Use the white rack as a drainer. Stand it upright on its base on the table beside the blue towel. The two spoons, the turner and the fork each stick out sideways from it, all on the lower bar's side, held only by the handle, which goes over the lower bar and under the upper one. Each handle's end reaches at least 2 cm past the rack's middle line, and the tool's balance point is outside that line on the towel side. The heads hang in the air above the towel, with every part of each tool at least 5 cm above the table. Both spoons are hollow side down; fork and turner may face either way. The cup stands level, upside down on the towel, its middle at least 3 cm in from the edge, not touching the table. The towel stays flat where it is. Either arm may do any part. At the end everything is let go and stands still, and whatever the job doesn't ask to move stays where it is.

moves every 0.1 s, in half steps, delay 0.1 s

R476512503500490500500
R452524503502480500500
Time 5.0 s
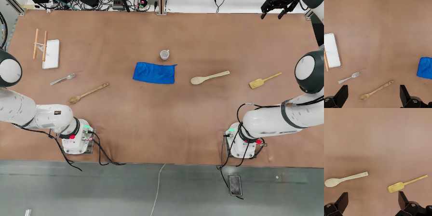C573 R639678424497600492600503503088e628609310 L379655430500600502600500498089e365609313

R408546506502464500500
R374564509504450500500
R350578507506442500500
R344582507506436498500
R346584507506436498500
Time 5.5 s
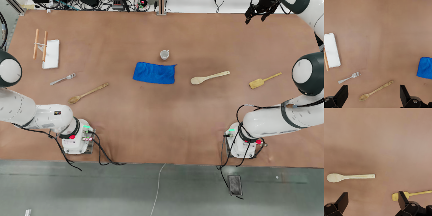C573 R616689426499600493595504532088e625609311 L379655430500600502600500498089e365609313

R350582509506434498500
R354582511506434498500
R356580513506434498500
R358580515506434498500
R356580517506434498500
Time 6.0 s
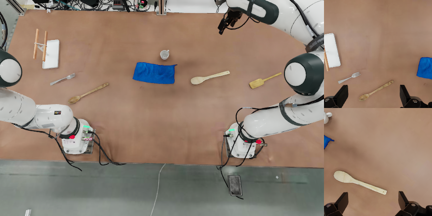C573 R585704426499600496574503567088e619611316 L379655430500600502600500498089e365609313

R354580519506434498500
R352580521504434498500
R350578525504432498500
R347576529504432498500
R345576533504434500500
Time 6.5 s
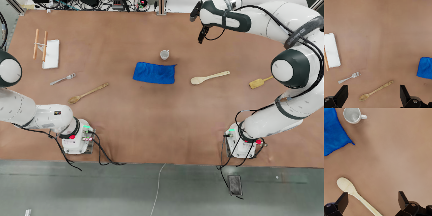C573 R556720426501600497540502592088e611617327 L379655430500600502600500498089e365609313

R343578533504434500500
R341578535504434502500
R339578535504434502500
R343574535502436502500
R349572535502440502500
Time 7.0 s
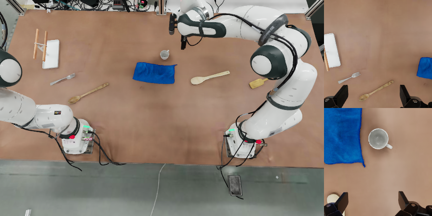C573 R527735428500600499499501600088e600629339 L379655430500600502600500498089e365609313

R377558533502452502500
R407544528502462500500
R446522523500476498500
R476504518500486498500
R494492516500492498500
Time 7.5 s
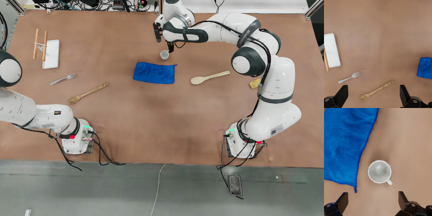C573 R509745431499600499477500597088e591641347 L379655430500600502600500498089e365609313

R502488512
R504488508
R504492506
R502496504
hold
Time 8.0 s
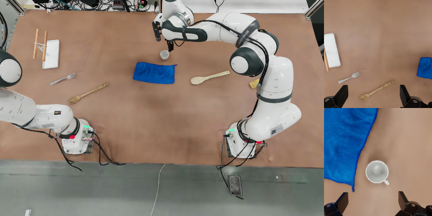C573 R509743432500600500475500597088e590642348 L379655430500600502600500498089e365609313

hold
hold
hold
hold
hold
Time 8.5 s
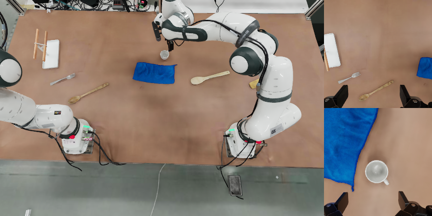C573 R509744432500600499475501597088e590644349 L379655430500600502600500498089e365609313

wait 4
R488528498500506498500
R474560499500512498500
R464606499500516498500
R458642501502518500500
R464638509504514500500
R476620512506510502500
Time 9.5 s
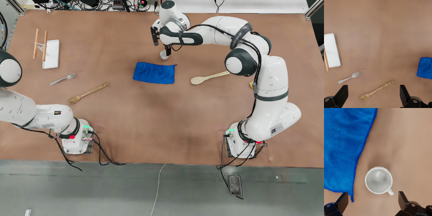C573 R505760430501600497480503598088e587650351 L379655430500600502600500498089e365609313

R484570516506508502500
R488528516506508502500
R492500514506506500500
R492490512506506500500
R494492508506506500500
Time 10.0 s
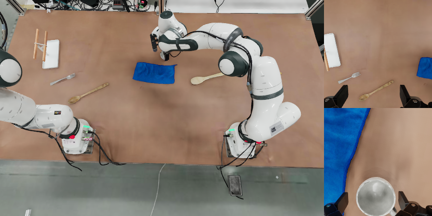C573 R504769431500600497481502598088e584657354 L379655430500600502600500498089e365609313

R496498504506506498500
R498500502504504498500
hold
hold
R500498504
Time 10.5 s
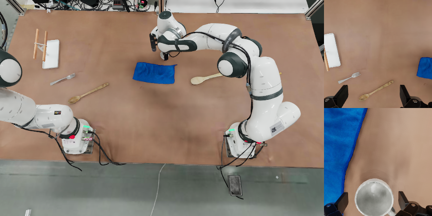C573 R503769432501600499483501599088e583657353 L379655430500600502600500498089e365609313

R502498502
hold
hold
hold
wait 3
R502500498500500500460
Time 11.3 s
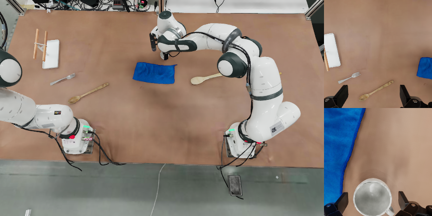C573 R503769432501600500484500599088e583657353 L379655430500600502600500498089e365609313

R502500498500500500460
R502500498500500500460
R502500498500500500460
R502500498500500500460
R502500498500500500460
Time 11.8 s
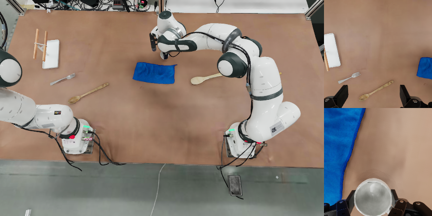C573 R503769432501600500484500599065e583657353 L379655430500600502600500498089e365609313

R502500498500500500460
hold
R500470498 L518510494500490490500
R500442498500502502490 L536522487500480480500
R496408490498514514490 L569540475495462462500
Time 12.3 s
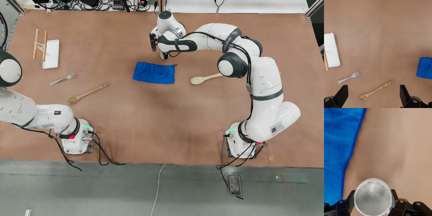C573 R503767432500600501484500599065e585654352 L381656430502600501600498501089e365609312

R496384478497528526490 L589554462495448448500
R491384460489548544490 L599560450489440440500
R493394446485560558490 L601562442485434438500
R497406436477568564490 L603562436479434438500
R501416432473570565490 L605564436475434439500
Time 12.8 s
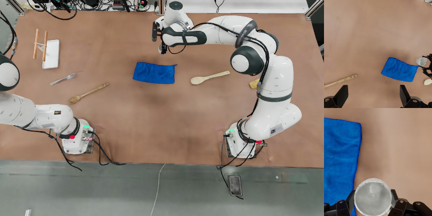C573 R499747429473596501511502599065e595640348 L401667425538592498587465535089e365608307

R501418432467568565490 L605564436469436437500
R497416436463568565490 L605564436465438437500
R493412442457564565490 L603562438459442437500
R493410448455558565490 L603560440455446439500
R491408456449554567490 L605558442451450439500
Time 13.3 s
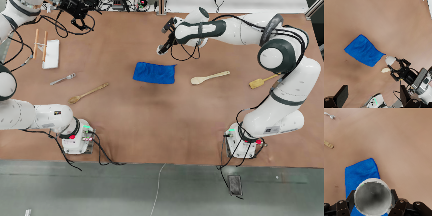C573 R497733417436577499544538581065e611627343 L423680415573568498549450571089e365607301

R487404462447550567490 L607556444447454439500
R485402466443544569490 L607556446443460437500
R479398470439542571490 L605558452439466437500
R471392475436536575490 L607562458437472437500
R468386477432530579490 L611562462435478437500
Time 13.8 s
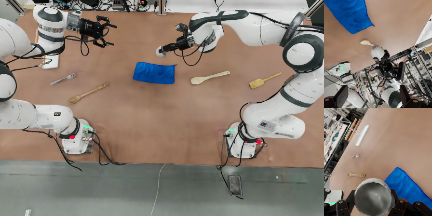C573 R497720405412548499542579545065e627626343 L444691405594533499511469594089e366608305

R466380485432524579490 L631554467441486441500
R468376493434520579490 L649546473447492447500
R474388505445516569490 L666530485465496463500
R478398514457512559490 L676518494479498474500
R485416526475510543490 L656502507492498484500
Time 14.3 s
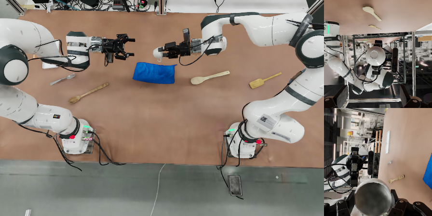C573 R494710396401514496513599506065e640632348 L471701397600503499501499600089e370612321

R487428534487510530490 L634496517498498492500
R489436538494510522490 L604496520
R491438538496510520490 L582496520
R493440540498510518490 L570498519
R493442540498510518490 L564500517502494500500
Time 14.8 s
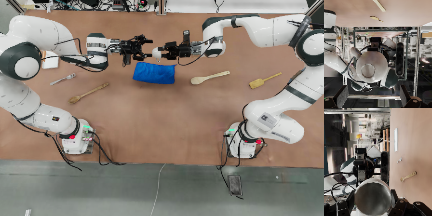C573 R492707395400506496506600500065e643636351 L491700397600500498502501600089e376615328

R497452540500508514490 L546500515502494500500
R497468532502506510490 L530500513
R498484518500504506490 L516500514
R496496506 L508500514
R496502498 L506500510
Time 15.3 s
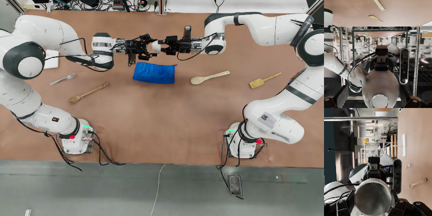C573 R492700401400500501500600500065e644637351 L496700399600500499501501600089e378617330

R498504496 L506500504
R498504496 L504500502
R498504496
R498502496
R498502496
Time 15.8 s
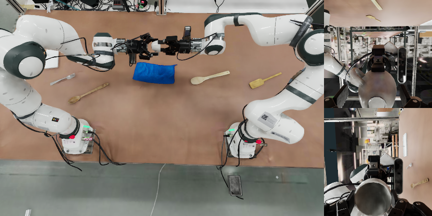C573 R492700400400499500499600499065e645638352 L497700399600500500500500600089e379617331

R500504498
R500504498
R500504498
R500504498
R500504498 L498500498500500500460
R500504500 L498500498500500500460
R502504500 L498500498500500500460
R502504502 L498500496500502500460
R502504502 L502500492500502500460
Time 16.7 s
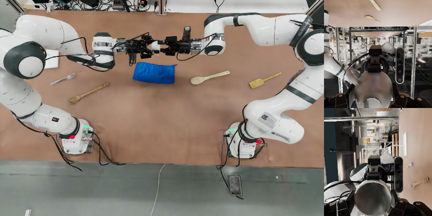C573 R492700400400499500499600499065e645638352 L497700400600500501499501600064e379617331

R502504502 L502500492500502500460
R502504502 L502500492500502500460
R502504502 L500500492
R502504502 L500500492
R502504502 L500500492
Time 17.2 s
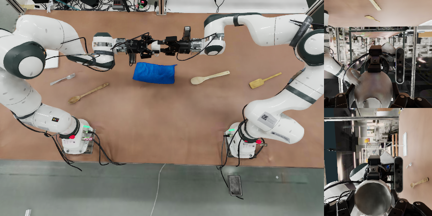C573 R492700400400500500500600500065e644637352 L497700400600500501499500600064e379617331

R502504502 L500500492
R502502502 L500500492
R502502502 L500500492
R502502504 L500500494
R502502504 L500498494
R502502504 L500498494
R502502504 L500498494
R502502504500500500524 L500498494
R502502504500500500524 L500498496
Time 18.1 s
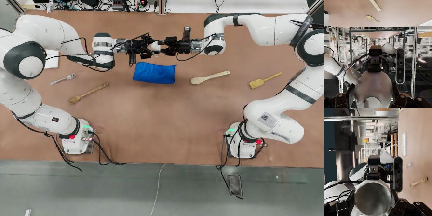C573 R492701399400500500500600500065e644637351 L497701400600500501499500600064e379617331

R502502504500500500524 L500496496
R500500504500500500520 L500496498
R496496494500498502506 L494496510
R492492488 L490496516
R522492486 L488496516
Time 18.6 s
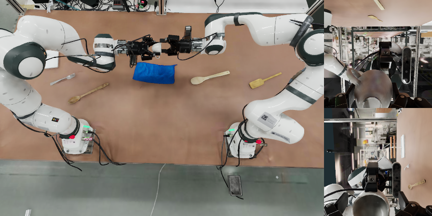C573 R493702402400501501501600500088e645636351 L498701397600500499501501600064e379617331

R552492487 L490496514
R610496488502498500500 L494494510
R658498485506496498500 L498494506
R682512480524494482500 L492510504506502512490
R684528474541492465500 L484526504512502524490
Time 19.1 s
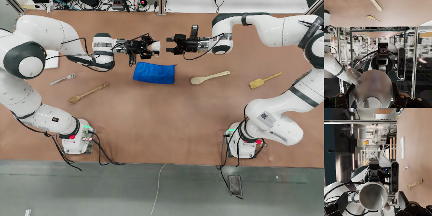C573 R509701404400502502502600504088e650631342 L497701399600501500500500600064e378616330

R659544467557486449500 L468554511523502546490
R635556459567480437500 L458572517531502561490
R617566458573472428500 L452582517535506571490
R613572462574468424500 L452586515538510575490
R617576470572462424500 L452588513538514577490
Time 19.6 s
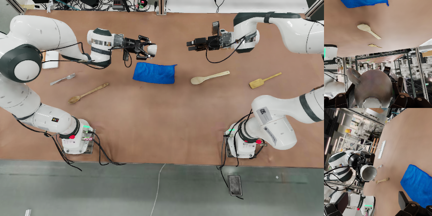C573 R536707401406535501532585542088e653617320 L488714401593538498509484598064e378615326

R622572481571458429500 L454590515536516577490
R622558489569450435500 L454592517534520575490
R622544497565446439500 L454594517532524575490
R620536499561440441500 L454596519528528573490
R620532501559436441500 L456602521526532573490
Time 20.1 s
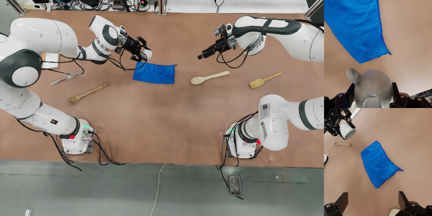C573 R559722397433574498544542580088e647611306 L476730403560580499535475590064e381614324

R618532504553430441500 L460608523522534574490
R616530506549426441500 L465610525518536574490
R616530506541422441500 L470620523511538570490
R618532506533418439500 L472628521505538568490
R616530506525418441500 L486646516501530550490
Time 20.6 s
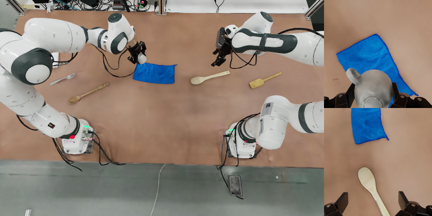C573 R581731396469595498513506599088e645609301 L464747406515599501563490577064e388619330

R614526510519420442500 L498660514499522534490
R592516512513434454500 L510646508498514518490
R572506516509446464500 L512622506498508510490
R546494519508462478500 L518588506500506504490
R528484521506476488500 L518562506
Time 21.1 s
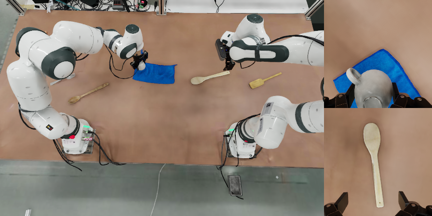C573 R597739394497600497479502598088e641608302 L461769408500600499569501572064e398629339

R516478522506484494500 L520538504
R512474524506486496500 L518526502
R512472524506488496500 L518520500
R510472524506488498500 L518518498
R508476520504492498500 L516520498
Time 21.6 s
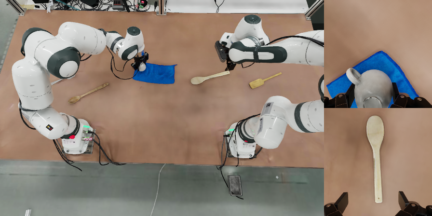C573 R598738395500600498474502597088e640608302 L462772408500600499569501572064e400632341

R504482512504494500500 L516520496
R502490504 L514520498
R498496498 L510516500
R496498494 L506510502
R496498494 L502504504
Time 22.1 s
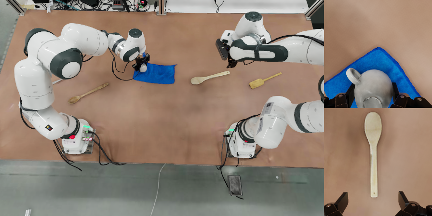C573 R599736397502600500472500596088e640608302 L464774408499600500571500571064e401633341

R496498494 L498498502
R496498494 L498496500
R498500494 L498496498
R498502494 L498496498
R500504494 L498496498
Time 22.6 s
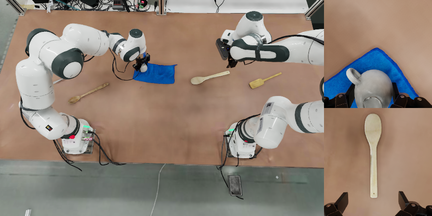C573 R599736397501600500471500596088e640608301 L464775408499600500570500571064e402633341

R500504496 L498496498
L498496498
L498496498
L498496498
L498496498
L498496498
L498496498
L498496496
L498496496
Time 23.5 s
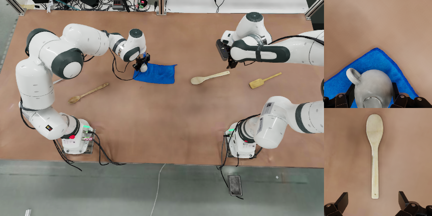C573 R599736396500600500471500596088e641608301 L464774408500600500571500571064e402633341

L496498496
R498500504 L496500496
R498500504 L496500494
R498500504 L496500494
L496500496
hold
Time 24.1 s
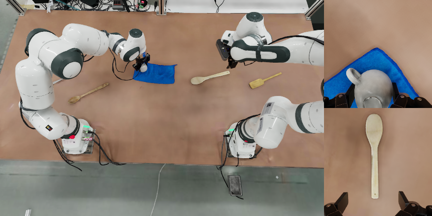C573 R599736396500600500472500596088e641608301 L464774408499600500571500571064e401633341

hold
hold
hold
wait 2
L502500498500500500525
L500500498500500500525
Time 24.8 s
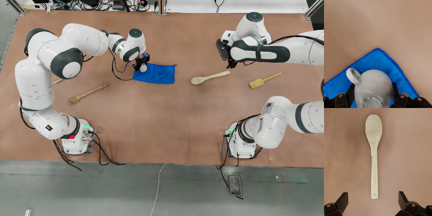C573 R599736396500600500472500596088e641608301 L463774408499600500571500571064e401633341

L500500498500500500525
L500500498500500500518
L500502498500500500505
hold
L498474500
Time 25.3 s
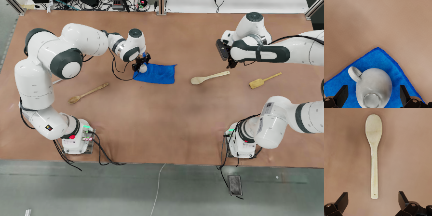C573 R599736396500600500472500596088e641608301 L463774408500600500571500571089e400631340

L500444500
L496402500
L490370498
L460376501498504500500
L430396501498506500500
L382432504498512498500
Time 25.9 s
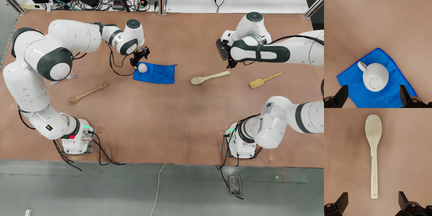C573 R599736397500600500472500596088e641608301 L460754409499600501572500569089e393624334

L348458505498514498500
L326470506498516498500
L320470508498516498500
L322464510500518496500
L328460512502518494500
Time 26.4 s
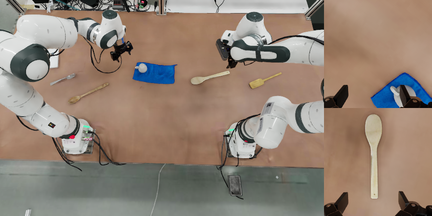C573 R599736397500600500472500596088e641608301 L427747412497600499580503561089e380615327

L332460512502518494500
L336460511502516494500
L336460513502516494500
L336460513502518494500
L336460515502518494500
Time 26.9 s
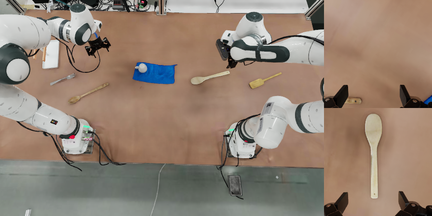C573 R599736397501600500472500596088e641608301 L393741415498600500587502550089e368611318

L334460515500518494500
L334458517500518496500
L334458519500518496500
L334458521500518496500
L332456526500518496500
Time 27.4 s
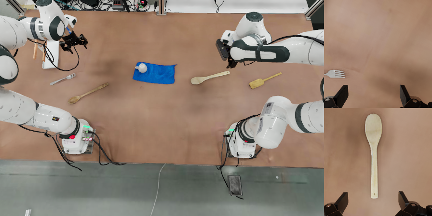C573 R599736397501600500472500596088e641608301 L358735416499600499592501538088e361609313

L333454532500518498500
L331454536500518498500
L331456540500518498500
L329462542500518498500
L327468548500518498500
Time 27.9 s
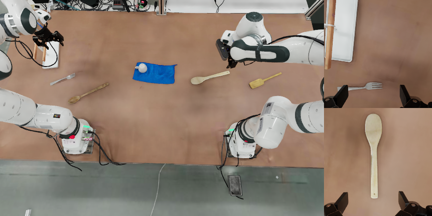C573 R599736397501600500472500596088e641608301 L325726417499600500597501526088e356609313

L325472552500516496500
L331476554498516496500
L335478555498516498500
L367484555498512498500
L399490552500510498500
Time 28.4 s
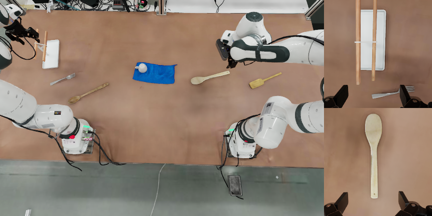C573 R599736397501600500472500596088e641608301 L293720420499600500599501515088e352612321

L443498547500506498500
L473500543
L491502536
L499500532
L499500530
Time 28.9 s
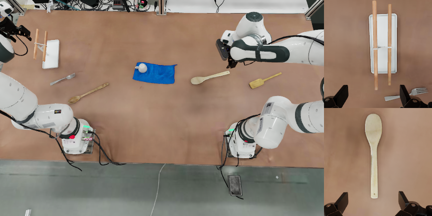C573 R599736397501600500472500596088e641608301 L286719422498600499599502512088e350615327

L501500530
L497502526
L496504520
L496504512
L498502504
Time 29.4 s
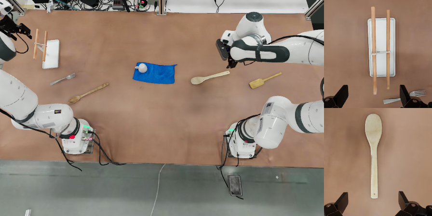C573 R599736397501600500472500596088e641608301 L286720426500600500599500513088e350616329

hold
L502496496
L502496494
L504496496
L504496496
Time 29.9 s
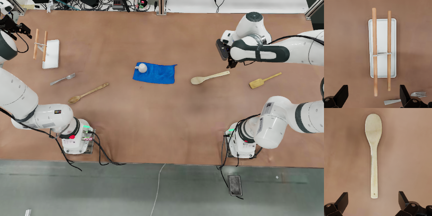C573 R599736397501600500472500596088e641608301 L285720426500600500599500513088e350616331

L506496496
L506496496
L506496496
L504496496
L504498496
L504500496
L504502496
L502502496
hold
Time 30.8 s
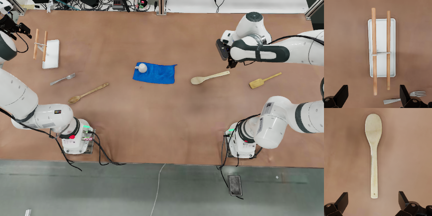C573 R599736397501600500472500596088e641608301 L286719425500600500599500513088e350616330

hold
hold
hold
hold
L496522510500500500460
L492542520500500500460
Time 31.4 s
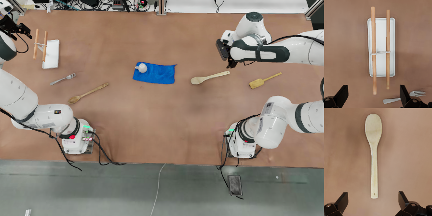C573 R599736397501600500472500596088e641608301 L286719425500600500599500513088e350616331

L487580532500500500460
L479614546500500502476
L475632543500500502492
L475638537
L477616526
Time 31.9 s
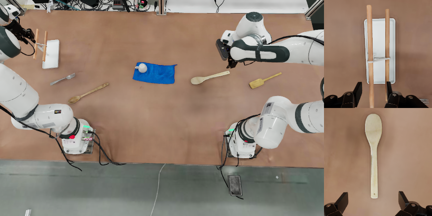C573 R599736397501600500472500596088e641608301 L286735429501600500599499513046e349620337

L478590518
L480552514
L482526512
L484512512
L486508514
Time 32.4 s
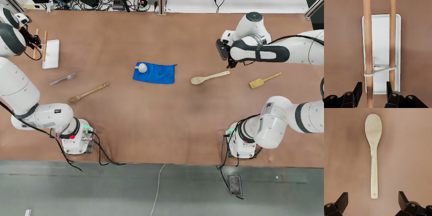C573 R599736397500600500472500596088e641608301 L285745430500600499599500513046e347624343

L486508514
L488508512
L490508510
L492510508
L496508506
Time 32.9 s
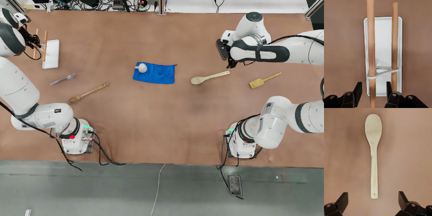C573 R599736397500600500472500596088e641608301 L284746431501600500599499513046e347625344

L498504504
L500500500
hold
L502496498
L502496496
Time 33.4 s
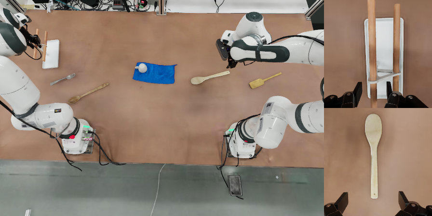C573 R599736397500600500472500596088e640608302 L283747432500600500599500512046e346626345

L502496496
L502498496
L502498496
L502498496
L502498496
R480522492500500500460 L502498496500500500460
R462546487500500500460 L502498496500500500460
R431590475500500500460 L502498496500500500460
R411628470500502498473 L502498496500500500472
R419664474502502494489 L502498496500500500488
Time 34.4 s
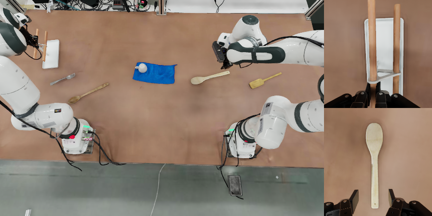C573 R588743392495600499473500596048e632609304 L283747432500600500599500512012e346626345

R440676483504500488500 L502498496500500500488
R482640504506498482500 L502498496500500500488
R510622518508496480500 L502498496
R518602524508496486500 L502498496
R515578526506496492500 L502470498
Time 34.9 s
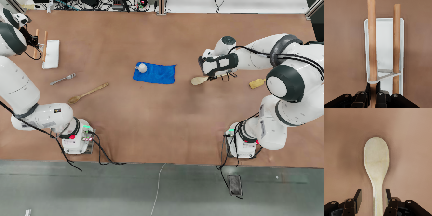C573 R577768387498600498473501596046e604613313 L284747431500600500599500513012e347625344

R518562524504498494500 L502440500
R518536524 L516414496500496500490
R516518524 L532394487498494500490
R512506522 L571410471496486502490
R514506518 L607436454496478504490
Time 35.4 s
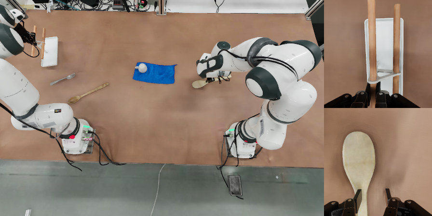C573 R578775388500600498474502596046e594618317 L287736431502600502599498514012e349621338

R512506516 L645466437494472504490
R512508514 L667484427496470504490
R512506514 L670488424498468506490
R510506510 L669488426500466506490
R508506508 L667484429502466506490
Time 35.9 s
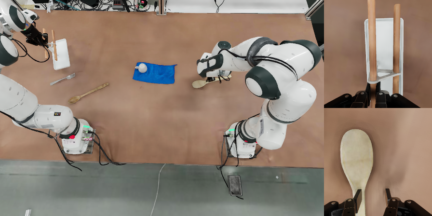C573 R579775389499600499473501596046e593618317 L318734420503600498595498532012e355612322

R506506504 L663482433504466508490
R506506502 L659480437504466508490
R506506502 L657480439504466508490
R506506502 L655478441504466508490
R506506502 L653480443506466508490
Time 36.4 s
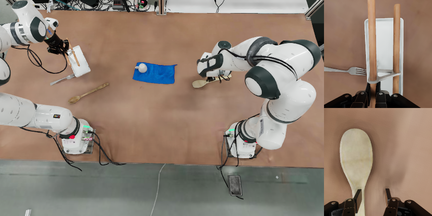C573 R579775390500600499473500596046e593618317 L352734406504600497586498551012e358608305

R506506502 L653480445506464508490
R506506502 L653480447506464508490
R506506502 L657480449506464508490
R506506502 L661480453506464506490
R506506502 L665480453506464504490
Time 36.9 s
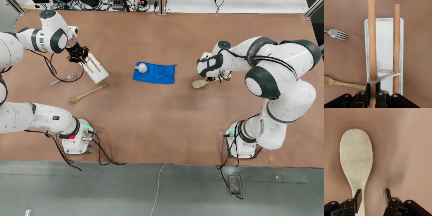C573 R579775390500600499473500596046e593618317 L382734393500600497574502567012e361607294

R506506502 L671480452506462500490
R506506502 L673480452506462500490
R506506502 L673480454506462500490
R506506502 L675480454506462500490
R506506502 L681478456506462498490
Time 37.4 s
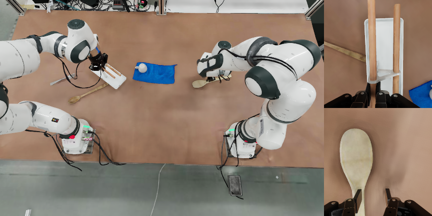C573 R579775390500600499473500596046e593618317 L413734380498600498558502581012e365607291

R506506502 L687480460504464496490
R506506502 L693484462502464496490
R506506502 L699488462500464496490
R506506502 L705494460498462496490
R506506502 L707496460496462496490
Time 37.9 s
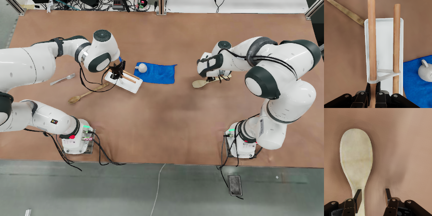C573 R579775390500600499473500596046e593618317 L444732367499600502540499592012e371608293

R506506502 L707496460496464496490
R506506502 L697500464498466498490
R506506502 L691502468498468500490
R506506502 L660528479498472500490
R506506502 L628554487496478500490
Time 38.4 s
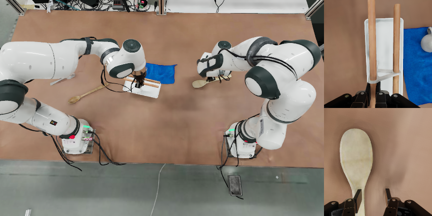C573 R579775390500600499473500596046e593618317 L475734356501600501521499598012e380610307

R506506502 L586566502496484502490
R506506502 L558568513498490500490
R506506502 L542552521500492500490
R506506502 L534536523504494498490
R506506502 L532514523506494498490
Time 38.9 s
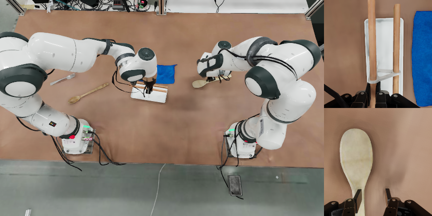C573 R579775390500600499473500596046e593618317 L482746354499600497517503599012e388615319

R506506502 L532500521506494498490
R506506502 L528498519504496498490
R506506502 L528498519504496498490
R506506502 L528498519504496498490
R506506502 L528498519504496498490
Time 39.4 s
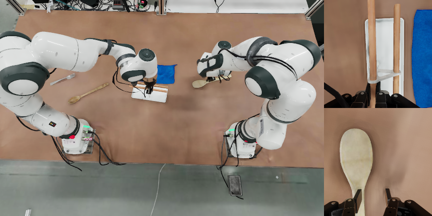C573 R579775390500600499473500596046e593618317 L483747354499600498516502599012e389616321

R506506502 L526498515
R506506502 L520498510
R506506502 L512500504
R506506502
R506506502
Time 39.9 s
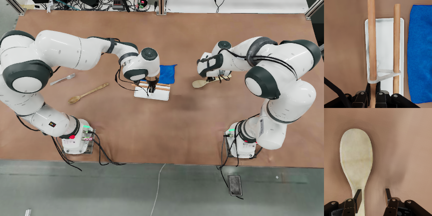C573 R579775390500600499473500596046e593618317 L487747356501600499515501599012e390617323

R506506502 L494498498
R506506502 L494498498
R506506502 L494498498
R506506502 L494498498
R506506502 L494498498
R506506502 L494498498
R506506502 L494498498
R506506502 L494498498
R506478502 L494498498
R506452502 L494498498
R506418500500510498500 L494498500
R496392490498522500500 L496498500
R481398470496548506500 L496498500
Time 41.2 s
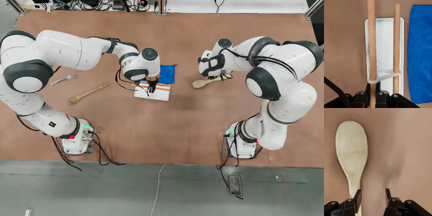C573 R582768394505600503475498597046e597616315 L486747356500600499515501599012e391617323

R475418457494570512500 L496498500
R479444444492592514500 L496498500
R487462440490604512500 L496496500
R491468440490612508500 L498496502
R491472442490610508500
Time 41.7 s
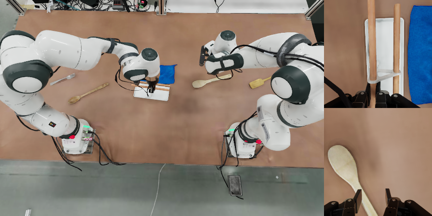C573 R580756394503600505530495595046e611610310 L486747356500600500515501599012e390617323

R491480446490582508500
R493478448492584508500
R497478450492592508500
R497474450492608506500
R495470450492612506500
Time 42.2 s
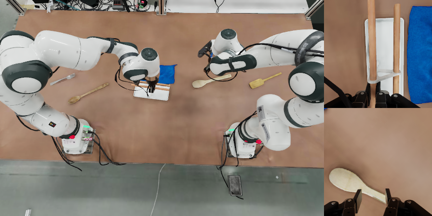C573 R578752391502600504580496560046e622609310 L486746356500600500515500599012e390617322

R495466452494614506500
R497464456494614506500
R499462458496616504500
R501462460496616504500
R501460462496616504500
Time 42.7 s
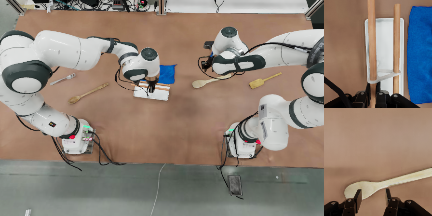C573 R576747388501600502599499488046e629608308 L486746356500600500515500599012e390617322

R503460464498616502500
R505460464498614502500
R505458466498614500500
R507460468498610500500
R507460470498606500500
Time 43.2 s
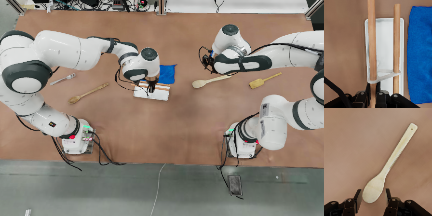C573 R574741385500600501565501424046e633608305 L486746356500600500515500599012e390617322

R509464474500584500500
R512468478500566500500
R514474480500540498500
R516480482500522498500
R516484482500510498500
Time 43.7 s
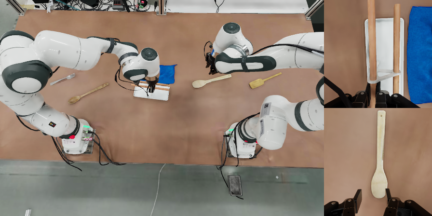C573 R574738384499600500530501405046e636608303 L486746357500600500515500599012e390617322

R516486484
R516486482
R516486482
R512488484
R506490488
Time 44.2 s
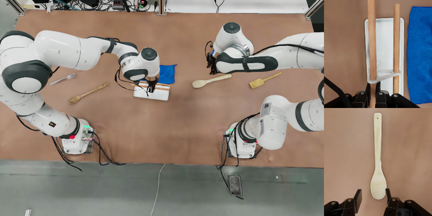C573 R575737383501600500528500404046e638608302 L486746357500600500514500599012e390617322

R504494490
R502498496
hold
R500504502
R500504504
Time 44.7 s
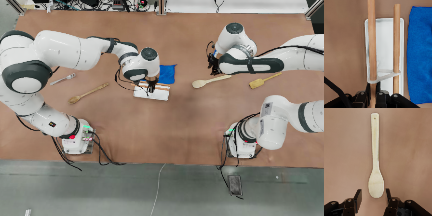C573 R576736381499600500527501404046e641609301 L486746357500600500514500599012e390617322

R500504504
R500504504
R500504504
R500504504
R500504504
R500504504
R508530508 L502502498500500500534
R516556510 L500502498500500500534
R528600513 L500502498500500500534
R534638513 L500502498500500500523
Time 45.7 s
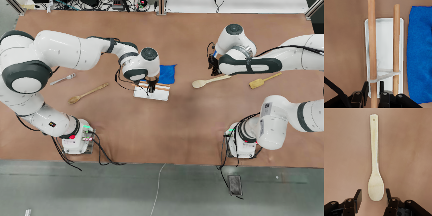C573 R578741382500600500526500404046e636609303 L486746357500600500515500599036e390616322

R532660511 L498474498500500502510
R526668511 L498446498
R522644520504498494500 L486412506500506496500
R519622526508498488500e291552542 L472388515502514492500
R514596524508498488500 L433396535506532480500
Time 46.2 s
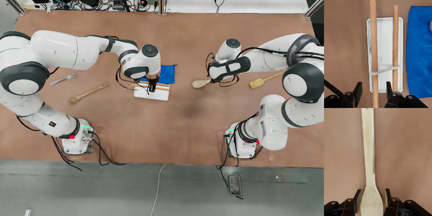C573 R582767381497600498527499404046e612611311 L487737357502600498517502599046e387614317

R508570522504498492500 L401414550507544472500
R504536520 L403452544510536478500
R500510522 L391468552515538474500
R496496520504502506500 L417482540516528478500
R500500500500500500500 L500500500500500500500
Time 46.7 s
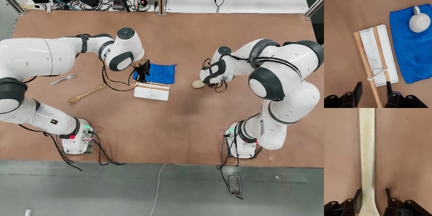C573 R584777381504600499528498404046e595617316 L474725364517598496541496591046e378609303

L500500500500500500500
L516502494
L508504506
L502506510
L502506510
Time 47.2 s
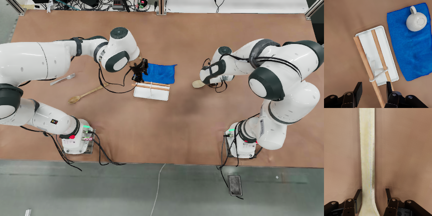C573 R584777381503600499528498404046e595617316 L474724363518598497542496591046e376608300

R496494504500500502500 L502506510
R494490506502500504500 L502506510
R492490510502502506500 L502506508
R488490514504502508500 L502506508
R488490514504502508500 L500504506
R488490514504502508500 L498502504
R490490512502502508500 L496500504
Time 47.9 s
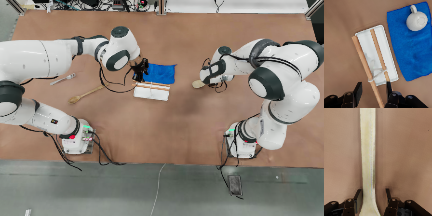C573 R584777381503600499528498404046e595617316 L475725364518598495541497591046e377608302

R490490512502502508500 L496500502
R492492508502500506500
R494492504
R496494500
R496496496
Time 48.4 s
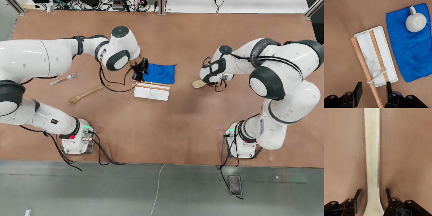C573 R583776383501600500528500404046e596617316 L474725365517598496541496591046e377608302

R498498496
R500500496
R502502494
R504502494
R504502496
R502500496
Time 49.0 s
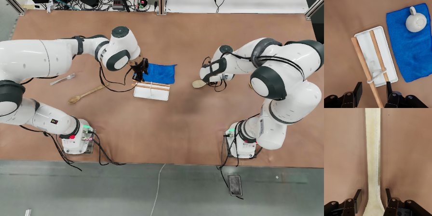C573 R582775383500600500528500404046e596616316 L474725364517598496541496591046e377608302

hold
hold
hold
R500500500500502500460 L498498500500500500510
R502500500500502500460 L498498500500500500510
R502500500500502500460 L498498500500500500509
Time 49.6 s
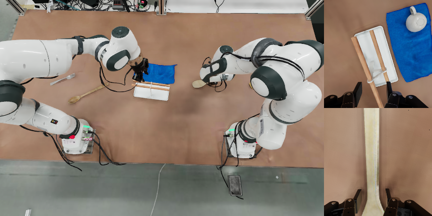C573 R582775383500600500528500404030e597616316 L474725364517598496541497591056e377608302

R502500502500502500470
R502500502500502500477
R502500502500502500477
R502500502500502500477
hold
R500470502
R498442502
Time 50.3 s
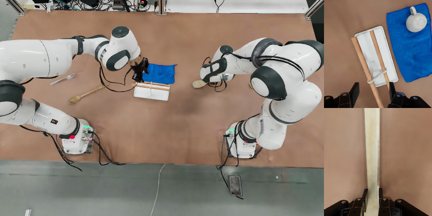C573 R583775383500600500527500404022e599615315 L474725364517598496541497591056e377608302

R474408505498514512490
R446386499497526526490
R412386502491542544490
R394394506487554554490
R384402512481560560490 L496494508502510488500
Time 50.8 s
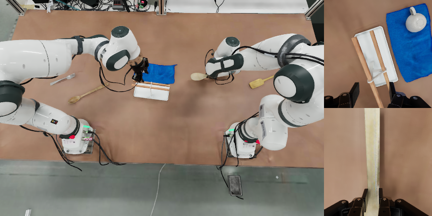C573 R574758387484599502507503400022e613610310 L474725364517598496541496591056e376608301

R378410521477564558490 L492488518504518478500
R375412529471560557490 L487478532507532460500
R409440526479538538490 L485482530509526462500
R409438530479536538490 L479480536515530456500
R436458523485524524490e486502508 L485486526513522466500
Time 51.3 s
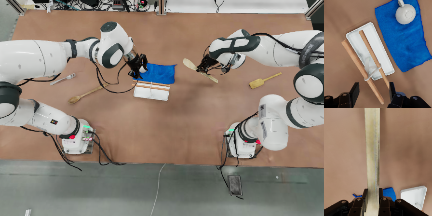C573 R555743390451587501471485406022e623609309 L472721369534594494553487584056e374608299

R421448528477528532490 L485480532519528458500
R438462521483520524490 L489484528517522466500
R419446530477528534490 L485480536521526458500
R441462527484520522490 L487486532519520464500
R423450534475524531490 L483482540525524457500
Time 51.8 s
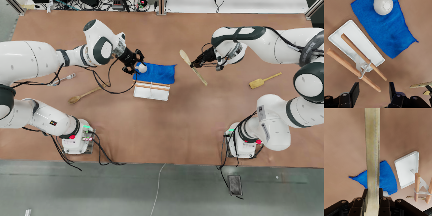C573 R543735393433575501459465416022e622609310 L470716374555583493561466572056e370607296

R443468529480516518490 L485488534521518466500
R423456536471524529490 L481484538527522457500
R443472531478518516490 L485488528521516466500
R423460536469522527490 L479480536529522455500
R407448542459526535490e376524501 L475474545535524447500
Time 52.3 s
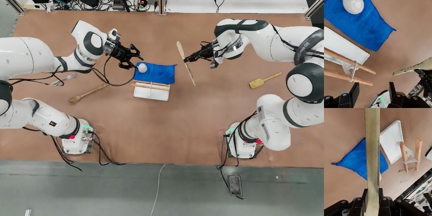C573 R532726396420560502456444430022e616609310 L468712381573568495558442556056e367607298

R423460538467520529490e388524500 L479478538531518455500
R417458544461518531490 L473480549537516449500
R403452542453518535490 L475478557543514443500
R383438544441518545490 L473476569551514433500
R377438547435516549490 L468482581555510429500
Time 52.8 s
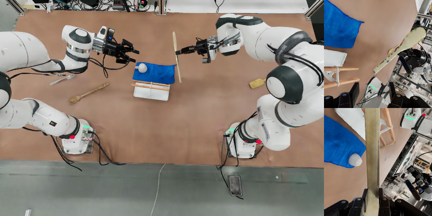C573 R516712401406533503469415457022e603613311 L465702387593538495537412530056e366608302

R379444545435510547490 L494492582551502435500
R383450542435504547490 L524500582547496441500
R401464534447498537490 L585510570535494459500
R419474528459494529490 L633516557523494474500
R446490517474494517490 L647524543514494488500
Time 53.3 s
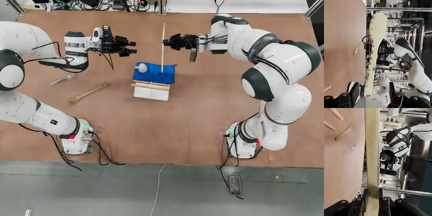C573 R498700407400504503496400493022e590619316 L469696396600502498502400503056e370610316

R466496511484494508490 L643526531506496494500
R478500506492494504490e468522507 L613534530502494500500
R484498504494494504490e472520505 L589538532502490504500
R484500502496492502490 L571540535500490504500
R484504500496492500490 L563542533500490506500
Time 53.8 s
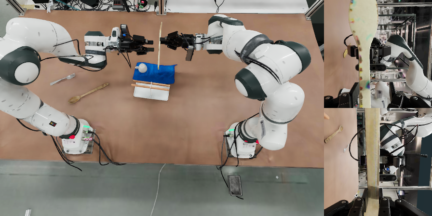C573 R496699409400500503500400499022e586622317 L491694396600498496498400500056e378614324

R484508502498494500490 L543542529500490506500
R486508500 L527542529500490506500
R492506500 L515542528500488504500
R492502498 L513538526500490504500
R492498496 L514534524500490502500
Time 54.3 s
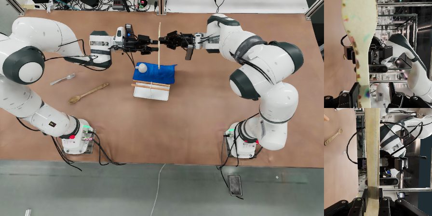C573 R495700409400500500500400500022e584624318 L495695397600499496499400500056e380615326

R494496494 L514532524500490502500
R494494492 L514530520500492502500
R494494492 L512524514
R494492492 L508518512
R504496502 L498508508
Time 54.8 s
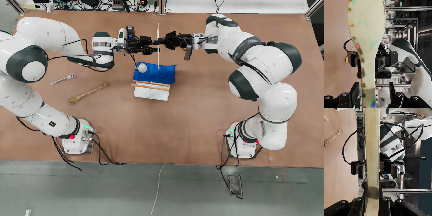C573 R492700407400500499500400500022e583624318 L498699399600500500500400500056e381616327

R516500510 L490500506
R518500514 L486496500
R516500512 L488494498
R512500506 L490494494
R506500500 L492494492
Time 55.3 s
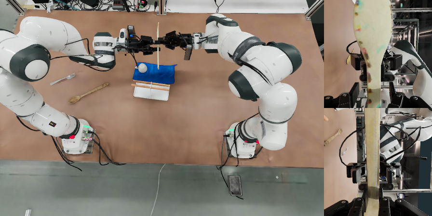C573 R494700409400500500500400500022e583624318 L497700401600500501500400500056e382617329

R502500494 L494494490
R500500492 L494494490
R500498492 L494494490
R500498494 L494496490
R498498494 L496498492
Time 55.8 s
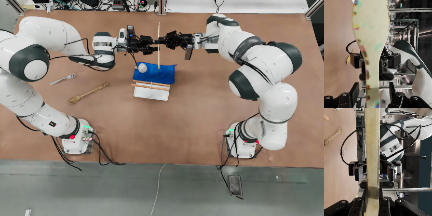C573 R494700409400500501500400500022e583624318 L497700401600500501500400500056e382616328

R500500496 L496500496
L498500498
hold
hold
hold
L502502500498502500460
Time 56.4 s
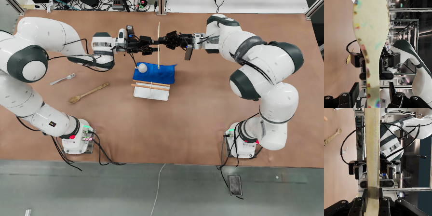C573 R494699409400500501500400501022e584624318 L496699400600500501500400500056e381616328

L504502500498502500460
L504502500498502500460
L504502500498502500462
L504502500498502500477
L504502500498502500477
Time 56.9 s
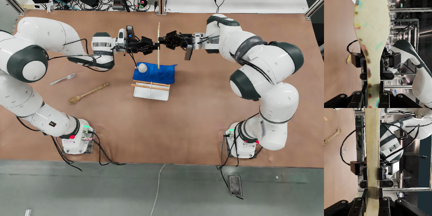C573 R494699409400500501500400500022e584624318 L496700400600500501500400500023e381616328

L504502500498502500477
L504502500
L504502500
L504502502
L504500502
L504500502
L504500502
L504500502
L504500504
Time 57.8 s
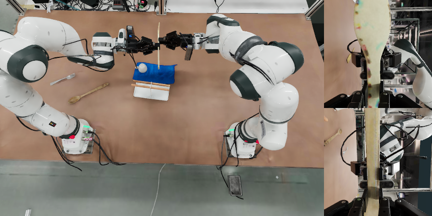C573 R494699409400500500500400500022e584624318 L496700400600500500500400500023e381616328

L504498504
L504498502
hold
hold
R496500498
R496502496500498498524
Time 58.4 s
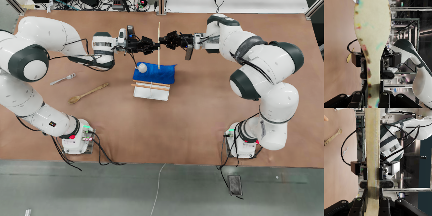C573 R495699409400500501500400500022e584624318 L497700400600500500500400500023e382616328

R494504494502498498524
R494504494502498498524
R494502498500500500517
R526498501 L498504500
R558498505 L496506500
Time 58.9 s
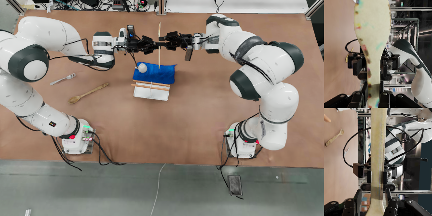C573 R494700408400501499499400498046e585623318 L497699400600500499500400502023e382616328

R612498504496502498500 L496506500
R658488503 L496506500
R688478492496502492500 L492512502504496514490
R700470484496502484500 L488518506507492526490
R695462470495504474500e681416448 L480526510509488548490
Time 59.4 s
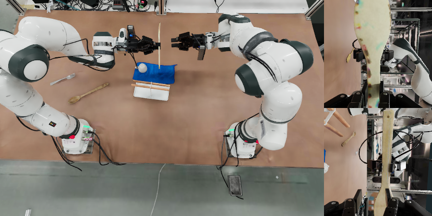C573 R520705409401513498487401497046e595619318 L497702401600503501503400501023e381616327

R657456465495504472500e751420445 L474524509511488566490
R617466466494506476500 L478504502509490552490
R611470460490506476500 L472496505511488556490
R577468464490504488500e761498463 L476496501509492538490
R599464464494506484500e729514439 L470512507509490550490
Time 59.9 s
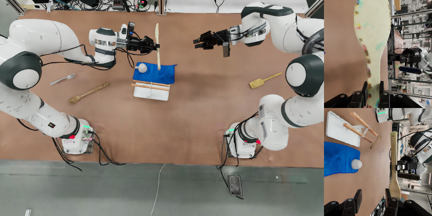C573 R549705406408540499460408496046e627610309 L494707403593537508537407497023e381613320

R613464462494506478500 L468520511513490562490
R635474461493506466500 L464528519516486574490
R617476468495506470500 L468518519517488570490
R572482479496506482500 L478504516517490552490
R548492479496506486500e501496452 L476504514515492544490
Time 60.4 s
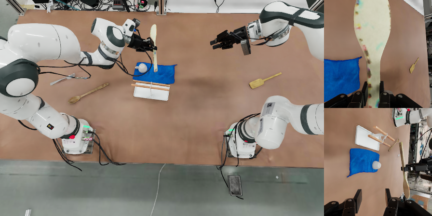C573 R573701402417556501444417496046e653611298 L489713405569571516573432493023e381612316

R520502482494504490500e479492472 L474508513515492538490
R508506482492504492500 L472514513513494538490
R500506484490502496500 L472514513515494536490
R498508488490502496500 L474516513515496540490
R498508490490502498500e464488501 L476516512515494538490
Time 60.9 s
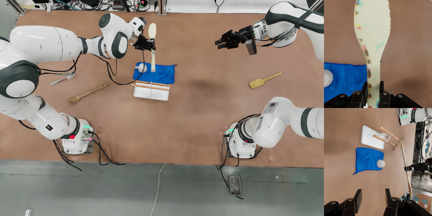C573 R575700401419558502442419495046e652611293 L485716407547585524588454489023e382612316

R498508490490502498500e460486501 L472522513515496550490
R498506492490502498500 L470528517517498562490
R494504500494504500500 L472538511519500562490
R492498506496504504500 L478548504521500556490
R492492506e478494502 L490556490519500536490
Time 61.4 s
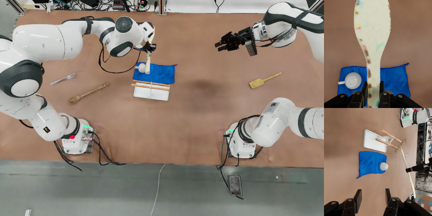C573 R575702399420561500439420500046e648610292 L479723407515593534598490486023e385613317

R496490506e480494500 L492558482514500522490
R500490506 L494538488510498510490
R502494506 L490516498506498506490
R502496504 L492498504
L492490506
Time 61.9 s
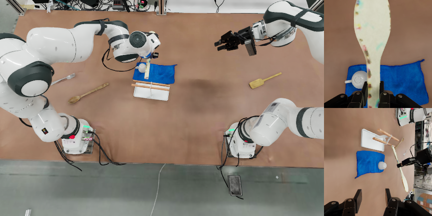C573 R575701400419559500441419501046e646609293 L478732404506592538599500485023e390615318

L494488506
L494488504
L496488502
L498490500
L498490498
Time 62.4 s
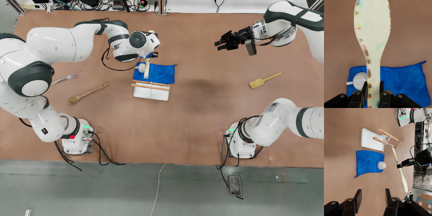C573 R575701400419559500441419500046e646609293 L478731405505592540599500486023e390615318

L498492498
L496496498
L496500498
L494502496
L496504496
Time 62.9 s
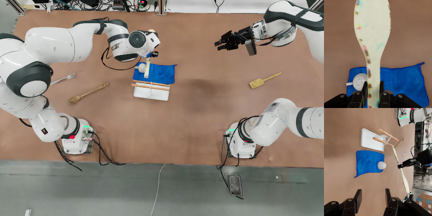C573 R575701400419559500441419500046e646609293 L478730405506591540599500486023e389615318

L496502496
L498502498
hold
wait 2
L498508482
L493518464
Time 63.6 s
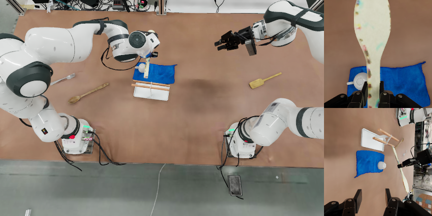C573 R575701400419559500441419500046e646609293 L478730404505592540599501486023e389615317

L493528448
L493532438
L495532436
L497532438498502494490
L499532438496502494490
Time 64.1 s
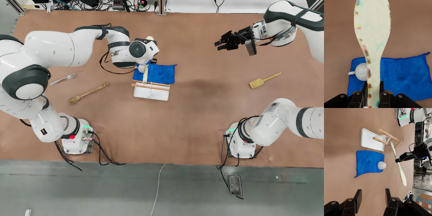C573 R575701400419559500441419500046e646609293 L475736394503592540599503487023e388614315

L499532438494502494490
L499530438492502496490
L501528438492502496490
L501526438490502496490
L503526436488502494490
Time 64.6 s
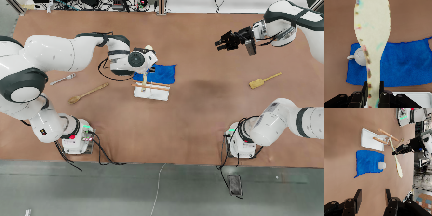C573 R575701400419559500441419500046e646609293 L473742383502593537599503486023e388613314

L505522448482502494490
L507520460476500497490
L510514478472500497490
L508510492472502499490
L508510502474502501490
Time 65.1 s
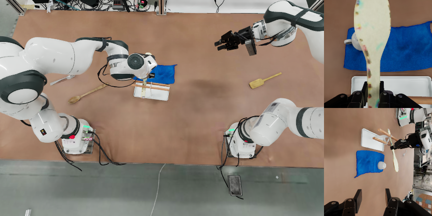C573 R575701400419559500441419500046e646609293 L472746375502597526599501487023e387613313

L512510506474502501490
L518510506474502501490
L520514506474504501490
L524516505480504498490
L526514507486504498490
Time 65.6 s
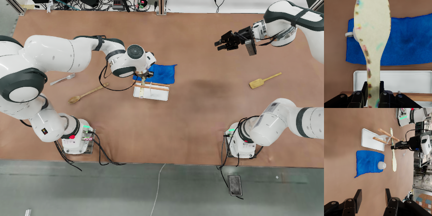C573 R575701400419559500441419500046e646609293 L470746375500599514599502487023e387613314

L528510507490502496490
L526508505490502496490
L524508503490502496490
L524508503490502496490
L522508506492502496490
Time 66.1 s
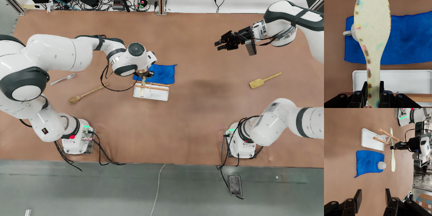C573 R575701400419559500441419500046e646609293 L471747375500599512599501487023e389614316

L516506506
L508506504
hold
hold
L496498496
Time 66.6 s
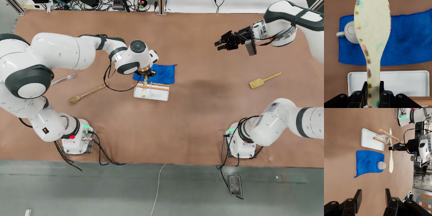C573 R575701400419559500441419500046e646609293 L474748377502600509599500486023e390615317

L496496496
L496496498
L496496498
L496496498
L496496498
L496496498
L496496498
L496496498502500500523
L496496498502500500523
L496496498502500500523
L496498498502500500515
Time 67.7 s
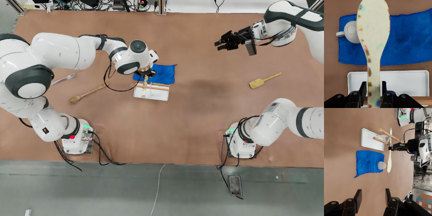C573 R575701400419559500441419500046e646609293 L474748377502600509599499486043e390615317

L496500498
L496502498
hold
hold
hold
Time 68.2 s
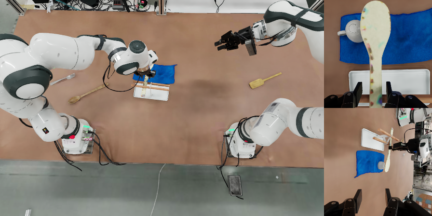C573 R575701400419559500441419500046e646609293 L473747376502600509599500486046e389614316

L504500502
L504500502
L502500504
L502500504
L502500506
L502470506
L502440504
L486414502498504502500
L470398497496506504500
L426420486490518504500
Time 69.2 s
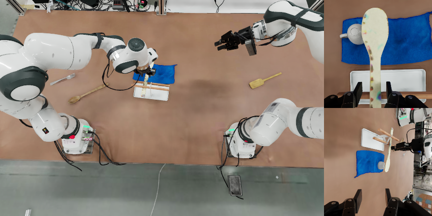C573 R575701400419559500441419500046e646609293 L473739377502599511599500485046e385612313

L387450476484528504500
L343482467478538504500
L315502460476544505500
L303506454474548505500
L303502450474548505500
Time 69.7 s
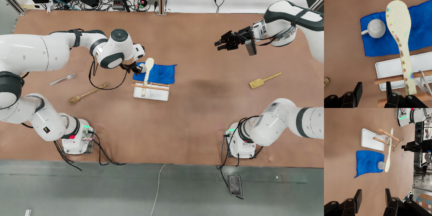C573 R575701400419559500441419500046e646609293 L447734375498600503593503463046e371608304

L309498446476548505500
L315496446476548505500
L317496448478548506500
L313494454480550508500
L309494460482552510500
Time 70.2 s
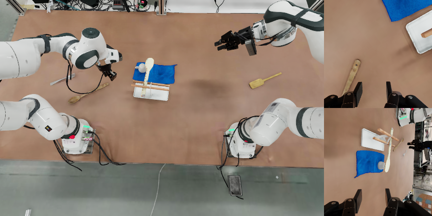C573 R575701400419559500441419500046e646609293 L411736367491599490578501437046e355608292

L309494462484552510500
L317494464486550510500
L323492466488548510500
L359490471490538508500
L389490476494530506500
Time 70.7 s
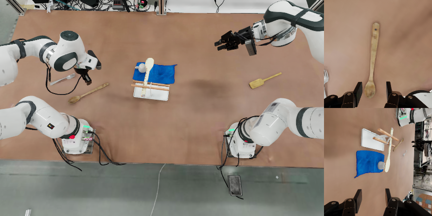C573 R575701400419559500441419500046e646609293 L377737362478597486556500417046e345611279

L436488485496520502500
L464488491498512502500
L482488496498508502500
L486488498498506502500
L488486500498506502500
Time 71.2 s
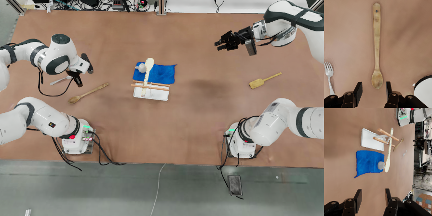C573 R575701400419559500441419500046e646609293 L370737360477596487551500414046e342613273

L488486500
L488486500
L490488502
L494490504
L498494504
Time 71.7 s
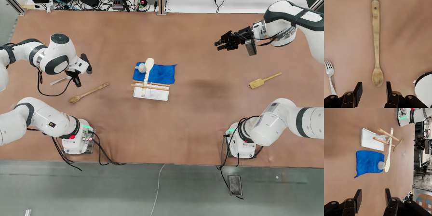C573 R575701400419559500441419500046e646609293 L369736359476596487549500413046e342613272

L500498504
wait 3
L494530494496498502500
L486560486494498506500
L472612479490498512500
L463658475488498516500
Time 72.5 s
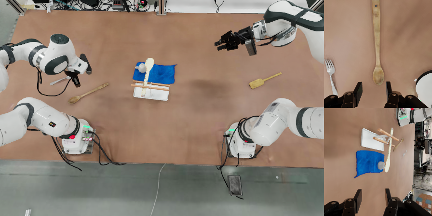C573 R575701400419559500441419500046e646609293 L367739359474595486547500412045e345612276

L470680477490496516500
L476684479488494514500
L486650486490494510500
L492616492492492506500
L496582500496492504500
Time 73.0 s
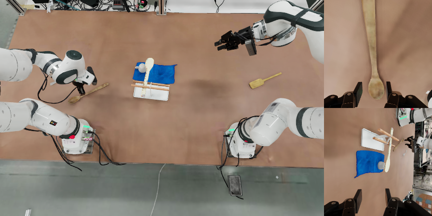C573 R575701400419559500441419500046e646609293 L362765354467592481547499412045e357608299

L498558508502494502500
L500546508504494502500
L500542504504494500500
L502534500504492500500
L502528498502492500500
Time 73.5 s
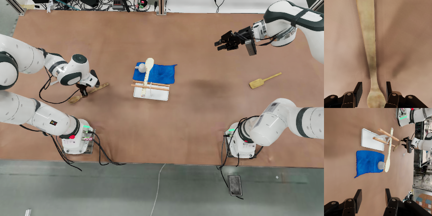C573 R575701400419559500441419500046e646609293 L362772355466592481546499411045e364609312

L502522498502492500500
L502518500502494500500
L502516500504494498500
L502516498504494498500
L502516496502494500500
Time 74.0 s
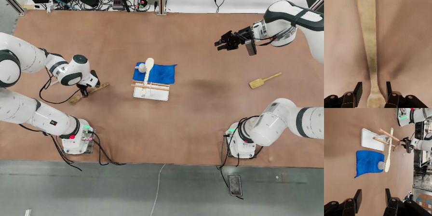C573 R575701400419559500441419500046e646609293 L362773356466592481548500412045e365609314

L500512494
L500508496
hold
hold
L500496504
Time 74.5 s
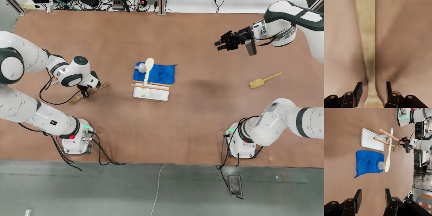C573 R575701400419559500441419500046e646609293 L362775355466592480549499413045e366610317

L500496504
L500496502
hold
hold
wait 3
R500500500500500500510 L500496498500500500460
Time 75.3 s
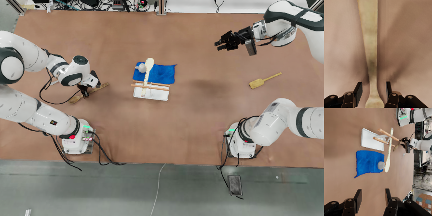C573 R575701400419559500441419500046e646609293 L362775355466592480549500413045e365610317

R500500500500500500510 L500496498500500500460
R500500502500500500510 L500496498500500500460
L502496498500500500473
L502496498500500500487
L500496498500500500487
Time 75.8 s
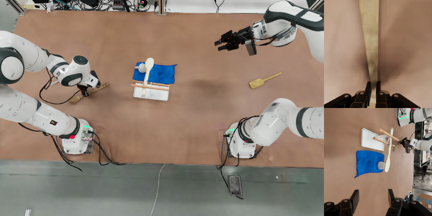C573 R575701400419559500441419500055e646609293 L362775355466592480549500413013e365610315

L500496498500500500487
L500496498
L500468498
L502440498
L524408505500480492490
Re482496500 L548384511500462482490
Re480496500 L580384522497440470490
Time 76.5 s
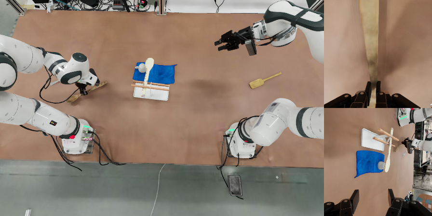C573 R575701400419559500441419500055e645609293 L363766356467592477557500418013e361608307

L601392532495424462490
L613404540489414458490
L615416546483410458490
L615422550477408462490
L615424554471404465490
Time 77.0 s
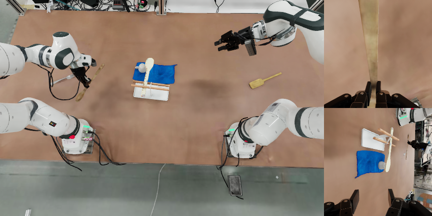C573 R575701400419559500441419501055e643608293 L382746361507593465588478458013e353608294

L617424556465404465490
Re484496498 L615424560461406465490
Re484496498 L613430564455408467490
L611434566451410467490
L611440570445410467490
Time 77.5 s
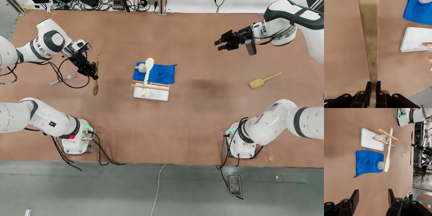C573 R575701400419559500441419500055e642608293 L404729367551577462586453520013e352608296

L610446572441412467490
L608452574437416467490
L608456576433418467490
L608462576429420469490
L608468576425422470490
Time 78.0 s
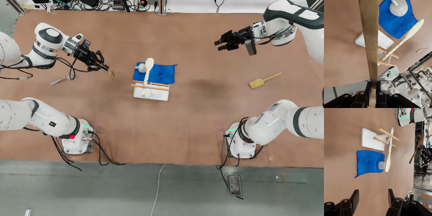C573 R575701400419559500441419500055e641608293 L425714376584547474548455576013e355608300

L606476574421426468490
L605484570417430468490
L605494568413434468490
L605500568409438468490
R474498499500500510500 L603508568405442470490
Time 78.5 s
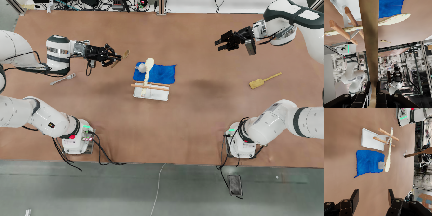C573 R575701400419559500441419500055e641608294 L447704386599516497503496600013e359608305

R450498497500500518500 L603514568403446470490
R410502496501498534500 L601520570401452470490
R380512495499498544500 L601526570399454472490
R360520495497498550500 L602532572397460472490
R354526495497498552500 L604534576395464474490
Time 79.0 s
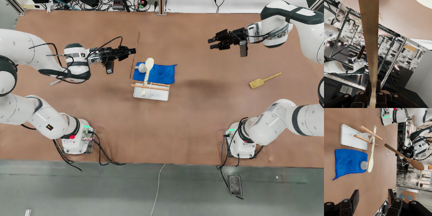C573 R558697400407537501463407499055e635608300 L467697393598497521485556581013e367609310

R348526497497498550500 L608536578393470474490
R346526499497498548500 L610538580391474474490
R340522501499498538500 L608540576393480476490
R332522504499496528500 L606544574397484476490
R330518500498496514500 L585548566416488482490
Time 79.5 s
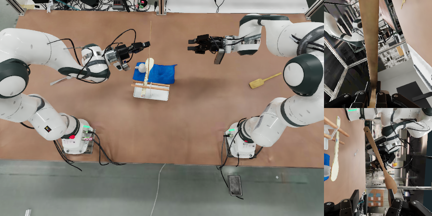C573 R528698400400504502496400499055e616611314 L486693402594494534496596529013e375610313

R330514498498494506500e384534518 L567554559432490487490
R358508497e406528504 L541560549454490497490
R386506496 L521564540470490503490
R414506500 L511562532482490506490
R436506505494500496500 L505560526486490508490
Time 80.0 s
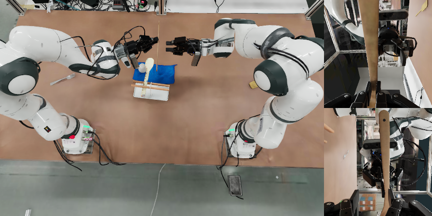C573 R500699399400498499502400497055e599616319 L494692406594495535504600505012e380612317

R448506507494502494500 L505558526488490508490
R448506505492502494500 L505558526488490508490
R462506503492500494500 L506550520490492506490
R474506501492500494500 L506536516494496504490
R488508502492500492500 L502520510
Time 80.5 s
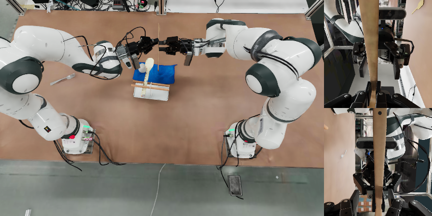C573 R493699400400498499502400497055e594618319 L495699408592500538501600500012e382613318

R494506502492502492500 L498506508
R496504502492502494500 L496496504
R496504500492502494500 L494492500
R496502498494502496500 L496492496
L496494494
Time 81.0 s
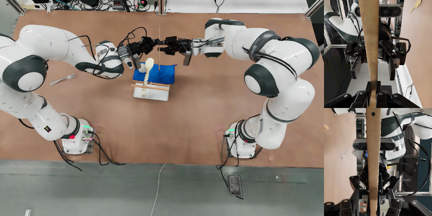C573 R492700400400500500500400499055e593619319 L495701410592500539500600499012e384614320

R502496498 L496494494
R504494500 L496494494
R506494500 L496494494
R504494500 L496494494
R504496498 L496494494
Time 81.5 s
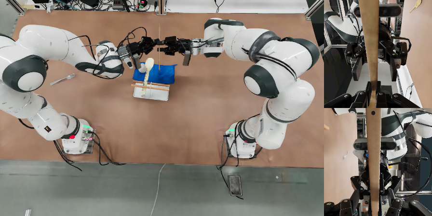C573 R492700400400501500499400500055e593619318 L495700410592500539500600499012e384614320

R502496496 L496498494
R502498496 L496500494
R502500496 L496502494
R502502496 L498502496
R502502496
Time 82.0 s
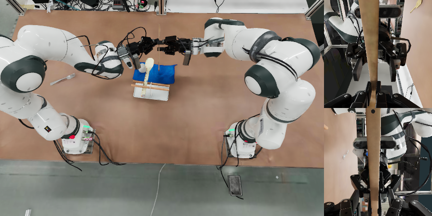C573 R492700400400500500500400500055e594618318 L494700409592500539500600499012e383613320

R502502496
hold
hold
hold
hold
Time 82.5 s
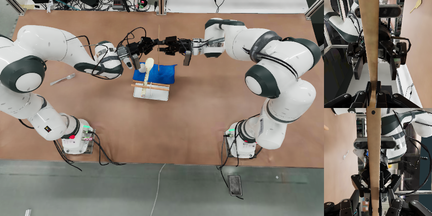C573 R492700400400500500500400500055e594618318 L494700409592500539500600499012e383613319

hold
R500500500502498500460
R500498500502498500460
R500498500502498500460
R500498500502498500460
R500500500502498500476
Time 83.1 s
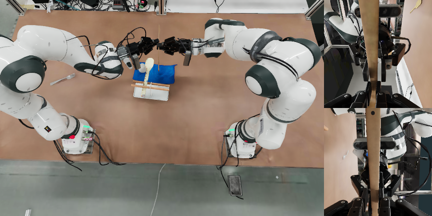C573 R492699400400500500500400500015e594618318 L494700409592500539500600499012e383613319

R500502500502500498484
R500502500502500498485
R500502500502500498485
L502498502500500500533
L502498502500500500534
L502498502500500500533
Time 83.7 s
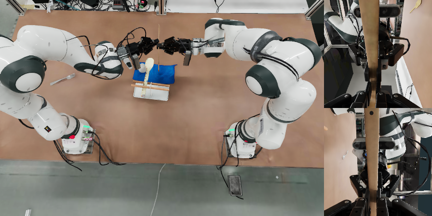C573 R492700400400500500500400500014e594618318 L494700409592500539500600499024e383613319

L502500502500500500522
L474500489500500500509
L448502477
L397504458502500502500
L355502439
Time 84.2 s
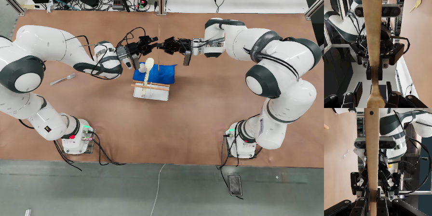C573 R492700400400501501499400499014e594618318 L491700408592501540500600499045e380612317

R500502500516498496490 L323510434512506514500
R500506500532500491490 L309518434520510524500
R500508504560500485490 L309528446529514535500
R500510506582500480490 L317536456535518543500
R502508506598496478490 L323546466537522551500
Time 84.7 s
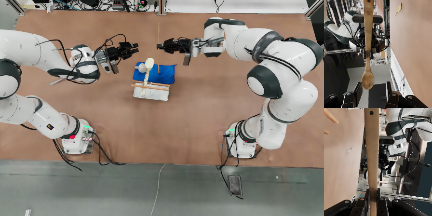C573 R492701400400507502493404474014e595617317 L459706401593512534484598510045e366608307

R502508508606492478490 L329552474537524555500
R502510508608486478490e492496478 L332554480535526557500
R502512510608482478490e486498478 L334554479535528557500
R500514510608478478490 L334556481533530557500
R498518510608474478490 L334556481531530559500
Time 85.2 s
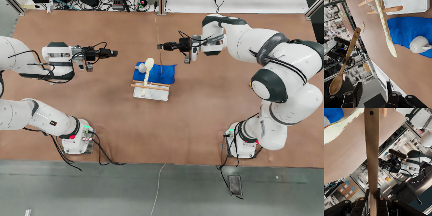C573 R493703401402519503486445418014e596615313 L427717398589540523454582536045e357607298

R498518510606468478490 L334558481529532559500
R498520512606464478490 L334558481527534559500
R498520514604460478490 L334556483525538559500
R496522516602456478490e454518491 L334556487521538562500
R494526516600450478490e442524491 L334556491519540562500
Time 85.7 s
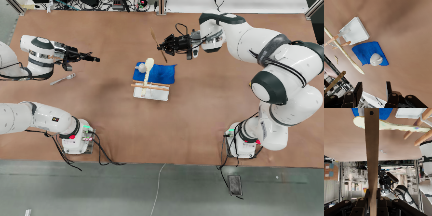C573 R493704401405531499505511401014e595615312 L395728395571569513438552559045e355607293

R492532516598446476490 L334556493517540562500
R490534514596440476490 L332558494513542564500
R490534514591434474490 L332562494509544564500
R492534514587430474490 L332564496505544566500
R494532514585426472490 L330568498503546566500
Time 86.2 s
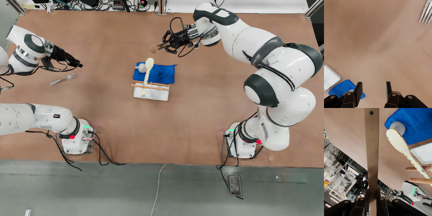C573 R494707402413548489542562434014e590618311 L363738392540591507440520577045e356607294

R494532514581422472490 L336570499499544564500
R494534512579420470490e420550498 L342570499497542560500
R496534512575416468490e418554498 L372560499495534548500
R496538512573414466490 L400550500493526538500
R496538514571410465490 L440534501495516524500
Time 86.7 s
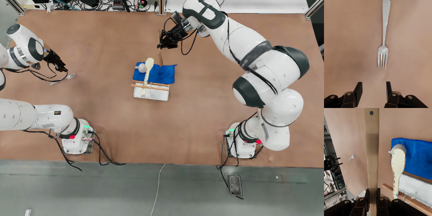C573 R494709403430569480570571500014e582622311 L337747391506600502456501590045e357607299

R498538514567408463490 L466522505494508514500
R502536514563406463490 L482514506496504508500
R504534514561406461490 L486510504496502506500
R506534516557404459490 L486510504
R508532514555402459490 L486510502
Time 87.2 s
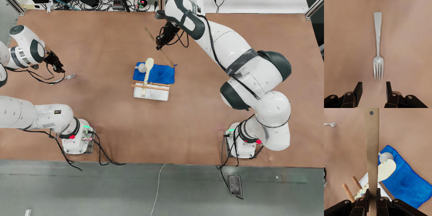C573 R494712405458589482561542567014e574628310 L334749391502600501460500592045e357608303

R508532514551400457490 L488510502
R510530514549400457490e436560479 L492508502
R510530516545398455490e437558473 L496506502
R512530516545398455490
R514528516543398453490
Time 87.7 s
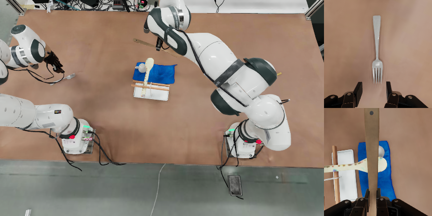C573 R494715406487599496509505599014e567634306 L332750392500600499460501592045e357608305

R514526518541396455490
R512524520537396457490
R512522522535396459490
R518524520531396459490
R522524518529394459490
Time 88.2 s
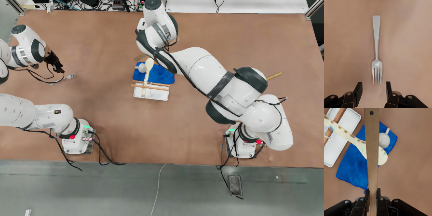C573 R492718408505598519442487580014e563637300 L332750392500600499460501592045e357608305

R526526515525394461490
R526524511521396462490
R526536493517410466490
R526546477513422470490
R523554462510448480490
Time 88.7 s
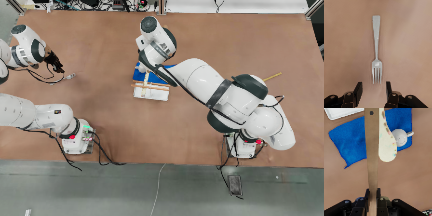C573 R492722410506592540404495526014e563636292 L332750392500600499460501592045e357608305

R521560454506470486490
R521546464504486492490e501500464
R522528480502494494490e499502476
R524512495
R524504507
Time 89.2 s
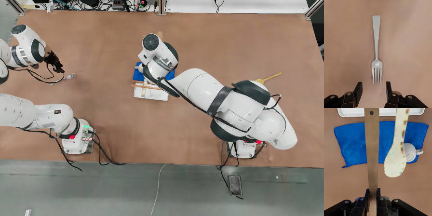C573 R492729403504590543401499512014e564635287 L332750392500600499460501592045e357608305

R524502509
R524504507
R520504504
R512504500
R504504498
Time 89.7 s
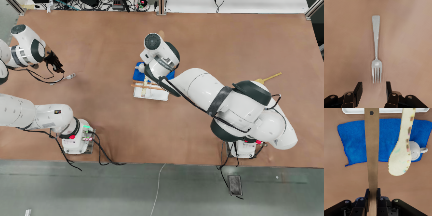C573 R495729405506590543401500513014e564635287 L333750392500600500460500592045e357608305

R498502496
hold
hold
hold
hold
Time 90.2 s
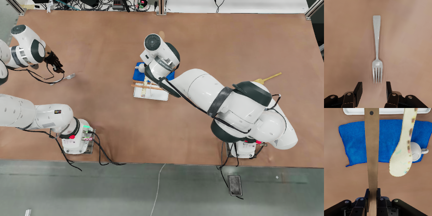C573 R495729404506590543401500512014e564635286 L333750391500600500460500592045e357608304

hold
hold
hold
hold
hold
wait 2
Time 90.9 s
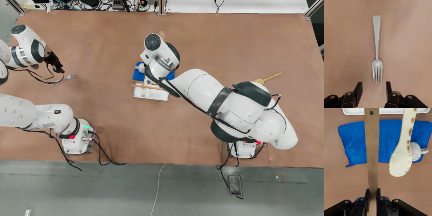C573 R495730404506590543401500513014e564635286 L333750391500600500460500592045e357608305

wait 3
R496508484 L480514492
R493518466 L462528485
R493530448 L438564477
R495538436498502500490 L421598472
R497542432 L433616475
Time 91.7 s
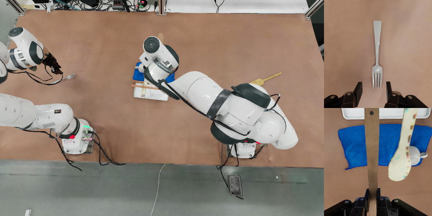C573 R493732399506590542401501511014e564636283 L326754389500600501458499591045e356609308

R499542434498504502490 L452624485
R499542436496504502490 L476604499
R499540438494504504490 L490582506
R499540438490502504490 L494562512
R497540436488502504490 L496548516
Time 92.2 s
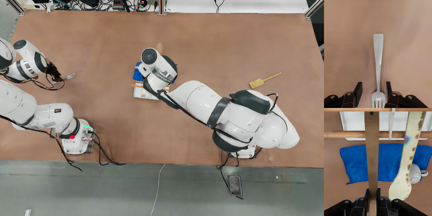C573 R492739387507592539401502512014e564636278 L320769385499600500459500591045e353612321

R497540432486502506490 L498542516
R496538426484504506490 L496542512
R499534434478504506490 L496536510
R499528442472504507490 L494530510
R501518458470504507490 L494524510
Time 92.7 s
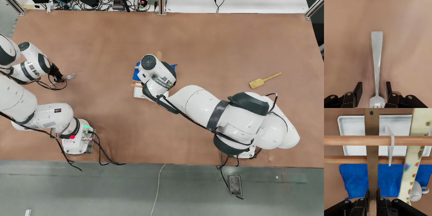C573 R491746378507594532401503513014e564636278 L321773385499600500459500591045e352614326

R501510472468502509490 L496520510
R500506480468500509490 L496518510
R498504484468498509490 L496518510
R496504484470498507490 L496518508
R494502482470498507490 L496514506
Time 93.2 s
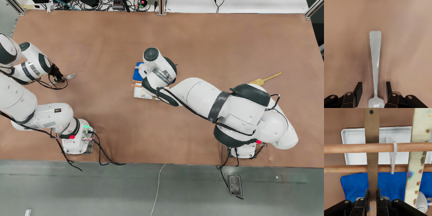C573 R492749377504598517401502514014e565635284 L320774386500600500460500592045e352615328

R492500482478498506490 L498510504
R490496482486498506490
R490494482492498504490
R490494480494496504490 L500494498
R490494480494496504490 L502494498
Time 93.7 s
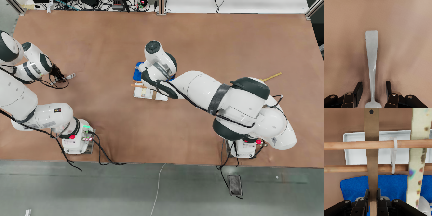C573 R492750377504599511401502514014e565634289 L320776387500600499460501592045e351616331

R492492482494498504490 L502494498
R494492484494498504490 L502494498
R498492492 L502494498
R502492498 L502494498
R504494500 L502494498
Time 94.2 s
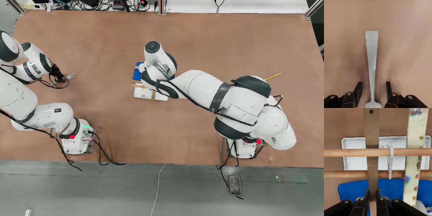C573 R490749375501600508401500513014e565633290 L320776387500600499460501592045e351616331

R506498500 L502494498
R506500500 L502494498
R504500500 L502494496
R504498500 L502496496
R504498500 L502498494
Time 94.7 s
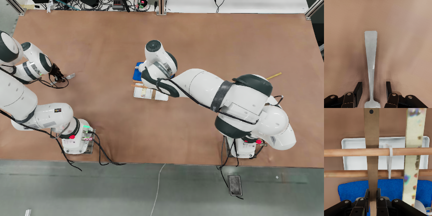C573 R490749375501600507401500513014e566633290 L320776387500600500460500592045e351616330

R504498500 L502500494
R504498500 L502500496
hold
hold
hold
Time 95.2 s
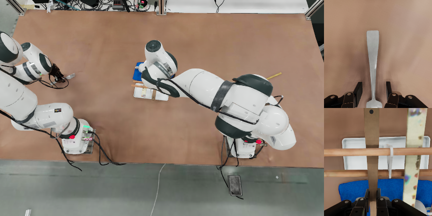C573 R491749375501600507401500512014e566632290 L320776387500600500460500592045e352615330

hold
hold
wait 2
R500500502502502500531 L500500500500500500460
R500500504500502500531 L500500500500500500460
R498500504500502500531 L500500500500500500460
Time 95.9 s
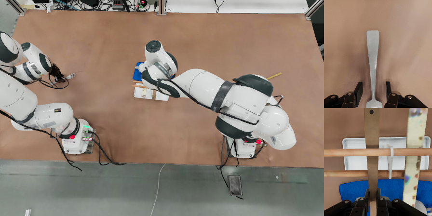C573 R491749374502600508401501512022e566632290 L320776387500600500460500592027e352615330

R498502502500502500523 L500500500500500500472
R498504500500502500510 L500500500500500500489
R498504500 L500500500500500500492
R498504500 L500500500500500500492
R498504500 L500500500500500500492
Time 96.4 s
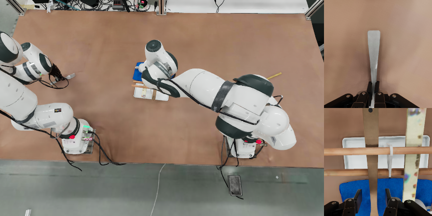C573 R491748375501600508401500513045e567632290 L320776387500600500460500592008e351615330

R498504500
R498504500
R498504500
R498504500
R498504502
R500502502
R500474504
R500448504
R510418506500506500500
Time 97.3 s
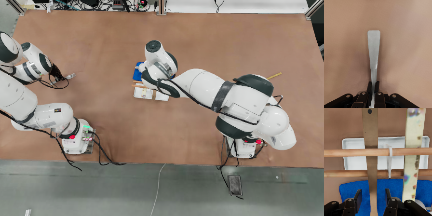C573 R491747375502600508401500513045e567631290 L320776387500600500460500592008e352615329

R520396504500512500500
R552410507498532500500 L500472500
R580436508496550502500 L502442500500502500492
R618470516496570502500 L520418510500520498492
R644496521496584502500 L538404519502538498492
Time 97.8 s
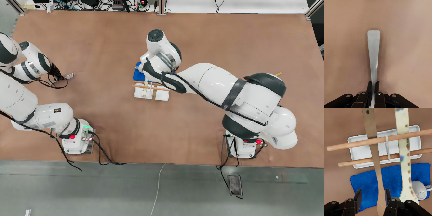C573 R499733379503600509407500536045e573626289 L320771387501600500462501592008e353614325

R658506521496592500500 L567418533502566498492
R658510519496594502500 L585438542502590498492
R654508519496594504500 L599460546500606500492
R650510517496596506500 L603474552498612500492
R646510517496596508500 L603478554496614500492
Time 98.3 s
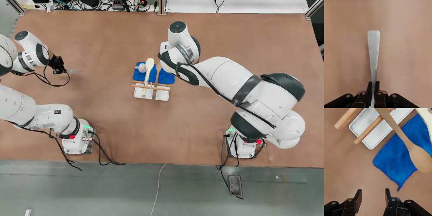C573 R529733387509599505445501584045e579621287 L336759394505600501514498599008e356610315

R642514517498598510500 L601476556496616500492
R638514517498598512500 L601474554496616500492
R638516519500598510500 L601474552494616500492
R641514523500598508500 L601476546494616500492
R643514527502600506500 L601478542494616500492
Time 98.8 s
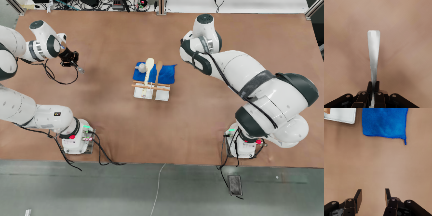C573 R556734393506600499506501600045e582619287 L357753402506600496579498562008e361609315

R645514531502600504500 L599480536494618502492
R649514533504600502500 L599482534492618504492
R653514529502600500500 L597484528492618506492
R655512525502600498500e470520523 L597486528492618508492
R654512517502602498500e475518525 L597488524494618510492
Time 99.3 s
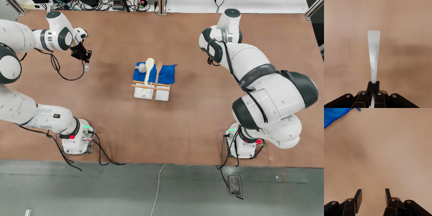C573 R584736400503600497564500576045e581620291 L378746405503600491599496490008e365610315

R652512509502602500500 L596490522494618510492
R650512501502602502500 L598492518494618512492
R654512495504600502500 L600490514494620512492
R654512487504600500500 L600490514496618512492
R654512479504600500500 L602488514498618512492
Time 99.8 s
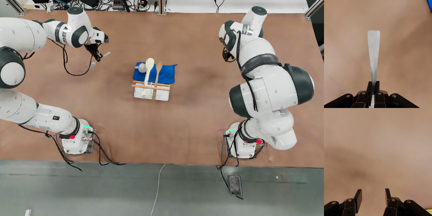C573 R613737403500600497598501522045e581621299 L398742404493599491564498423008e369610315

R653510469502600498500e479520532 L602488516498618512492
R653510463502600498500e483520536 L604488516500618514492
R651510455502600498500 L606486516500618514492
R649510449504598500500 L608486518502618514492
R649510441504598498500 L608486518502618512492
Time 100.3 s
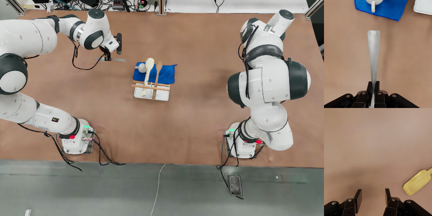C573 R642738398499600498591500459045e581622307 L418736402485599501493500400008e372610313

R649510433504596498500 L610488518504618512492
R641510431504592496500e499516546 L614488520506618510492
R633510431504588496500e505514548 L618488520508618508492
R603510444504570496500 L622488519508618506492
R579508456504554498500 L624488519508618506492
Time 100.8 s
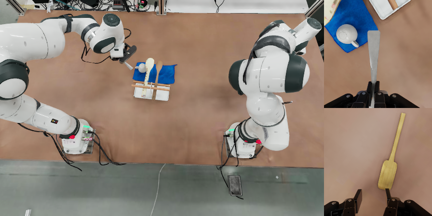C573 R668739386499600499554499416045e584623315 L437731401487598514425499433008e375610312

R545508473504534498500 L626488519510618504492
R522506486504518498500 L628488519510616502492
R508506492504510496500 L614508508512602502492
R502506494502506496500 L600528496514586502492
R502506494 L572550484514558500492
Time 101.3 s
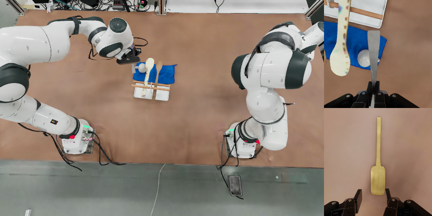C573 R673739384499600499543500410045e585623319 L456727400499597525400500497008e377610311

R502506494 L547566473512536500492
R502506492 L530556481508520498492
R504506492 L522538492504510498492
R502504494 L522520504504504496492
L524512509504504498492
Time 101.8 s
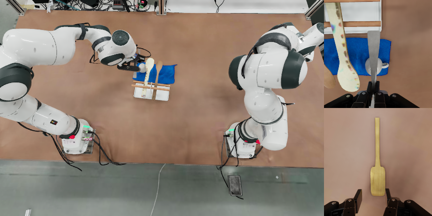C573 R674740383501600500540499409045e584624319 L459734395502596528401499512008e378610313

L524510509504502498492
L522512510
L522512508
L520510506
L514508506
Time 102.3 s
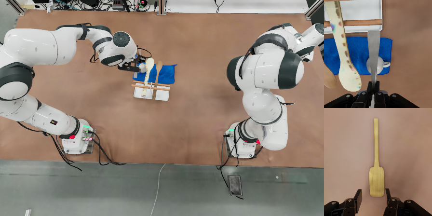C573 R674740383502600500541499409045e582625319 L461735396503596529401499514008e378611314

L508502506
L502498504
L498496502
L494496500
L494498498
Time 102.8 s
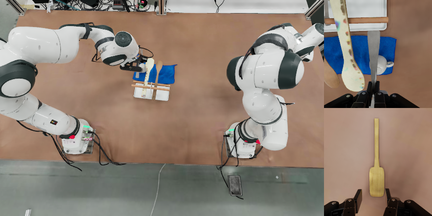C573 R674740383501600500541499409045e583625319 L462736397504596529401500513008e379611316

L494498498
L494498498
L494498498
L494498498
L494498498
L494498498
L494498498
L494498496
L496498496
L496498496
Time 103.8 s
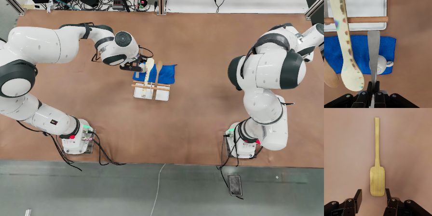C573 R673740383500600500541500409045e583624319 L462736397504596529401500513008e379611316

L496496498
L496496498
L496496500
hold
hold
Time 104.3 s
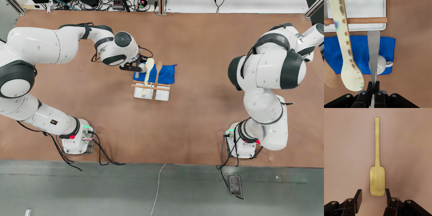C573 R673740383500600500541500409045e583624319 L462735397503596529401500513008e379611315

hold
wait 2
R518524506 L500510480
R534548511 L497520462
R556594519500502502500 L495530446
R571628527 L495532438
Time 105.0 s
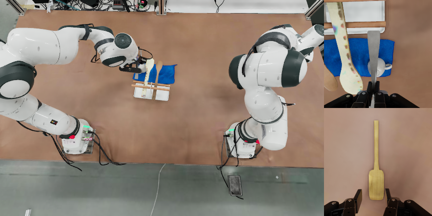C573 R678745383504600499541498409045e588625324 L460738393502596528401498513008e379611314

R563640529502504508500 L497532434500502496492
R549636529504504510500 L499532434498502494492
R527602525504502508500e580526578 L501528444490502496492
R510574520 L503526454482500496492
R498550516 L507522466474498497492
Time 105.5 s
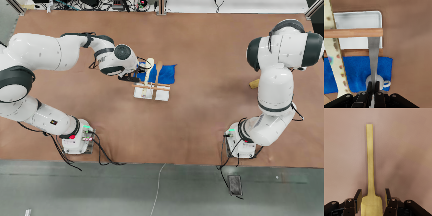C573 R687768386500600500540500408045e605627340 L458744382501597525401498513008e379610312

R494540514 L509522474468502499492
R496536508 L512522482464502501492
R502538504 L518520490464502501492
R508532500 L524520497464502499492
R510524500 L528524501466502499492
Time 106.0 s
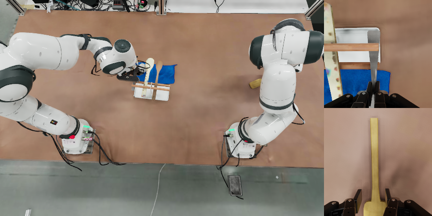C573 R685773387498600501540502408045e608628343 L456746378498600509401497512008e379611314

R512518500 L530526501466502497492
R510514502 L530526499466502497492
R508514502 L532524499468502497492
R508514500 L530522499468502497492
R508514498 L532518499476502495492
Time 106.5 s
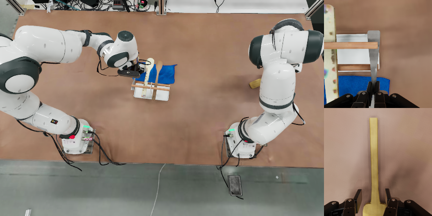C573 R686774388499600501540502408045e608630345 L455748379495600494401496512008e381613320

R506510498 L532514497482502492492
R504506500 L530512497486502492492
L528510493488502492492
L526508495488502492492
R496496502 L526508495490502492492
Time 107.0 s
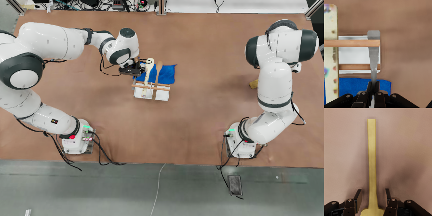C573 R687776387501600499541499409045e606632347 L457749378496599490401497512008e382615324

R496496500 L520508498492502494492
R496496500 L514508500494502496492
R496496500 L508506500
R494496500
R494496500
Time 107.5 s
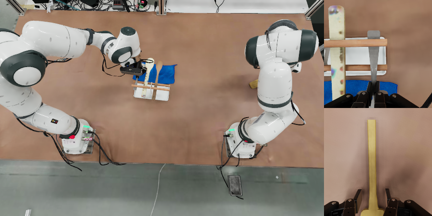C573 R687776387501600499540499409045e606632347 L459750378498599485401500513008e383616326

R494496500 L498496498
R494496500 L496496498
R494496500 L496496498
R494496500 L496496500
R494498500 L496496500
R496498498 L496496500
R498500496 L496496500
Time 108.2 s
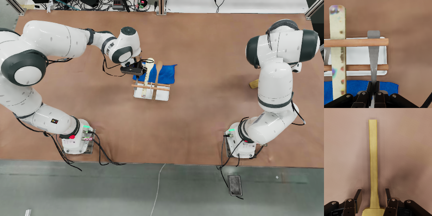C573 R687775388500600500540500408045e607632346 L460750378499599485401501513008e383616327

R500502494 L496496500
R500502494 L496496500
R500502494 L496496500
L496498498
L496498498
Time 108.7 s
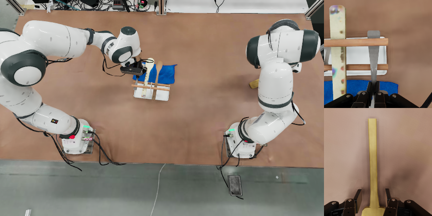C573 R687775387500600500540500408045e607631346 L460750379498599486401500513008e383616326

L496500498
L496502498
L498502498
hold
hold
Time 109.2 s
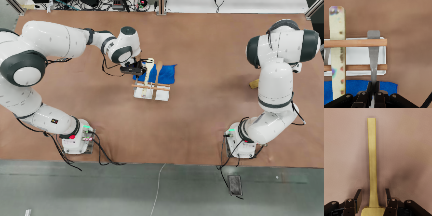C573 R687775387500600500540500408045e607631346 L459750378498599486401500513008e383616326

hold
hold
R500500500500500498460 L500500500500500500538
R500500498500500498460 L500500500500500500538
R500500498500500498460 L500500500500500500537
R500500498500500498470 L500502500500500500525
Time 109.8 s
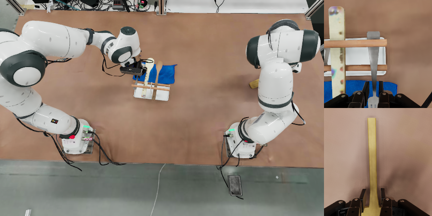C573 R686775387500600500540500408014e607631346 L459750378498599486401500513034e383615325

R502500500500500498485 L500476500500500500512
R502500500500500498485 L500450500
R502500500500500498485 L490414504502496500500
L480388508502492500500
R500470500 L445388525504480500500
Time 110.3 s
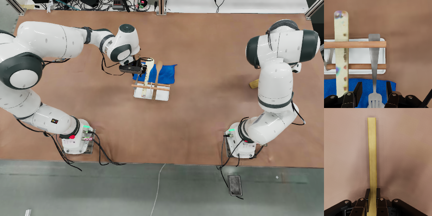C573 R686775387500600500540500408014e606630345 L458742379499599486401500511046e380613320

R498440498500498500490 L413402540508470500500
R474418501500482502490 L379420553510458502500
R440406503498468506490 L357434559510450502500
R392424506496444512490 L349440557512444502500
R358442507494424514490 L349440557512440504500
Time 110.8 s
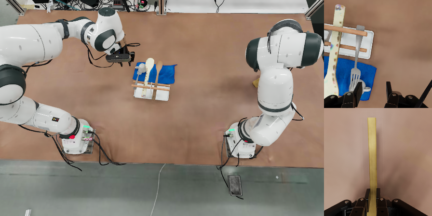C573 R683762388503600500553499415014e603625336 L438725389501600492401500487046e373609306

R340458505490408514490 L359440551512442504500
R336464503488398512490 L369442547510444504500
R342464503488396510490 L399452538508454504500
R350462503488394506490 L423464530506464504500
R356460503486394504490 L456480517502478504500
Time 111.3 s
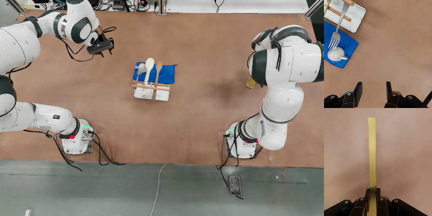C573 R652755391498600496593501463014e598616317 L414715398502600499410501457046e369607295

R358458505486394500490 L478492508500486504500
R362458507486394498490 L492498504500492504500
R364454511488394496490 L496500504500494504500
R366450515488394494490 L496500504500496504500
R368446517488396492490e487498454 L496500504500496504500
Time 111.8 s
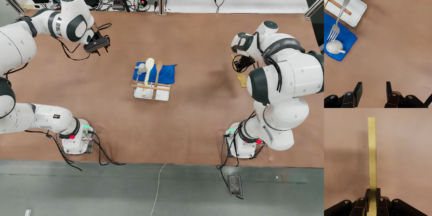C573 R622750392502599489595501531014e594614305 L412714399502600500412502453046e368607293

R370444519490396488490e493498460 L496500504
R368444519490396488490 L496500504
R364446519490394490490 L496500504
R362448521490394490490 L498500506
R360448523492396490490 L500500504
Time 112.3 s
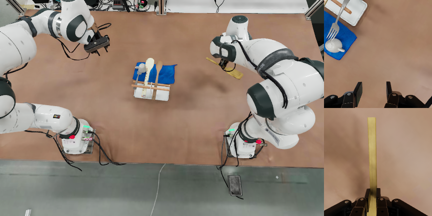C573 R595743394516598492553499585014e592614297 L412714399501600500412500452046e368607293

R358448523492396488490 L502500504
R358446523494396486490 L504500504
R358446525496396486490 L502500504
R358446525498396486490e504498512 L502500504
R360444525500396486490e500502512
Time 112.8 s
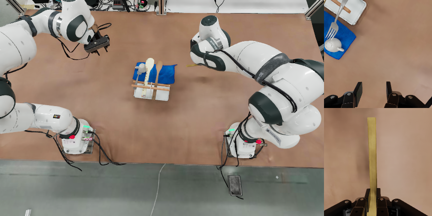C573 R566736396524597505487498599014e592614295 L412714399500600500412500452046e368607293

R361444529502396486490
R361444535504396488490 L502504502
R359446539506398490490
R359446541508398490490
R359448541510398490490
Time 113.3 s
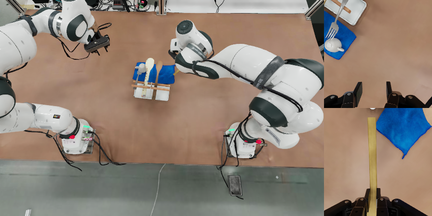C573 R537729398520596522427499569014e590615295 L412714399500600500412500452046e368607294

R359448543512398490490
R377468529516410490490
R394488516518424490490
R432514501518450492490
R460532491516470492490
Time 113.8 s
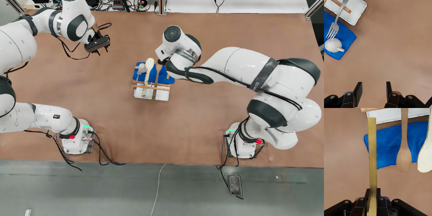C573 R513725397505594535402498519014e588616295 L412714399500600499412500452046e368607294

R486530502514486492490
R498518512510494492490
R500504522510498494490
R501496526508498494490
R499494526508500494490
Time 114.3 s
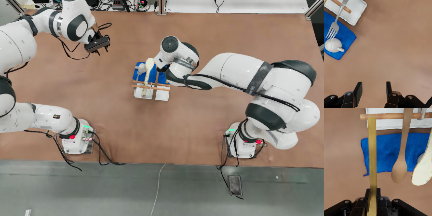C573 R511729394504593537401498513014e586617294 L412714399500600499412500452046e368607294

R501494526508500494490
R501494524508500496490
R498496522506500496490
R498496516
R496498508
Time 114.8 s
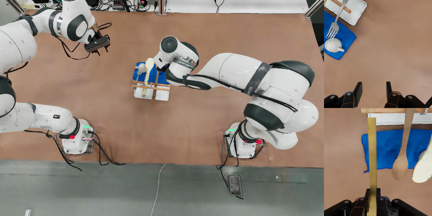C573 R511729397505591540401500512014e585617294 L412714399500600499412500452046e368607294

hold
R498500496
R500500494
R502500496
R504500496
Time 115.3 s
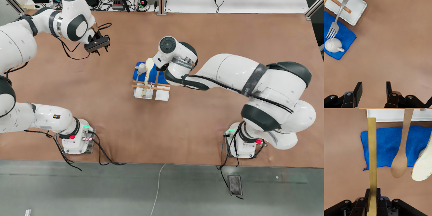C573 R511729398506591541401501513014e584618294 L412714399500600499412500452046e368607294

R502500496
R502500496
R502500494
R502500494
R502500496
R500508478
R497516460
R495526444
R497534432
R497536430496500502490
R497536432
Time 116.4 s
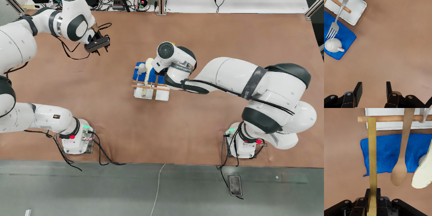C573 R509733390507591540401502514014e584618292 L412714399500600499412500452046e368607294

R497536436492498504490
R497536438490498506490
R497538442482498506490
R495538444476498508490
R495534456470500511490
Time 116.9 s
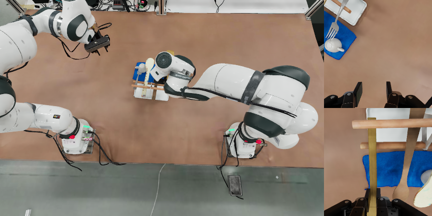C573 R508739380508593536401503514014e584618291 L412714399500600499412500452046e368607294

R497528470468498511490
R502518484468498509490
R500512490470496509490
R498508492470496507490
R494508492472496507490
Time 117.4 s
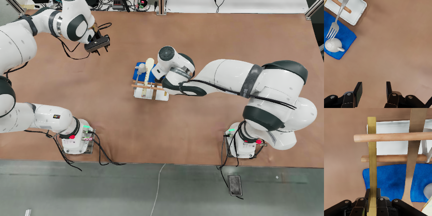C573 R509744378505598520401502514014e584618295 L412714399500600500412500452046e368607294

R490508492474498507490
R488508492474498509490
R488508494482496506490
R488506496488496504490
R488506496494496504490
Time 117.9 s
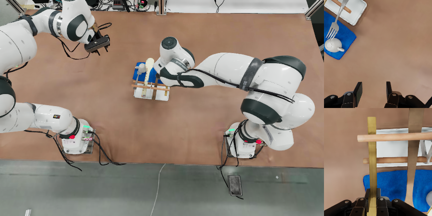C573 R510745378503600508401502514014e584619299 L412714399500600500412500452046e368607294

R488506494494498504490
R488506494496498504490
R488506496496498504490
R492506498
R494504500
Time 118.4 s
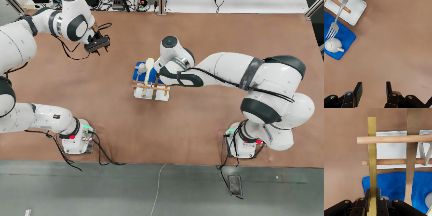C573 R509745376501600506401500514014e583619300 L412714399500600500412500452046e368607294

R496504502
R498502504
hold
hold
hold
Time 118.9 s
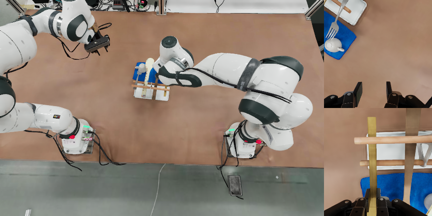C573 R508746377501600506401500513014e582620299 L412714399500600500412500452046e368607294

hold
hold
hold
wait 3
R500500498500498500532
R500500498500498500532
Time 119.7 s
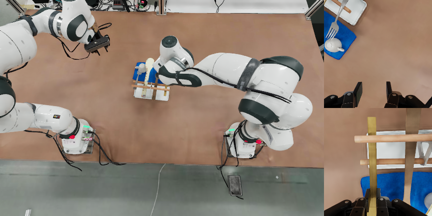C573 R508746377501600506401500513014e582620299 L412714399500600500412500452046e368607294

R500500498500500500532
R500500498500500500523
R500500498500500500510
hold
hold
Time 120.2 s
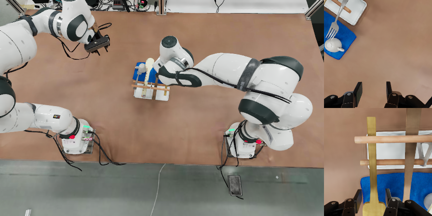C573 R508746377501600506401500513045e583619299 L412714399500600500412500452046e368607294

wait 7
R502474500
R502448500
R512412502
R524382501
R564378509496502500500
R600384516494502500500
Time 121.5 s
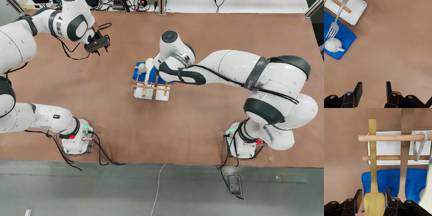C573 R509733379501600507401500512045e591616300 L412714399500600500412500452046e368607294

R637398523490502500500
R656410521490502502500
R656422515490500502500
R646428507490500504500
R614440500492500506500e679500546
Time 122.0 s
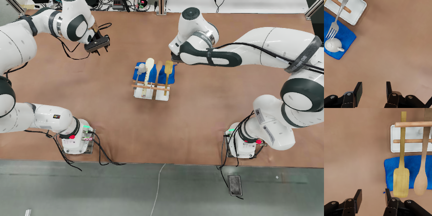C573 R535717387503600502401502513045e615609307 L412714399500600500412500452046e368607294

R588452500494500506500e645508535
R552470495
R526486491
R510496492
R506500494506500494500
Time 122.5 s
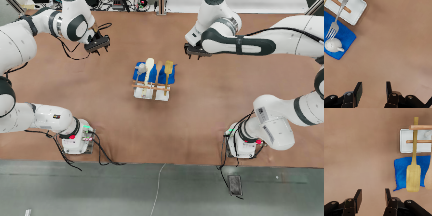C573 R545710387497600497401498513045e633609311 L412714399500600500412500452046e368607294

R506502498506500494500
R508500500506502494500
R508498500504502496500
R506496500
R504496498
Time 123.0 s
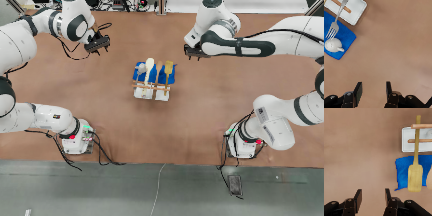C573 R545711387500600500401500513045e634609312 L412714399500600500412500452046e368607294

R504496498
R504496498
R504498500
hold
hold
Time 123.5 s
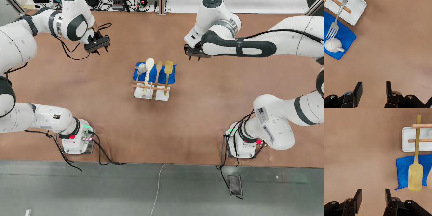C573 R546710387500600500401500514045e634610312 L412714399500600500412500452046e368607294

hold
hold
hold
hold
hold
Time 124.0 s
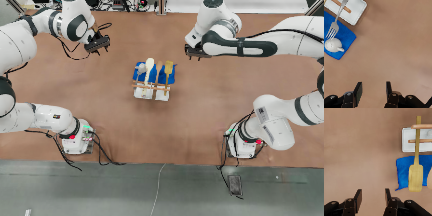C573 R546711386500600499401500514045e635610312 L412714399500600500412500452046e368607294

hold
hold
hold
hold
hold
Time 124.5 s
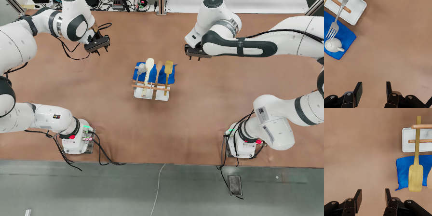C573 R546711386500600499401500514045e635610312 L412714399500600500412500452046e368607294

hold
hold
hold
hold
hold
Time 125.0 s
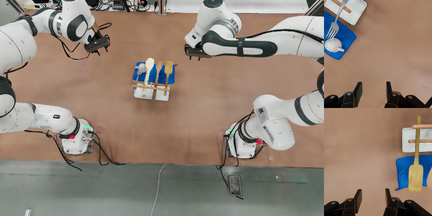C573 R546711386500600499401500514045e635610312 L412714399500600500412500452046e368607294

done
